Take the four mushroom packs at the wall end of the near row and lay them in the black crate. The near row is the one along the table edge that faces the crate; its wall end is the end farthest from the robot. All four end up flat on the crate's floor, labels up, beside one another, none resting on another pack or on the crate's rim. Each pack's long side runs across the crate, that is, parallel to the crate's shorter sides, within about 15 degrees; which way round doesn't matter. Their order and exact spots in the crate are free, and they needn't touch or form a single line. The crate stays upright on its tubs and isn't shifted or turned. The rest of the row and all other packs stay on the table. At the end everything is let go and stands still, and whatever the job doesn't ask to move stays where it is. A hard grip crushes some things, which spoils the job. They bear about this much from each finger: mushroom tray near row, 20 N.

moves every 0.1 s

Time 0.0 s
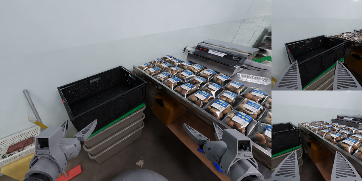C539 R573614324501536593600497500119e552562163 L438608325498533594600502502119e441558161 E500539

B503497504 E499500
B507494511
B510492516
B513489518
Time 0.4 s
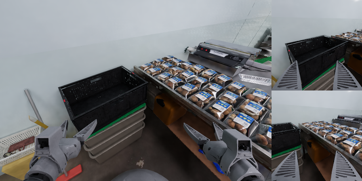C539 R568608327500536593600497501119e550556165 L433602325496533594600502503119e439552162 E500539

B515488520
B515487520
B516487521
B516486521
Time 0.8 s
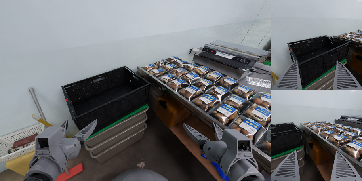C539 R571614322500536593600497501119e553562160 L437608320496533594600502503119e442558157 E500539

B516486521
B516486520
B515486520
B515487520
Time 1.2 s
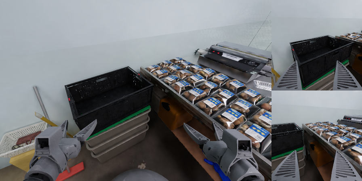C539 R570613327501536593600497500119e549561166 L435607327498533594600502502119e438558164 E500539

B515487520
B515487521
B516487521
B516486521
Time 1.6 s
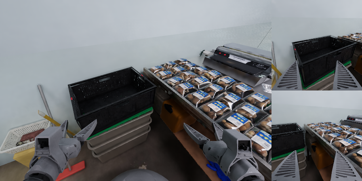C538 R572612328500536593600497501119e552560167 L437606327497533594600502503119e441556164 E500539

B516486520
B516486520
B515486520
B515486520
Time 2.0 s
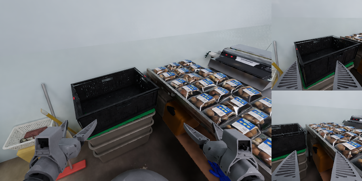C538 R572612327502536593600497499119e550560166 L437606328498533594600502501119e439557165 E500539

B515486521
B515486521
B515486521
B515487520
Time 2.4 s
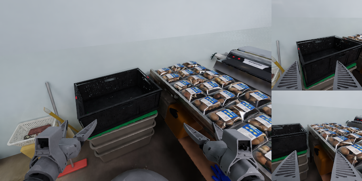C539 R572614326501536593600497500119e551562165 L437608326498533594600502502119e440559163 E500539

B515487520
B515487520
B516486520
B516486521
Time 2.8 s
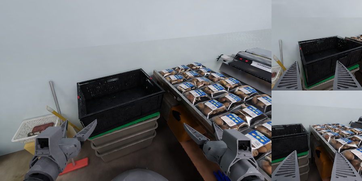C539 R572614326501536593600497500119e552562165 L437608326497533594600502502119e441558163 E500539

B516486521
B515486521
B515486520
B515486520
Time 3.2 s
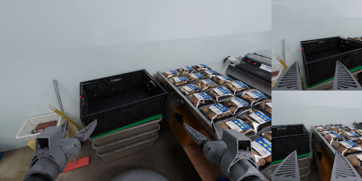C539 R577612323500536593600497501119e557560162 L442606322497533594600502503119e446556159 E500539

B515486520
B515486520
B515486520
B515486521
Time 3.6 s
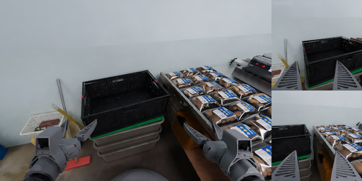C539 R572614327501536593600497500119e552562166 L437608327497533594600502502119e441558164 E500539

B515486521
B515486521
B515486521
B515486520
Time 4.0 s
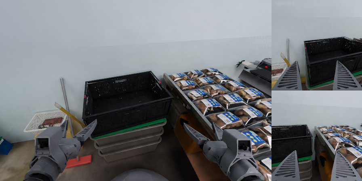C538 R573613326502536593600497499119e552561165 L439607327498533594600502501119e441558164 E500539

B515486520
B515486520
B515486520
B515486521
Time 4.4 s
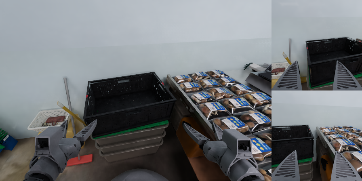C540 R571615327500536593600497501119e552563166 L436609326496533594600502503119e440560163 E500539

B515486521
B515486520
B514486520
B514486520
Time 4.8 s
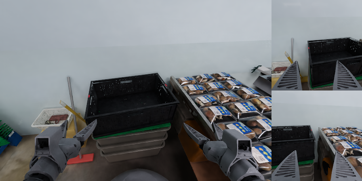C538 R568609324501536593600497500119e548558163 L433604323497533594600502502119e437554160 E500539

B514487520
B515487521
B515486521
B515486520
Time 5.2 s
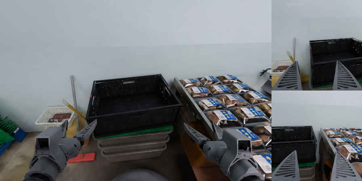C539 R570615329500536593600497501119e551563168 L435609328496533594600502503119e440559165 E500539

B515486521
B514486520
B514486521
B514486520
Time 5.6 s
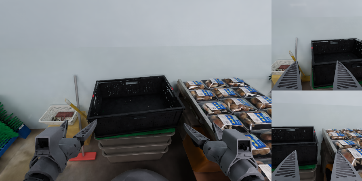C539 R573612325501536593600497500119e553560164 L438606325497533594600502502119e441557162 E500539

B514486520
B515486520
B515486521
B515486521
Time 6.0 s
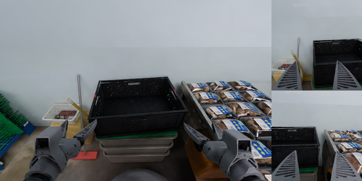C538 R572611327501536593600497500119e551559166 L437605327497533594600502502119e440555164 E500539

B514486521
B514486520
B514486520
B514486520
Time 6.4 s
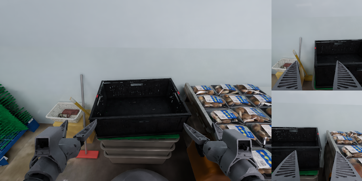C539 R571612326502536593600497499119e550560165 L437606327498533594600502502119e439556164 E500539

B514486520
B514486521
B514486521
B514486521
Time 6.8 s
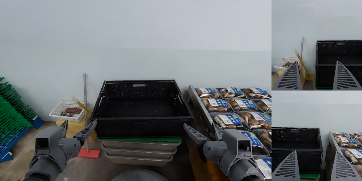C539 R574613329500536593600497501119e555562168 L439608328496533594600502503119e444558165 E500539

B514486521
B514486520
B514486520
B514486520
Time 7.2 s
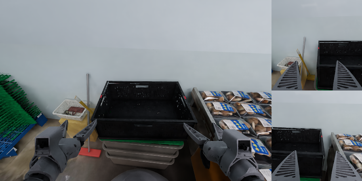C539 R573612326500536593600497501119e554561165 L438607325496533594600502503119e443557162 E500539

B514486520
B514486520
B514486521
B514486521
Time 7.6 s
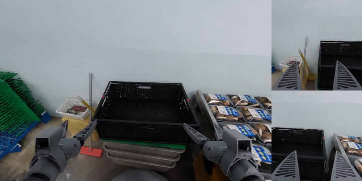C539 R576609325500536593600497501119e557557164 L441603324496533594600502503119e446553161 E500539

B514486520
B514486521
B514486520
B511489515
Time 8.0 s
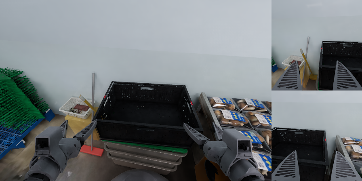C539 R571613328500536593600497501119e552561166 L437608327497533594600502503119e440558164 E500539

B508492509
B505495504
hold
hold
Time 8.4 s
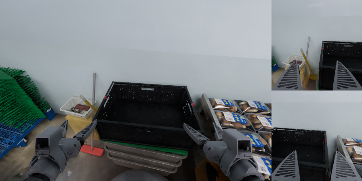C540 R574615326500536593600497501119e556565166 L439610324496533594600502503119e444560161 E500539

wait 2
R498499515498494500500
R497498530497489500500
R494492538498487500500
R494491539498487499500
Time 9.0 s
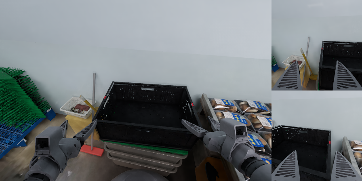C540 R573616335487541590599498515119e566582177 L439610324496533594600502503119e444560161 E500539

R495491540497486499500
R497492540497486498500
R499491541497486497500
R501492540496486497500
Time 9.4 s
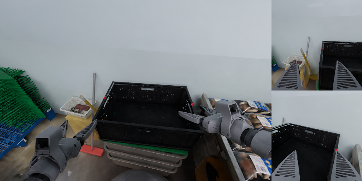C540 R572615350471547583594498534119e585599203 L439610324496533594600502503119e444560161 E500539

R503492540495486496500
R506491539495486495500
R509491539495487494500
R510492538494487493500e557468563
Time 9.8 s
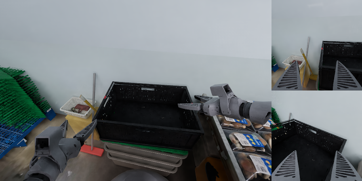C540 R573613364458556572585497552119e606597231 L439610324496533594600502503119e444560161 E500539

R512492537493486492500e554458561
R519491537493486489500
R523488537494487488500
R529485534494489487500
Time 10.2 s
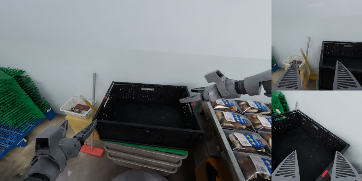C540 R577615375453570554572495569119e623579254 L439610324496533594600502503119e444560161 E500539

R533483532494490485500
R539479529495492483500
R544472529496494482500
R543471523497496483500
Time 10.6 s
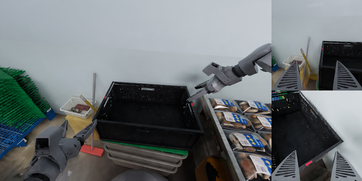C540 R591616381466586538561489578119e627562271 L439610324496533594600502503119e444560161 E500539

R540470520498497483500
R539478511497499483500
R535482506496500484500
R534488503495500485500e501470515
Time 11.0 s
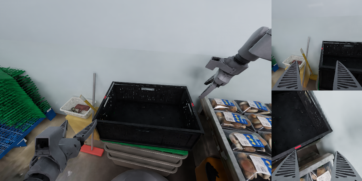C540 R605612383485594531556482581119e626555280 L439610324496533594600502503119e444560161 E500539

R535487504496500486500
R540480507498499486500
R539485505496498487500
R537487505496497488500
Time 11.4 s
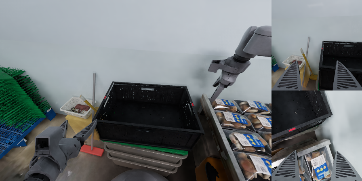C540 R622615380506598519550480585119e626542284 L439610324496533594600502503119e444560161 E500539

R533486508497496489500
R532496504495494491500
R532501503493493492500
R531505501492492493500
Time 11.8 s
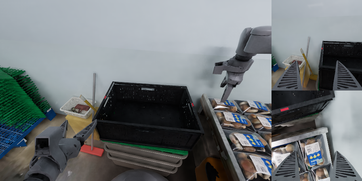C540 R637616379518598510540483590119e625535288 L439610324496533594600502503119e444560161 E500539

R524506501493491495500
R518508500494492498500
R514510498494493499500
R509506499496496499500
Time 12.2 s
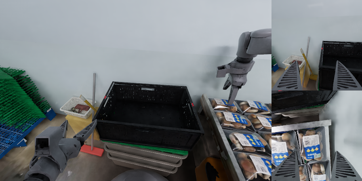C540 R645620379521598504530490595119e622533292 L439610324496533594600502503119e444560161 E500539

R505505500496496500500
R505507499496496501500e493494509
R505506500496496500500e493494508
R504501504498496500500
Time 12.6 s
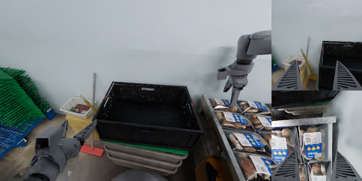C540 R647623378520598499526496596119e620532295 L439610324496533594600502503119e444560161 E500539

R502502503498496500500
R503505499498497500500
R502505498498498500500
R503505498497498501500e494495506
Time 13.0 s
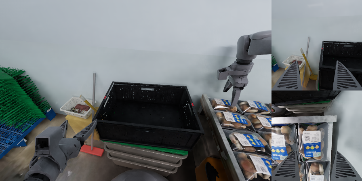C540 R649624378521598498523497597119e618533296 L439610324496533594600502503119e444560161 E500539

R502505498497497501500e493495507
R501496507
R498498504
hold
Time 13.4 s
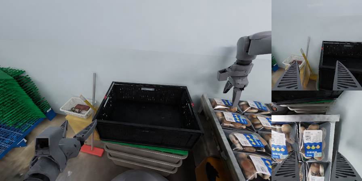C540 R649625377520598496520500598119e616533298 L439610324496533594600502503119e444560161 E500539

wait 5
R499509502500501500500
R499518504
R498525503500501500500
R497526501
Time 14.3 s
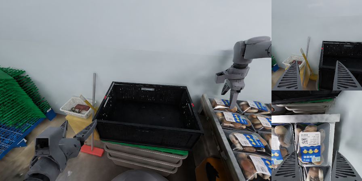C540 R649632379520598496522499598119e614536300 L439610324496533594600502503119e444560161 E500539

R498522499
R498517499
R498512500
R498509501
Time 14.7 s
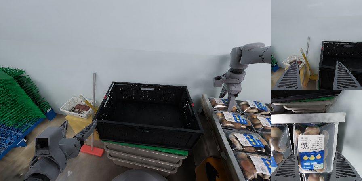C540 R649637378520598496522500598119e613539301 L439610324496533594600502503119e444560161 E500539

R498505501500500500495e497498503
R498503501500500500495e498496503
R499497504501500500495
R499498502500500500495
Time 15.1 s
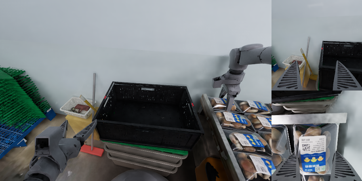C540 R649639379520598496522500598112e612539301 L439610324496533594600502503119e444560161 E500539

R500499500500500500495
R499500499500500500495
R500501499500500500495
R502500499500500500495
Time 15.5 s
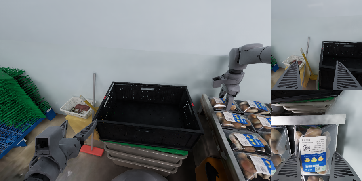C540 R648639379520598496522500598106e612538301 L439610324496533594600502503119e444560161 E500539

R502500499500500500495
R501500499500500500495
R501500499500500500495
R501498499500500500507
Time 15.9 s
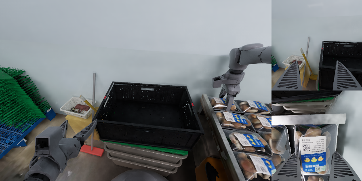C540 R648639379520598496522500598106e612538301 L439610324496533594600502503119e444560161 E500539

R502496499
R503489499
R504484499
R502476500
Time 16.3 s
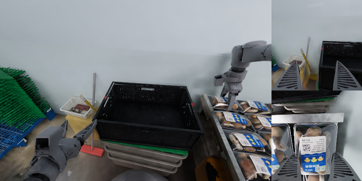C540 R649635378520598496522500598106e613536301 L439610324496533594600502503119e444560161 E500539

R501471501
R499468502
R498469502
R499480502e499484501
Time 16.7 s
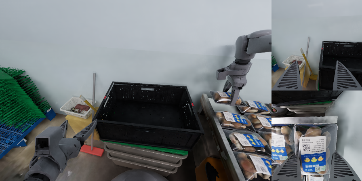C540 R649625378520598495522500598106e615530300 L439610324496533594600502503119e444560161 E500539

R501492501e498490502
R498494506
R497497504
R498498502
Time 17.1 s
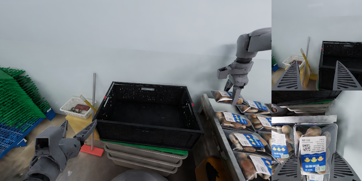C540 R649623378520598496522500598106e615528300 L439610324496533594600502503119e444560161 E500539

R498499502
hold
hold
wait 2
R489499499500494500500
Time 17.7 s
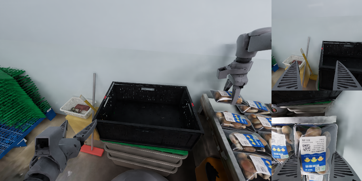C540 R648623379520598496520500598106e615527299 L439610324496533594600502503119e444560161 E500539

R479498498500488500500
R472496497500484500500
R468495497500482500500
R465495496500481500500
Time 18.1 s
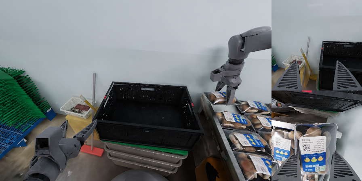C540 R636623377521598500497501600106e619520295 L439610324496533594600502503119e444560161 E500539

R465496496501480501500e506477488
R465496497501480501500e504478490
R461492500501479501500
R462494500501479500500
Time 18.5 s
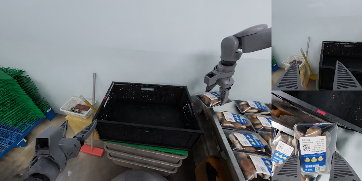C540 R624622376520598506473500596106e621514291 L439610324496533594600502503119e444560161 E500539

R463496497500480500500
R464497496500480500500
R464497496500479500500
R464497496500479500500
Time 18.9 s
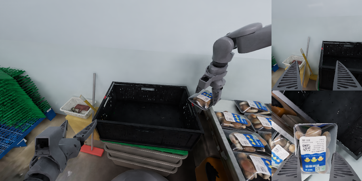C540 R607621375517598512444500583106e621510290 L439610324496533594600502503119e444560161 E500539

R464497496500480500500
R464497496500480500500e495488501
R463497496500479500500e494489503
R464496496500479499500
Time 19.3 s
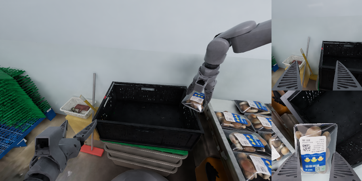C540 R593620373513598516423500564106e619506290 L439610324496533594600502503119e444560161 E500539

R463496496500479500500
R462496497500479500500
R463497497500479500500
R462498496500479500500
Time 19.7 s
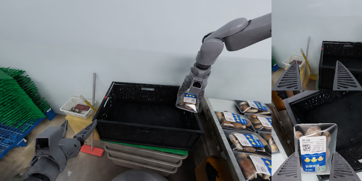C540 R580619372509598519410500543106e617504292 L439610324496533594600502503119e444560161 E500539

R463499495500480500500
R466508495500481500500e494507509
R469516495500481500500e494512511
R481529493499488500500
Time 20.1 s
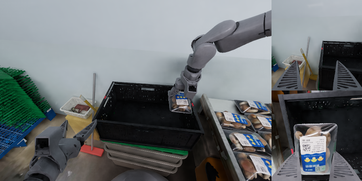C540 R567621372503598521402499518106e614505295 L439610324496533594600502503119e444560161 E500539

R492536494499494500500
R497537497499497500500
R500538497
R504538499
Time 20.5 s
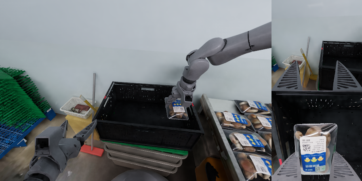C540 R564635370501598520401499512106e613511299 L439610324496533594600502503119e444560161 E500539

R505538499e501525505
R505538499e501527505
R504539499
R504538499
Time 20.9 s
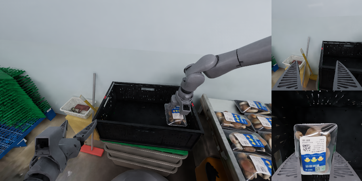C540 R566651370502598520401499512106e612521301 L439610324496533594600502503119e444560161 E500539

R503537500
R504538499
R504537499
R503523498
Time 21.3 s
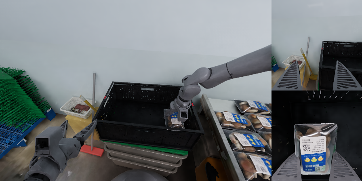C540 R567664370501598520401499512106e611529303 L439610324496533594600502503119e444560161 E500539

R503520499e499516500
R503520501e499517500
R503521499
R503517500
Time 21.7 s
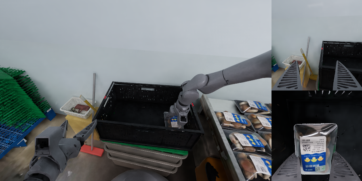C540 R568672369502598519401500512105e610534304 L439610324496533594600502503119e444560161 E500539

R500513502
R500510502
R499506502
R500505502
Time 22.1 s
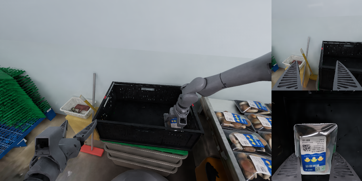C540 R568676369502598519401500512105e609536304 L439610324496533594600502503119e444560161 E500539

R500505503
R500505503
R499505502
R499505502
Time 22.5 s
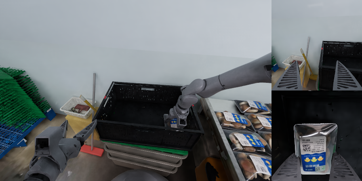C540 R569678369502598519401500512105e609538304 L439610324496533594600502503119e444560161 E500539

R499504503501500500506
R499502503501500500514
R499500503501499500509
R499500503
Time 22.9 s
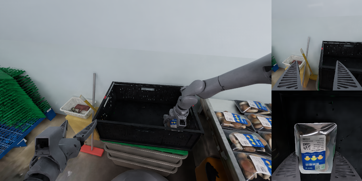C540 R569679369502598520401500512115e608538304 L439610324496533594600502503119e444560161 E500539

hold
hold
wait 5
R500488500
R500475500
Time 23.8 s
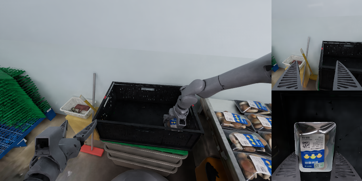C540 R568676370502598521401500511114e609536304 L439610324496533594600502503119e444560161 E500539

R501459499
R502450499
R501443500
R501440499
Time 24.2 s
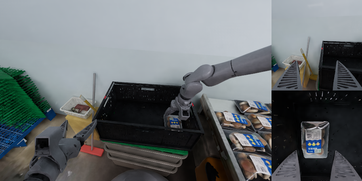C540 R567657370502598520401500511114e613526301 L439610324496533594600502503119e444560161 E500539

R499439500e513478485
R498439501e512482486
R499442498499501500504
R499442499
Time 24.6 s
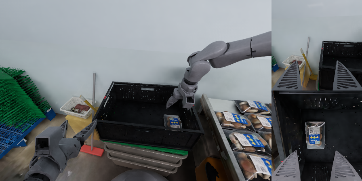C540 R567634370503598520401500512116e617518296 L439610324496533594600502503119e444560161 E500539

R505449499501504500500
R512458496501508500500e512490484
R522473493500515501500e515497481
R529484491500519501500
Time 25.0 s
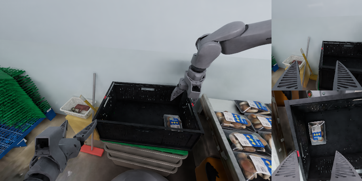C540 R571620369505598520402500522117e620513292 L439610324496533594600502503119e444560161 E500539

R534493489500521500500
R533497489500521500500
R533500488500521501500
R533501487500521501500
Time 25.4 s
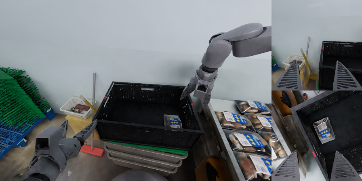C540 R586619365511598518415500552117e626515284 L439610324496533594600502503119e444560161 E500539

R532501487500521501500e509496483
R532500487500521501500e507493485
R531495493501520500500
R531497491500521500500
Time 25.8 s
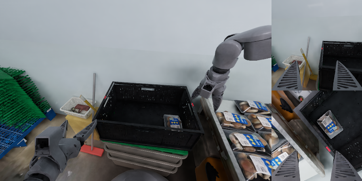C540 R600619360516598514433500574117e629514278 L439610324496533594600502503119e444560161 E500539

R532500487500521501500
R533501487500521501500
R532501487500521501500e503493490
R532501487499521501500e502490492
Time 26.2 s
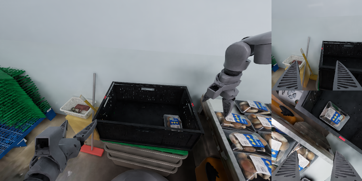C540 R613621355518598508458500591117e631515273 L439610324496533594600502503119e444560161 E500539

R533495495501520499500
R533500491500521500500
R532505487500521501500
R532506487500521500500
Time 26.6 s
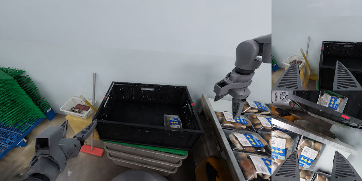C540 R626620352521598504484499599117e632515271 L439610324496533594600502503119e444560161 E500539

R529507487499520500500e501500497
R525508488499517501500e500499499
R521506492500513500500
R512503495500507500500
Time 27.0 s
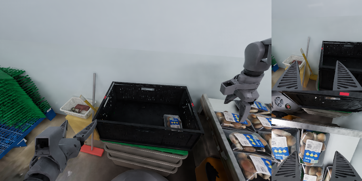C540 R636622349521598500505499600117e632516270 L439610324496533594600502503119e444560161 E500539

R509504494500506501500
R509506493499507501500
R509506493499507501500e500499501
R506505495499505501500
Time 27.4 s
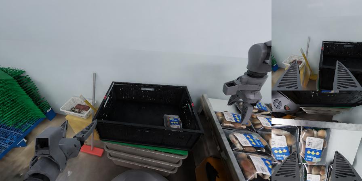C540 R639624347520598497513500599117e633516270 L439610324496533594600502503119e444560161 E500539

R506503496500504500500
R505502497500504500500
R504503495499504500500
R505504495499504501500
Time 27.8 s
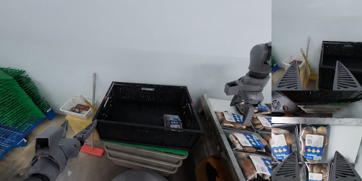C540 R642624347521598496518500598117e632516270 L439610324496533594600502503119e444560161 E500539

R504503496500504501500
R501502497
R499502497
R498501498
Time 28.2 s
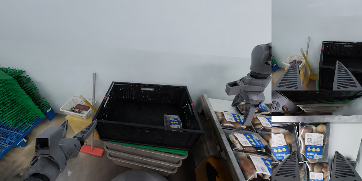C540 R643625346521598496520500598117e633517270 L439610324496533594600502503119e444560161 E500539

R498501498
R498501498
R498501498
R499501498
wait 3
R500510501
R500519504
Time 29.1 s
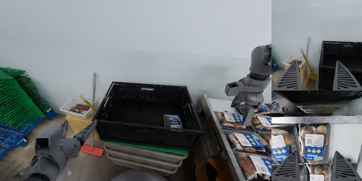C540 R642627347520598496521500598117e633518271 L439610324496533594600502503119e444560161 E500539

R501524504
R501525502
R500521501
R499517500
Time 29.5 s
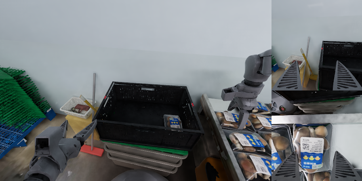C540 R643636347520598496522500598117e632521273 L439610324496533594600502503119e444560161 E500539

R499511501
R500508502
R500503502500499500495
R499500502500499500495
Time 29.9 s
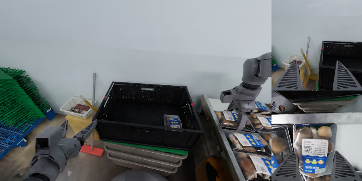C540 R643639347520598495522500598114e632522274 L439610324496533594600502503119e444560161 E500539

R499499503500499500495
R499499503500499500495
R499499502500499500495
R499499502500499500495
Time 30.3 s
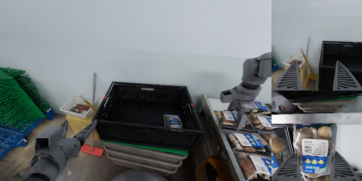C540 R643639347520598495521500598108e632522274 L439610324496533594600502503119e444560161 E500539

R499499502500499500495
R499499501500499500495
R500500500500500500495
R500500500500500500495
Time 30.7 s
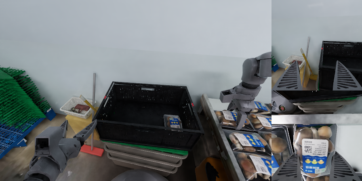C540 R642639347520598496521500598106e631522275 L439610324496533594600502503119e444560161 E500539

R500500500500500499507
R501498500
R502496500
R503489500
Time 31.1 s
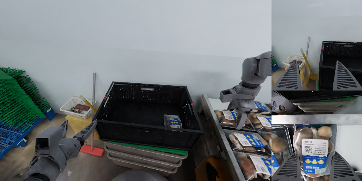C540 R643637348520598495521500598106e631521275 L439610324496533594600502503119e444560161 E500539

R504484499
R502477499
R500473500
R498471502
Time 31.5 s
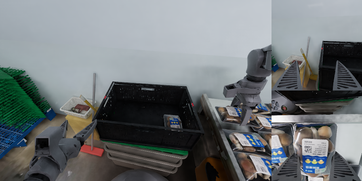C540 R643628347520598495521501598106e632518273 L439610324496533594600502503119e444560161 E500539

R497472501
R498483501
R501494501
R502500499
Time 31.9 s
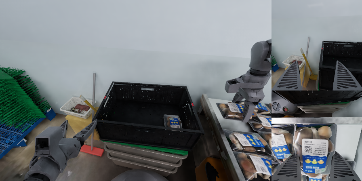C540 R642623348520598496520500598106e632516272 L439610324496533594600502503119e444560161 E500539

R502500498
R502500498
R502500498
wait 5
R489499503500496501500
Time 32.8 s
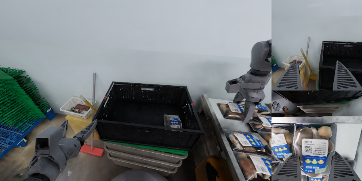C540 R642623347520598496520500598106e632516272 L439610324496533594600502503119e444560161 E500539

R478499505500492501500
R468498509501488500500
R464496512501486500500
R463495512501486500500
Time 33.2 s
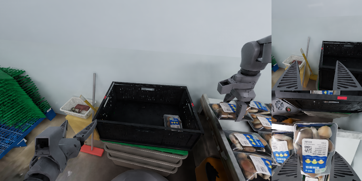C540 R630622350520598499505500600106e631514273 L439610324496533594600502503119e444560161 E500539

R463496512500485500500
R463498510500485500500
R463499510500485500500
R462499510500486500500
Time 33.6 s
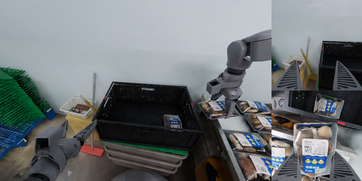C540 R616621354520598503486500599106e629511277 L439610324496533594600502503119e444560161 E500539

R463498510500486499500
R462499508500486500500
R461499508500485500500
R462499508500485500500e486486517
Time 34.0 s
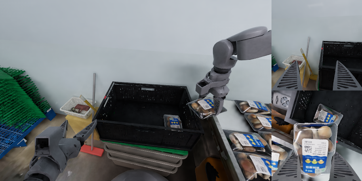C540 R602620357519598507468500595106e625508283 L439610324496533594600502503119e444560161 E500539

R462500508500485500500e484485518
R462499508499486500500
R461498508500486500500
R461500508500486500500
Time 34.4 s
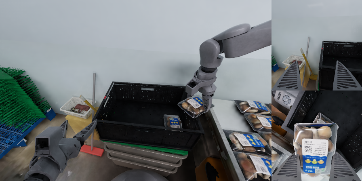C540 R587620361518598511451500587106e619504289 L439610324496533594600502503119e444560161 E500539

R461500507499485500500
R462500508499485500500
R463499509500486500500
R462499509500486500500
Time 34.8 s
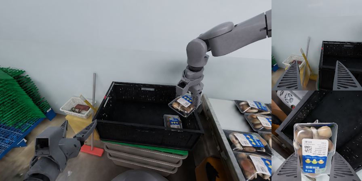C540 R575619363516598513437500578106e614503295 L439610324496533594600502503119e444560161 E500539

R462500508500486500500e479493516
R462503508500485500500e479495516
R461505508500485500500
R462511508500484500500
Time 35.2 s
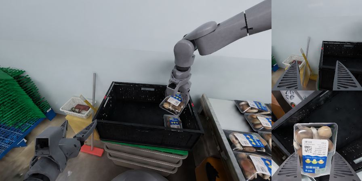C540 R559620368513598517421500562106e606502301 L439610324496533594600502503119e444560161 E500539

R464516507499484500500
R467521506499484501500
R469525505499484501500
R473529503499484500500
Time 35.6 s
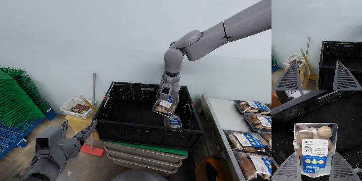C540 R547628371509598519410500544106e599506307 L439610324496533594600502503119e444560161 E500539

R475532503499485500500
R478534502499486500500
R479535502499486501500
R479535501499486501500e490527510
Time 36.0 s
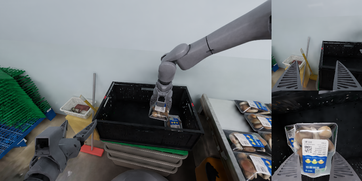C540 R540640373505598521403500525106e594513312 L439610324496533594600502503119e444560161 E500539

R484537499499489500500e491529509
R486539497499491500500
R488538498499492501500
R492538497499495501500
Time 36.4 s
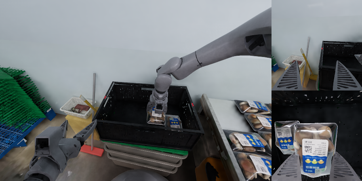C540 R536653375503598521401500514106e591522314 L439610324496533594600502503119e444560161 E500539

R498540496
R499540496499498500500
R499539497
R499539496e494533500
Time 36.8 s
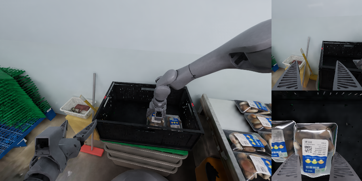C540 R536667374502598521401500512106e588532315 L439610324496533594600502503119e444560161 E500539

R499534496e496530499
R499526496
R499519498
R496510499500500500514
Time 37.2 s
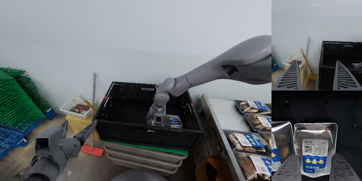C540 R537678374503598520401500512108e587541315 L439610324496533594600502503119e444560161 E500539

R496504499500500500508
R497501499
R498501499
R498501499
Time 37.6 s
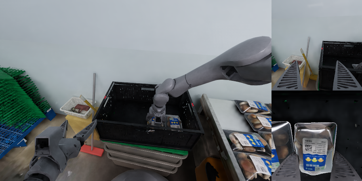C540 R537679374503598521401500512114e587540315 L439610324496533594600502503119e444560161 E500539

R497501499
R498501499
R498489499
R498476499
R500460501
R500451502
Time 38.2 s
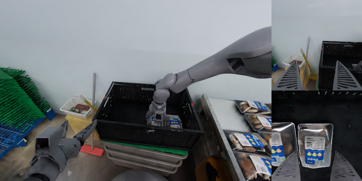C540 R536669373503598520401501512114e589534315 L439610324496533594600502503119e444560161 E500539

R500443503500500501506
R500439503500500501506e518470493
R500437503e517473491
R502440501
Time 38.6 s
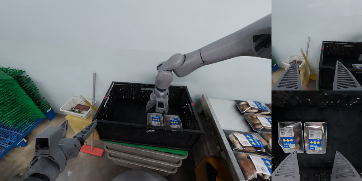C540 R536646373502598520401500512119e595522313 L439610324496533594600502503119e444560161 E500539

R502440501
R501438502
R500442502
R500446502e507481492
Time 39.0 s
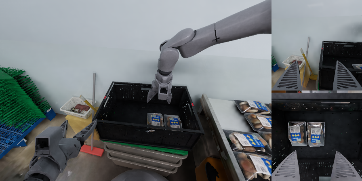C540 R536624373502598520401500512119e598512310 L439610324496533594600502503119e444560161 E500539

R500468501e505492495
R501489500
R501499498
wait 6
B501504496
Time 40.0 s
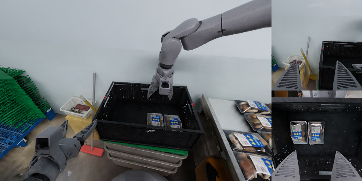C540 R536618373502598520401500512119e599510308 L439610324496533594600502503119e444560161 E500539

B501509491
B500514487
B500518486
B500521484
B500523484
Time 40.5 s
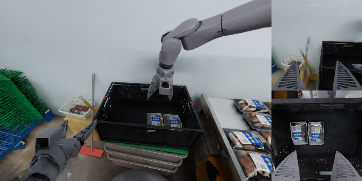C539 R533615374503598520401500514119e594507307 L435606327499533594600502501119e436556164 E500539

B499523484
B499523484
B499523484
B499523483
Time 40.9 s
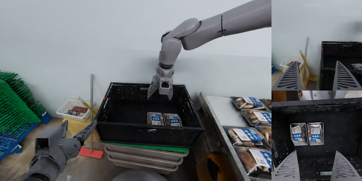C539 R533617374502598520401500513119e595509308 L435608326498533594600502502119e437558163 E500539

B500523483
B500523483
B500523484
B499524484
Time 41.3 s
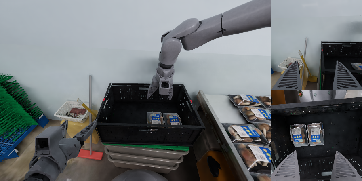C539 R533613375502598520401500513119e595505309 L435604328498533594600502502119e437555165 E500539

B499524484
B499524484
B499523483
B499523483
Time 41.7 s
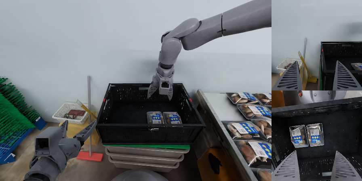C538 R534610376502598520401500512119e596502310 L437602327497533594600502503119e441552164 E500539

B499523483
B499523484
B499523484
B499523484
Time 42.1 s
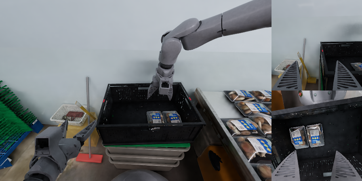C539 R534617372502598520401500512119e597509307 L437608324497533594600502503119e441558161 E500539

B499523484
B499523483
B499523483
B499523483
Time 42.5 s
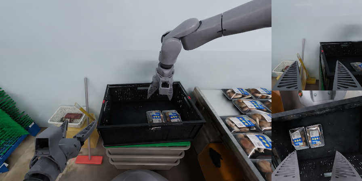C539 R534615375502598520401500512119e597507310 L437606327497533594600502503119e441557164 E500539

B499524484
B499524484
B499524484
B499523484
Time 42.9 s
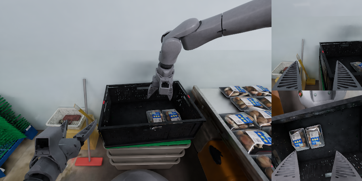C539 R536615374502598520401500513119e598506308 L438606327498533594600502501119e440556164 E500539

B499523483
B499523483
B499523483
B499523484
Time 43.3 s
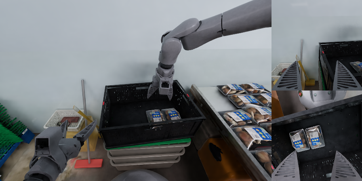C539 R536615373503598520401500514119e597507307 L438606327499533594600502501119e439556164 E500539

B499523484
B499523484
B499523484
B499523484
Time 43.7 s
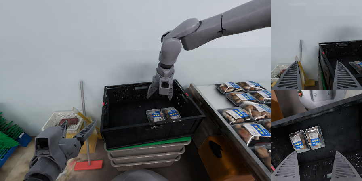C538 R533613373502598520401500513119e595505307 L435605325498533594600502502119e437555162 E500539

B498523484
B498523483
B498523483
B499523483
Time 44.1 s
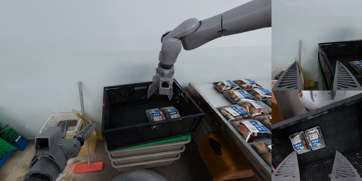C538 R535613374502598520401500512119e598504309 L438604325497533594600502503119e442554162 E500539

B499524484
B499524484
B499524484
B498523484
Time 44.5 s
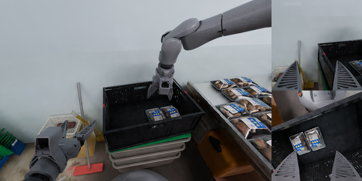C539 R532612375502598520401500514119e593504309 L434603328498533594600502501119e436553165 E500539

B498523483
B498523483
B498523484
B499523484
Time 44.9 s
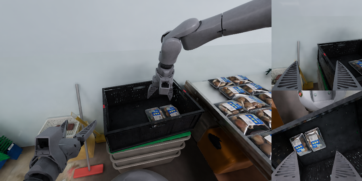C539 R534615373503598520401500514119e595506307 L436606326498533594600502501119e437556163 E500539

B499523484
B499523484
B499518488
B498513493
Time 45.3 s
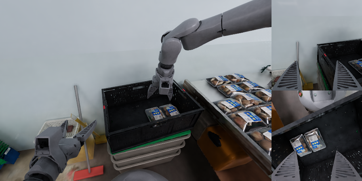C538 R534618375502598520401500513119e596510309 L436609327497533594600502502119e440559164 E500539

B499509496
B499505498
hold
hold
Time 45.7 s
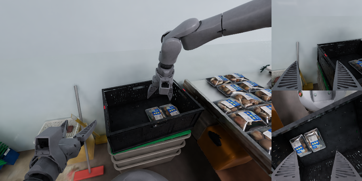C538 R534618375502598520401500512119e596510309 L436609327497533594600502502119e440559164 E500539

hold
R515500501500505500500
R530500501500509500500
R537501502500511499500
R537500502500511500500
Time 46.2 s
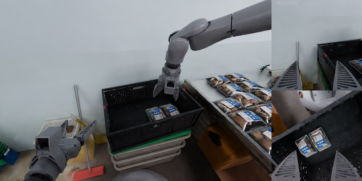C538 R544618375505598519403500523119e601510306 L436609327497533594600502502119e440559164 E500539

R538500502501512500500
R538500501501512500500
R537500501500512500500
R538500502500512500500
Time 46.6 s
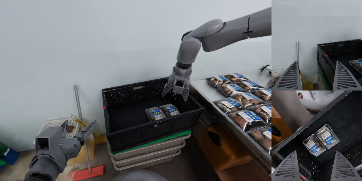C538 R559618375508598519407500538119e608510301 L436609327497533594600502502119e440559164 E500539

R538501503500511500500
R538500503500512500500e512496487
R539500502501512500500e511495487
R536497505502511500500
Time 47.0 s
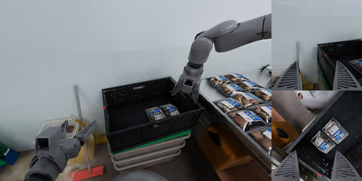C538 R572619375510598517413500550119e613510297 L436609327497533594600502502119e440559164 E500539

R536498504501511500500
R539500503500512500500
R539501502500512500500
R539501501500512500500
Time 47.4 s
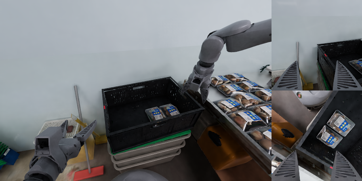C538 R587618376513598516423500563119e617511292 L436609327497533594600502502119e440559164 E500539

R540500501500512500500
R539500502501512500500e505498492
R539501501501512499500e504497493
R538498505501512499500
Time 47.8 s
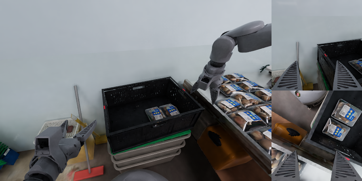C538 R602618376515598514433500575119e619511289 L436609327497533594600502502119e440559164 E500539

R537499503500512500500
R539501500500512500500
R540503499500511500500
R538503499500511500500
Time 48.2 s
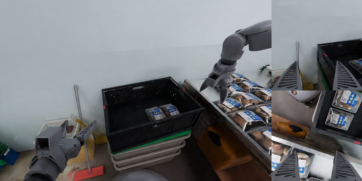C538 R616618377517598512446499584119e621513287 L436609327497533594600502502119e440559164 E500539

R538504498499511500500e500501500
R539505498499511499500e499501502
R537502502500510499500
R536505501500511500500
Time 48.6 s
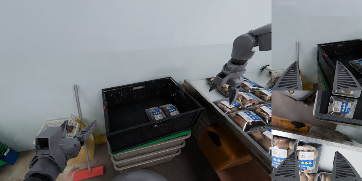C538 R631619377518598509459499591119e621515288 L436609327497533594600502502119e440559164 E500539

R537508499499511499500
R534508499499510499500
R521505499500506500500
R517505500500504500500
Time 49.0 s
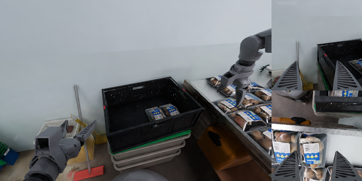C538 R642621377519598507470499595119e620518289 L436609327497533594600502502119e440559164 E500539

R516506500500505500500e496502506
R517507500500505499500e495502507
R514503502500503499500
R511503501499502499500
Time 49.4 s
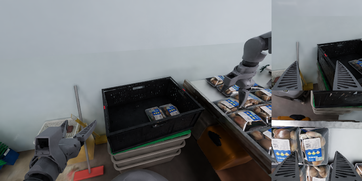C538 R648623377520598506476499597119e620519291 L436609327497533594600502502119e440559164 E500539

R509504500499502499500
R506503500
R505503500500502500500
R505502500
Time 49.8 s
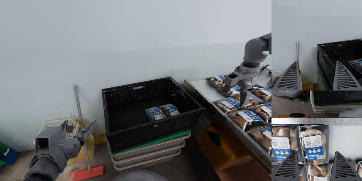C538 R651624377520598505478500598119e619521292 L436609327497533594600502502119e440559164 E500539

R506502500500502500500
R505502500
R503501500
Re497497503
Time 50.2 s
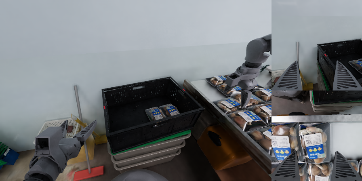C538 R652624377520598504480500598119e619522292 L436609327497533594600502502119e440559164 E500539

hold
R501498503
R501499502
hold
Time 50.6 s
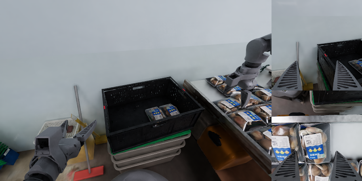C538 R652624377520598504480500598119e618521293 L436609327497533594600502502119e440559164 E500539

hold
hold
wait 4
R500509503500497500500
R500518507500493500500
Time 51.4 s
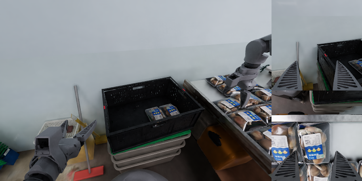C538 R652626378520598506477499597119e618523294 L436609327497533594600502502119e440559164 E500539

R500524505499493500500
R499526502499495500500
R499522500
R499517499
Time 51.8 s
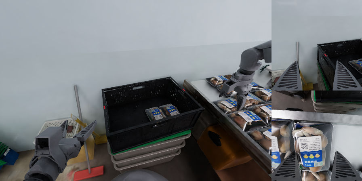C538 R652635379520598506472500596119e616528296 L436609327497533594600502502119e440559164 E500539

R499511500
R499508501
R499504501500500500495
R498502501500500500495
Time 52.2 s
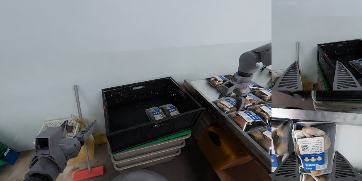C538 R653637379520598506472500596117e616530296 L436609327497533594600502502119e440559164 E500539

R498501501500500500495
R498501501500500500495
R498500501501500500495
R499500501501500500495
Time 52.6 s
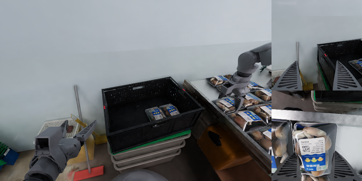C538 R652638380520598506471500596108e616530297 L436609327497533594600502502119e440559164 E500539

R501499499500500500495
R502500498500500500495
R500501499500500500495
R500500499500500500495
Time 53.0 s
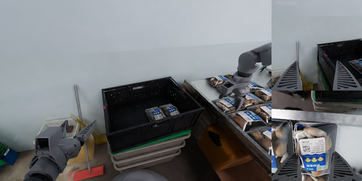C538 R652638380520598506471500596104e616530296 L436609327497533594600502502119e440559164 E500539

R500500499500500500495
R500500499500500500507
R501498500
R502496500
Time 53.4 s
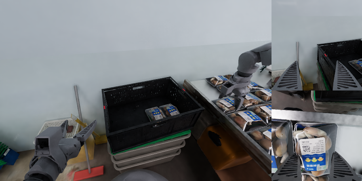C538 R652637379520598506471500596104e616529296 L436609327497533594600502502119e440559164 E500539

R503490500
R504484501
R503475501
R500470501
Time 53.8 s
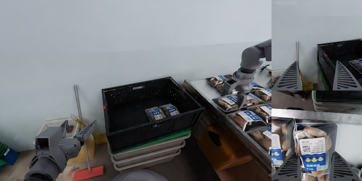C538 R653631379520598506471500596104e616527296 L436609327497533594600502502119e440559164 E500539

R497468501
R497469500
R499481500
R501492501
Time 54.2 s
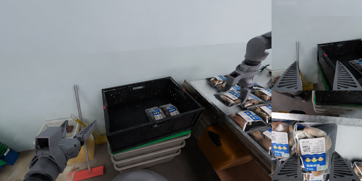C538 R652622380520598506471500596104e617522294 L436609327497533594600502502119e440559164 E500539

R502498500
R502499499
hold
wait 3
R485499501500496500500
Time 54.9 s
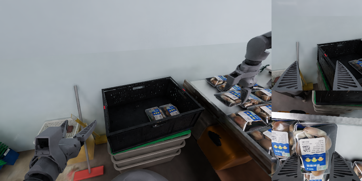C538 R651622379520598506470500596104e617521294 L436609327497533594600502502119e440559164 E500539

R470498503500492500500
R469497506501492501500
R470496507501492501500
R467497506500491500500
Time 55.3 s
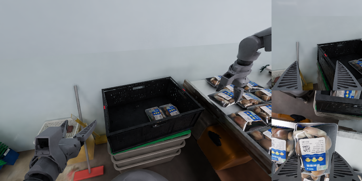C538 R640622380519598508460500592104e618516293 L436609327497533594600502502119e440559164 E500539

R463497506500490500500
R462497507501489500500
R462496507501489500500
R462496506500489500500
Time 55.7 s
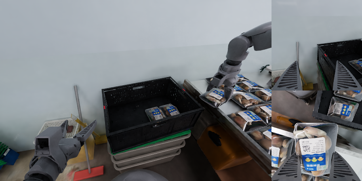C538 R626621382518598510447500585104e617512293 L436609327497533594600502502119e440559164 E500539

R462496507500489500500
R459496508501489500500
R459497507501489500500
R460496507501489500500e494499506
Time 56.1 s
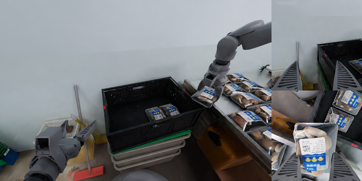C538 R613621383516598512437501578104e615510294 L436609327497533594600502502119e440559164 E500539

R460496508500489500500e493500507
R463500504499490501500
R462501502499489500500
R459499504500489500500
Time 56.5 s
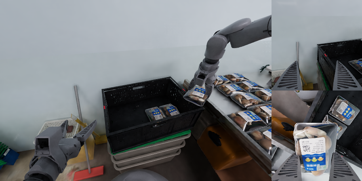C538 R597619386514598515426500567104e611509298 L436609327497533594600502502119e440559164 E500539

R459499505500489500500
R460499505500489500500
R458499503500488501500
R459499503500488501500
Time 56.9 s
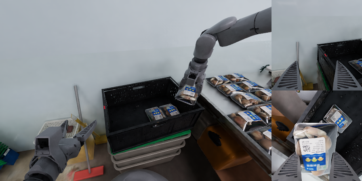C538 R582618388512598518417500556104e606508302 L436609327497533594600502502119e440559164 E500539

R460500503500489500500
R459500503499489500500
R459500503499488500500e486507512
R460501503500488500500e487509511
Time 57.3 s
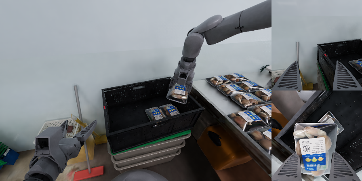C538 R567617390509598519410500543104e601508306 L436609327497533594600502502119e440559164 E500539

R462506500499489500500
R461506499499489500500
R460508499500489500500
R460510497500488500500
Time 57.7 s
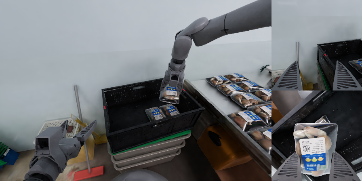C538 R553620391507598520404501530104e595510310 L436609327497533594600502502119e440559164 E500539

R461512496499488501500
R462515494499488501500
R464518493500489500500
R464519491499489500500e487516509
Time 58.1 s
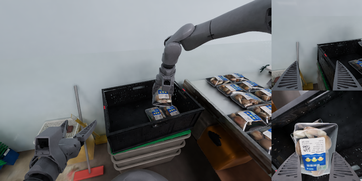C538 R540625389504598521401500515104e589513313 L436609327497533594600502502119e440559164 E500539

R464520491499489500500e487518508
R468524489499489500500
R466522489499489501500
R465521489499489501500
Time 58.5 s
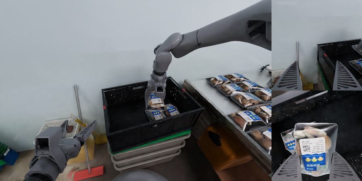C538 R528633387501598521400501500104e584519316 L436609327497533594600502502119e440559164 E500539

R465521489499489500500
R465521489499489500500
R465521489499489501500
R465522489499489501500
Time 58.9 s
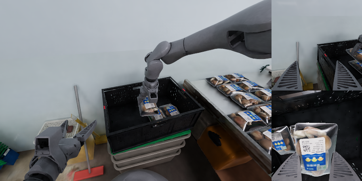C538 R516641384498598521401501486104e577524319 L436609327497533594600502502119e440559164 E500539

R466522489499489500500e480522504
R470526490499490500500e481525503
R476533489499492500500
R478533490499493501500
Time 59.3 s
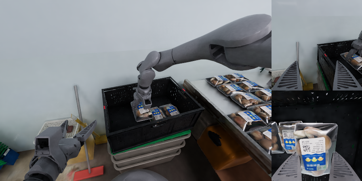C538 R507650382496598521403501475104e570531320 L436609327497533594600502502119e440559164 E500539

R485535492499496501500
R495538495
R497538496
R497523497499499500506
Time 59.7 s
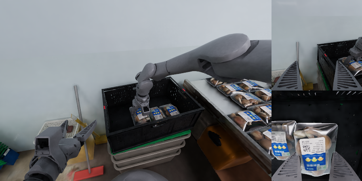C538 R504663381495598520404501472104e566540319 L436609327497533594600502502119e440559164 E500539

R497519496
R498520497
R499522496
R498518497e497517496
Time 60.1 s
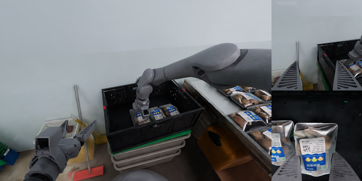C538 R505670382495598520404501472104e564545319 L436609327497533594600502502119e440559164 E500539

R498514497e498515496
R498512495
R499508496
R496506497
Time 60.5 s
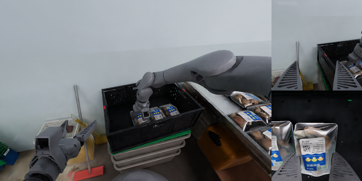C538 R505675381495598520404501472103e563550318 L436609327497533594600502502119e440559164 E500539

R496506498
R497507497
R497507496
R498507496
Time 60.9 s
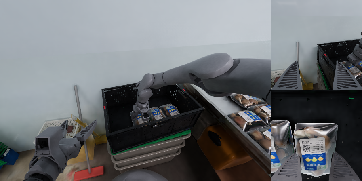C538 R505677382495598520404501472103e562552317 L436609327497533594600502502119e440559164 E500539

R498505496
R498503496499499500514
R497502497500499500511
R497502497500500500506
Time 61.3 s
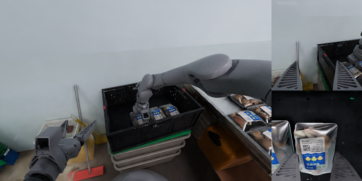C538 R505678382495598520404501471114e562552317 L436609327497533594600502502119e440559164 E500539

R498502497
R498501497
R498500498
R498500498
R498500499
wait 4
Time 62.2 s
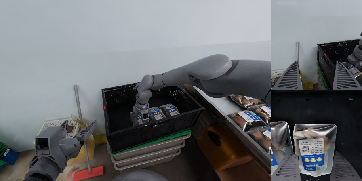C538 R505678381495598520404501472114e562552317 L436609327497533594600502502119e440559164 E500539

R500487500
R500475500
R502460504
R505452506
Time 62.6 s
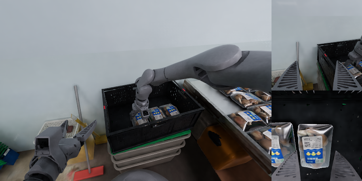C538 R504668380495598519404500472114e566545318 L436609327497533594600502502119e440559164 E500539

R512454507500501500500
R519461508500502500500
R525467509501503500500e524483499
R527471510501504500500e525486498
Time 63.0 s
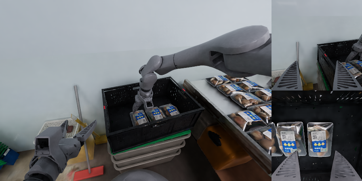C538 R509655382495598520403500474114e572537319 L436609327497533594600502502119e440559164 E500539

R532475510500504500500
R530474509500504500500
R530473509500504500500
R530474509500504500500
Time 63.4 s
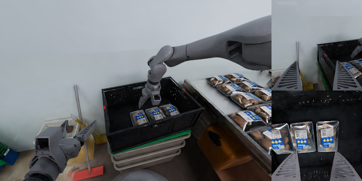C538 R521644386496598520402500480114e581531318 L436609327497533594600502502119e440559164 E500539

R531475509500504500500
R532475509500504499500
R532475509500504499500
R531474509500505500500e517492493
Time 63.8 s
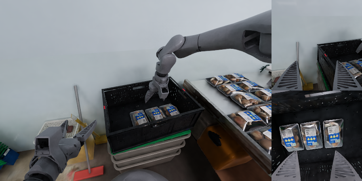C538 R532635389497598520401500485114e587526316 L436609327497533594600502502119e440559164 E500539

R532474509500505500505e517494493
R531475509500505500505
R531475509501504500500
R530474509501504500500
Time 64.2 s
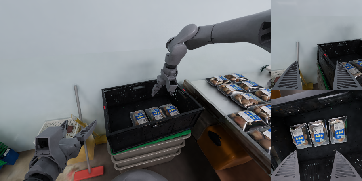C538 R543625392498598520400500491118e592523314 L436609327497533594600502502119e440559164 E500539

R533477506500506500500
R536480503500508500500
R538485498500510500500
R538489493500511500500
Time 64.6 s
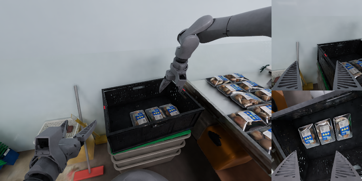C538 R555619393500598520400500501118e597520311 L436609327497533594600502502119e440559164 E500539

R538493490501512500500
R537496488501513500500e528503480
R537498487500513500500e527505479
R536500486500513501500
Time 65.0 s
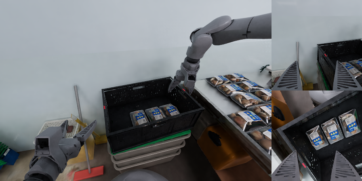C538 R570618387504598520402500520118e609520303 L436609327497533594600502502119e440559164 E500539

R536501485500513500500
R536499486501514500500
R536499486501514500500
R535499486500513501500
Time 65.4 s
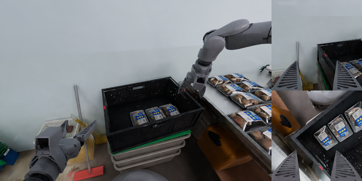C538 R584618381508598519407501537118e617520294 L436609327497533594600502502119e440559164 E500539

R535499485500513501500
R536499485500513500500
R535499485501513500500e514496478
R535499486501514501500e513495478
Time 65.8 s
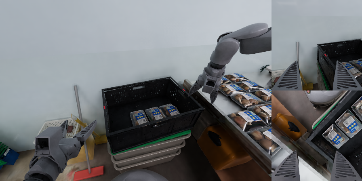C538 R597620375512598516414502551118e622521287 L436609327497533594600502502119e440559164 E500539

R533494490502513501500
R534496488501513500500
R534499486500513500500
R535500486500513500500
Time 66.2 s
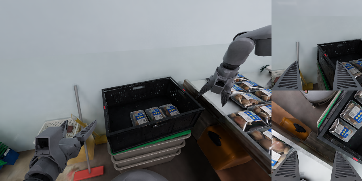C538 R612618370515598515426501567118e627522279 L436609327497533594600502502119e440559164 E500539

R534500485501513501500
R535500485501514501500e507496481
R536500485501514500500e506494483
R534490494503513500500
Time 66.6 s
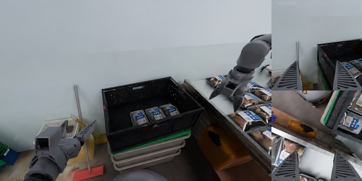C538 R626619363517598512440501580118e629522272 L436609327497533594600502502119e440559164 E500539

R533495491502513500500
R535501487500513500500
R536502486500513500500e503500488
R536503485500513500500e503498488
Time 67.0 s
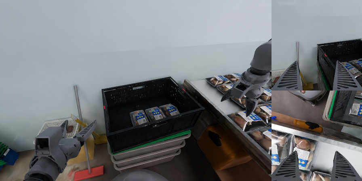C538 R640620356519598508455502589118e631524267 L436609327497533594600502502119e440559164 E500539

R534500491502513500500
R530502491502512501500
R520504491501508501500
R517504493500507500500e501494497
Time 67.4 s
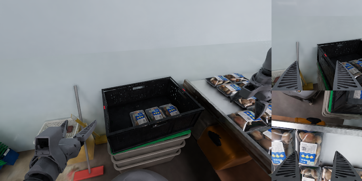C538 R649622353519598506468500595118e631525264 L436609327497533594600502502119e440559164 E500539

R518505493500507499500e500491498
R517499499501505499500
R513500499501504500500
R510502497501503500500
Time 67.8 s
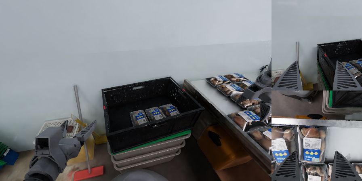C538 R655622351520598505475500597118e631523264 L436609327497533594600502502119e440559164 E500539

R507504496500503500500
R507503497
R506503497500502500500
R505502498501502500500
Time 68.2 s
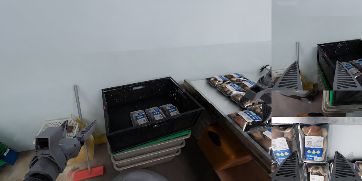C538 R657623350520598504478500598118e632524264 L436609327497533594600502502119e440559164 E500539

R506503498e500496499
R506503498500502500500e500495500
R504497502
R502498501
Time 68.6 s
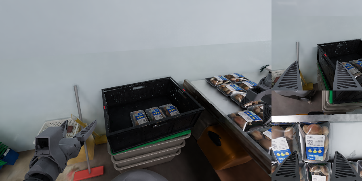C538 R659624349520598504480500598118e632523264 L436609327497533594600502502119e440559164 E500539

hold
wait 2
R499509502500499500500
R498518504500497500500
R498524503
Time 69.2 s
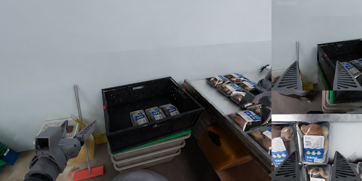C538 R659628350520598505478500598118e631523265 L436609327497533594600502502119e440559164 E500539

R498526501
R499522499
R500517499
R500511500
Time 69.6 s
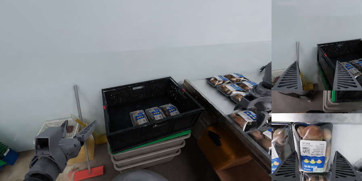C538 R658636350520598504477500597118e631525267 L436609327497533594600502502119e440559164 E500539

R500508501e500507499
R500504501501500500495e500506498
R502505496500500500495
R501503498500500500495
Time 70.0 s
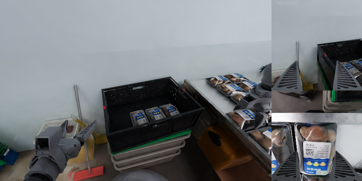C538 R658637350520598505477500597113e631526267 L436609327497533594600502502119e440559164 E500539

R500501500500500500495
R500500500500500500495
R501500500500500500495
R501500500500500500495
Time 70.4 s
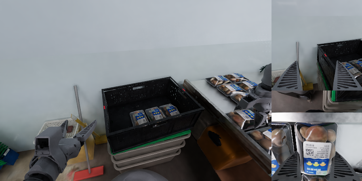C538 R659637350520598505478500597106e631526267 L436609327497533594600502502119e440559164 E500539

R500500500500500500495
R499500500500500500495
R499500500500500500495
R499500500500500500495
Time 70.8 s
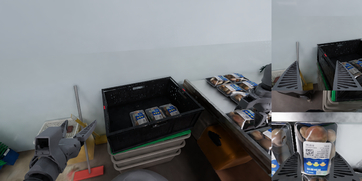C538 R659638350520598505478500597104e631526267 L436609327497533594600502502119e440559164 E500539

R500498500500500500507
R501496500
R502490501
R503484501
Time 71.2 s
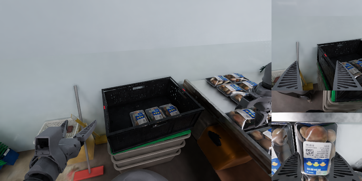C538 R659635351520598505477500597104e631525267 L436609327497533594600502502119e440559164 E500539

R503476500
R501471499
R498470500
R497471501
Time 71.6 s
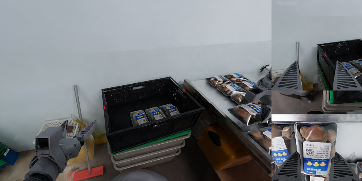C538 R659626350520598504478500597104e631524265 L436609327497533594600502502119e440559164 E500539

R498483500
R500494500
hold
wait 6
R489499503500497500500
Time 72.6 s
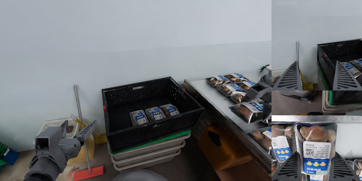C538 R658622351520598505477500597104e631523264 L436609327497533594600502502119e440559164 E500539

R478499506500494500500
R469498510500492500500
R467497512500492500500
R464497513501492500500
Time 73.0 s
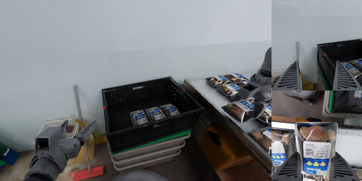C538 R648621353520598506468501595104e631522265 L436609327497533594600502502119e440559164 E500539

R462498513501491500500
R463497513501491500500e496486511
R464497513500491500500e495484514
R464497513500492499500
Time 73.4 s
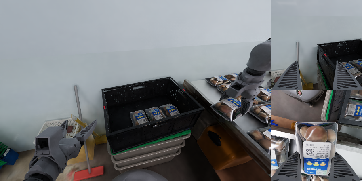C538 R634621357518598509457500590104e630518268 L436609327497533594600502502119e440559164 E500539

R464498513500492499500
R463499511500491500500
R463499511500491500500
R463499511500491500500
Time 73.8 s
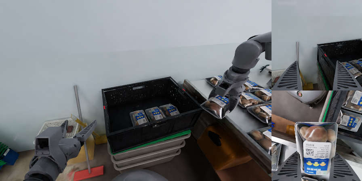C538 R618620363518598511445500584104e627514275 L436609327497533594600502502119e440559164 E500539

R463499511500491500500
R462500511500491500500
R462500511500492500500
R462500510500492500500
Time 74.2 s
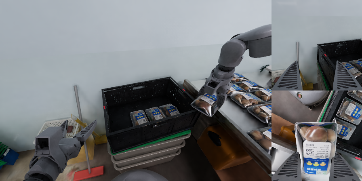C538 R604619367516598514436500577104e624511282 L436609327497533594600502502119e440559164 E500539

R462500510500491500500
R462500510500491500500
R462500510499491500500e483489521
R461501509499491500500e481489521
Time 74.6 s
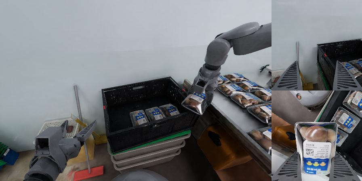C538 R590619371515598515427500569104e618508289 L436609327497533594600502502119e440559164 E500539

R462499511500491500500
R462499511500491501500
R462500510500491500500
R462501510500491500500
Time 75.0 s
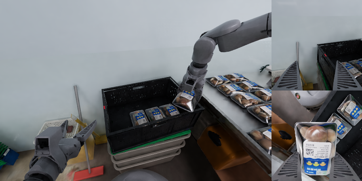C538 R576618376513598517419500559104e611506296 L436609327497533594600502502119e440559164 E500539

R461501510499491500500
R461501510499491500500
R462501509500491500500
R461501508500491501500
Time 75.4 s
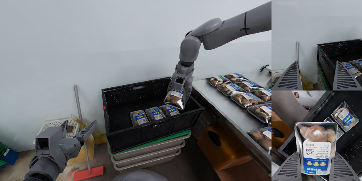C538 R564618380511598518414501550104e605506302 L436609327497533594600502502119e440559164 E500539

R460500509500491501500
R461501509499491500500
R460503507499491500500
R460505504499491500500
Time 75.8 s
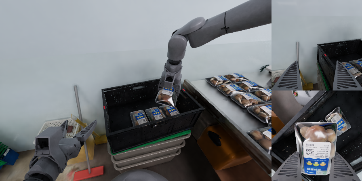C538 R548618384509598519408501538104e595507309 L436609327497533594600502502119e440559164 E500539

R460506503499491501500
R459508501500490501500
R459511499500490500500
R460512498500490500500
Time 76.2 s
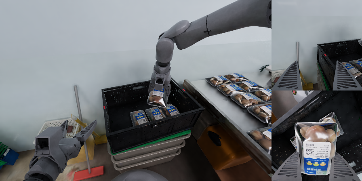C538 R534621385506598520404500526104e587510314 L436609327497533594600502502119e440559164 E500539

R461514495500490500500
R462516492499491501500
R462516491499491501500
R463517491500491500500
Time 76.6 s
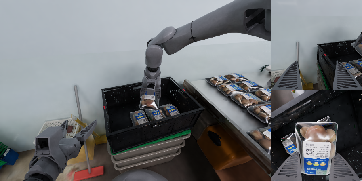C538 R520626383504598521401501514104e579513317 L436609327497533594600502502119e440559164 E500539

R463518490500490500500e482518507
R463517490500491501500e482520506
R466520488499491500500
R464519488499491500500
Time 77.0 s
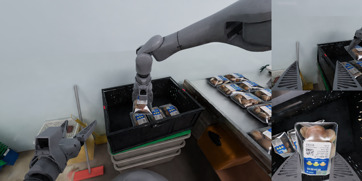C538 R508633381501598521400501502104e572519319 L436609327497533594600502502119e440559164 E500539

R462518488499491501500
R462518489499491501500
R462518488499491501500
R462518488500491501500
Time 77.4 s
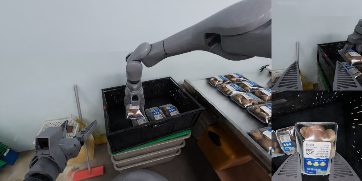C538 R495639378499598521400501490104e563525320 L436609327497533594600502502119e440559164 E500539

R463518488500490500500
R462518487499490500500e474525498
R461518487499491501500e474526497
R468525487499493501500
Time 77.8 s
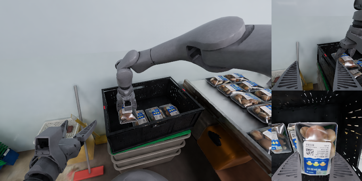C538 R482646375496598521402501479104e553534320 L436609327497533594600502502119e440559164 E500539

R471529488499493501500
R473530488499493500500
R483534490499496500500
R489538492
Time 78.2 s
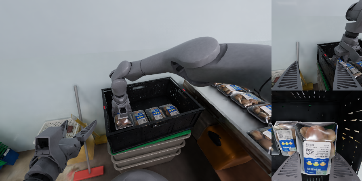C538 R475658373495598521404501472104e545543317 L436609327497533594600502502119e440559164 E500539

R494538494e488536488
R494524493e493527491
R496522491
R497521495499499500506
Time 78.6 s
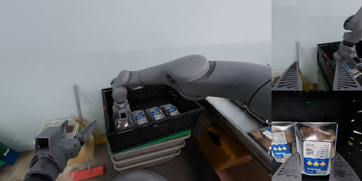C538 R475668373495598521404501472104e542552314 L436609327497533594600502502119e440559164 E500539

R496521495
R495518494
R495514495
R495512495
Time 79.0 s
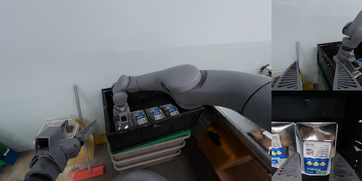C538 R474674373495598520404501471104e539558311 L436609327497533594600502502119e440559164 E500539

R496508496e497513493
R496507496e498512494
R499509495
R498508496
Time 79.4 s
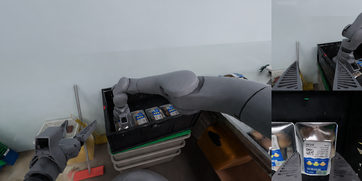C538 R474676373495598520404501471103e537561309 L436609327497533594600502502119e440559164 E500539

R496507495
R496507496
R496505497
R495503496499500501514
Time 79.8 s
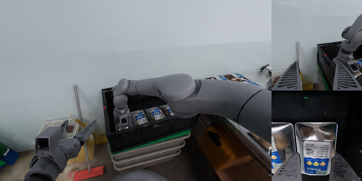C538 R474678373495598520404501471106e536563307 L436609327497533594600502502119e440559164 E500539

R496501496499500501511
R496501496500500501506
R496501496
R497499499e499504497
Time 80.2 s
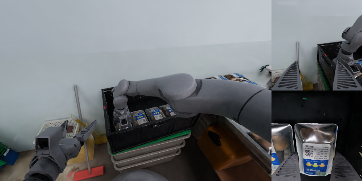C538 R473678372494598520404500471114e537563308 L436609327497533594600502502119e440559164 E500539

R498499499e497505496
R503505496
hold
R498499500
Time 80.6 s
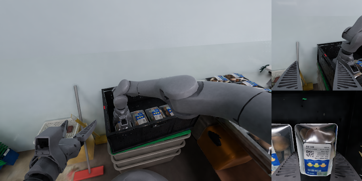C538 R474679371494598520404500472114e537564307 L436609327497533594600502502119e440559164 E500539

R498498500
hold
R500500502
hold
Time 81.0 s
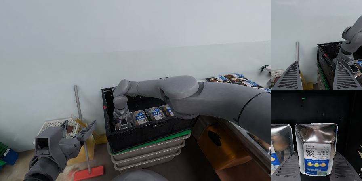C538 R474678372494598520404500472114e537564307 L436609327497533594600502502119e440559164 E500539

hold
R498499499
hold
hold
hold
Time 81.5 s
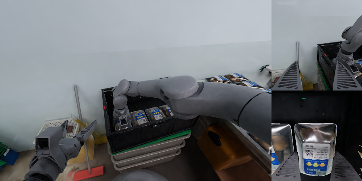C538 R473678372494598520404500472114e537564307 L436609327497533594600502502119e440559164 E500539

hold
R500488500
R500476500
R502461504
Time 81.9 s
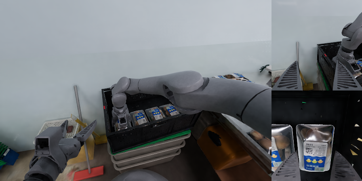C538 R472674370494598519404500471114e539562309 L436609327497533594600502502119e440559164 E500539

R504452505
R504444506501501500506
R504441507501501500506e516474513
R503440507e513473511
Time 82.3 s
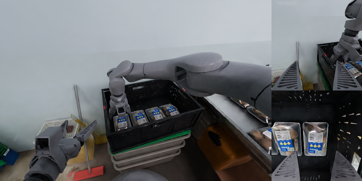C538 R472651371494598520404500471119e547550316 L436609327497533594600502502119e440559164 E500539

R505442503
R504440504
R503439504
R503444503
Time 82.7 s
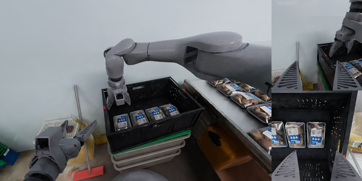C538 R472631371494598519404500471119e550540319 L436609327497533594600502502119e440559164 E500539

R503448503e502459503
R503469503e501470502
R502485506
R500498500
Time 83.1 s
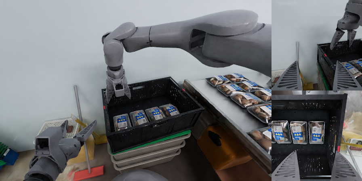C538 R473618372494598520404500472119e551530320 L436609327497533594600502502119e440559164 E500539

hold
hold
hold
hold
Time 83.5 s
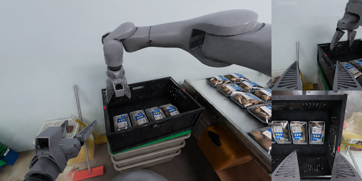C538 R473618372494598520404500472119e551530320 L436609327497533594600502502119e440559164 E500539

hold
hold
hold
hold
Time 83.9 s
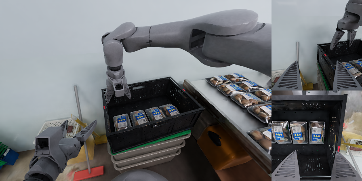C538 R473618371494598520404500472119e551530320 L436609327497533594600502502119e440559164 E500539

hold
hold
hold
hold
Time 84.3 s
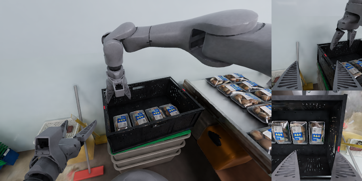C538 R473618371494598520404500472119e551530320 L436609327497533594600502502119e440559164 E500539

done
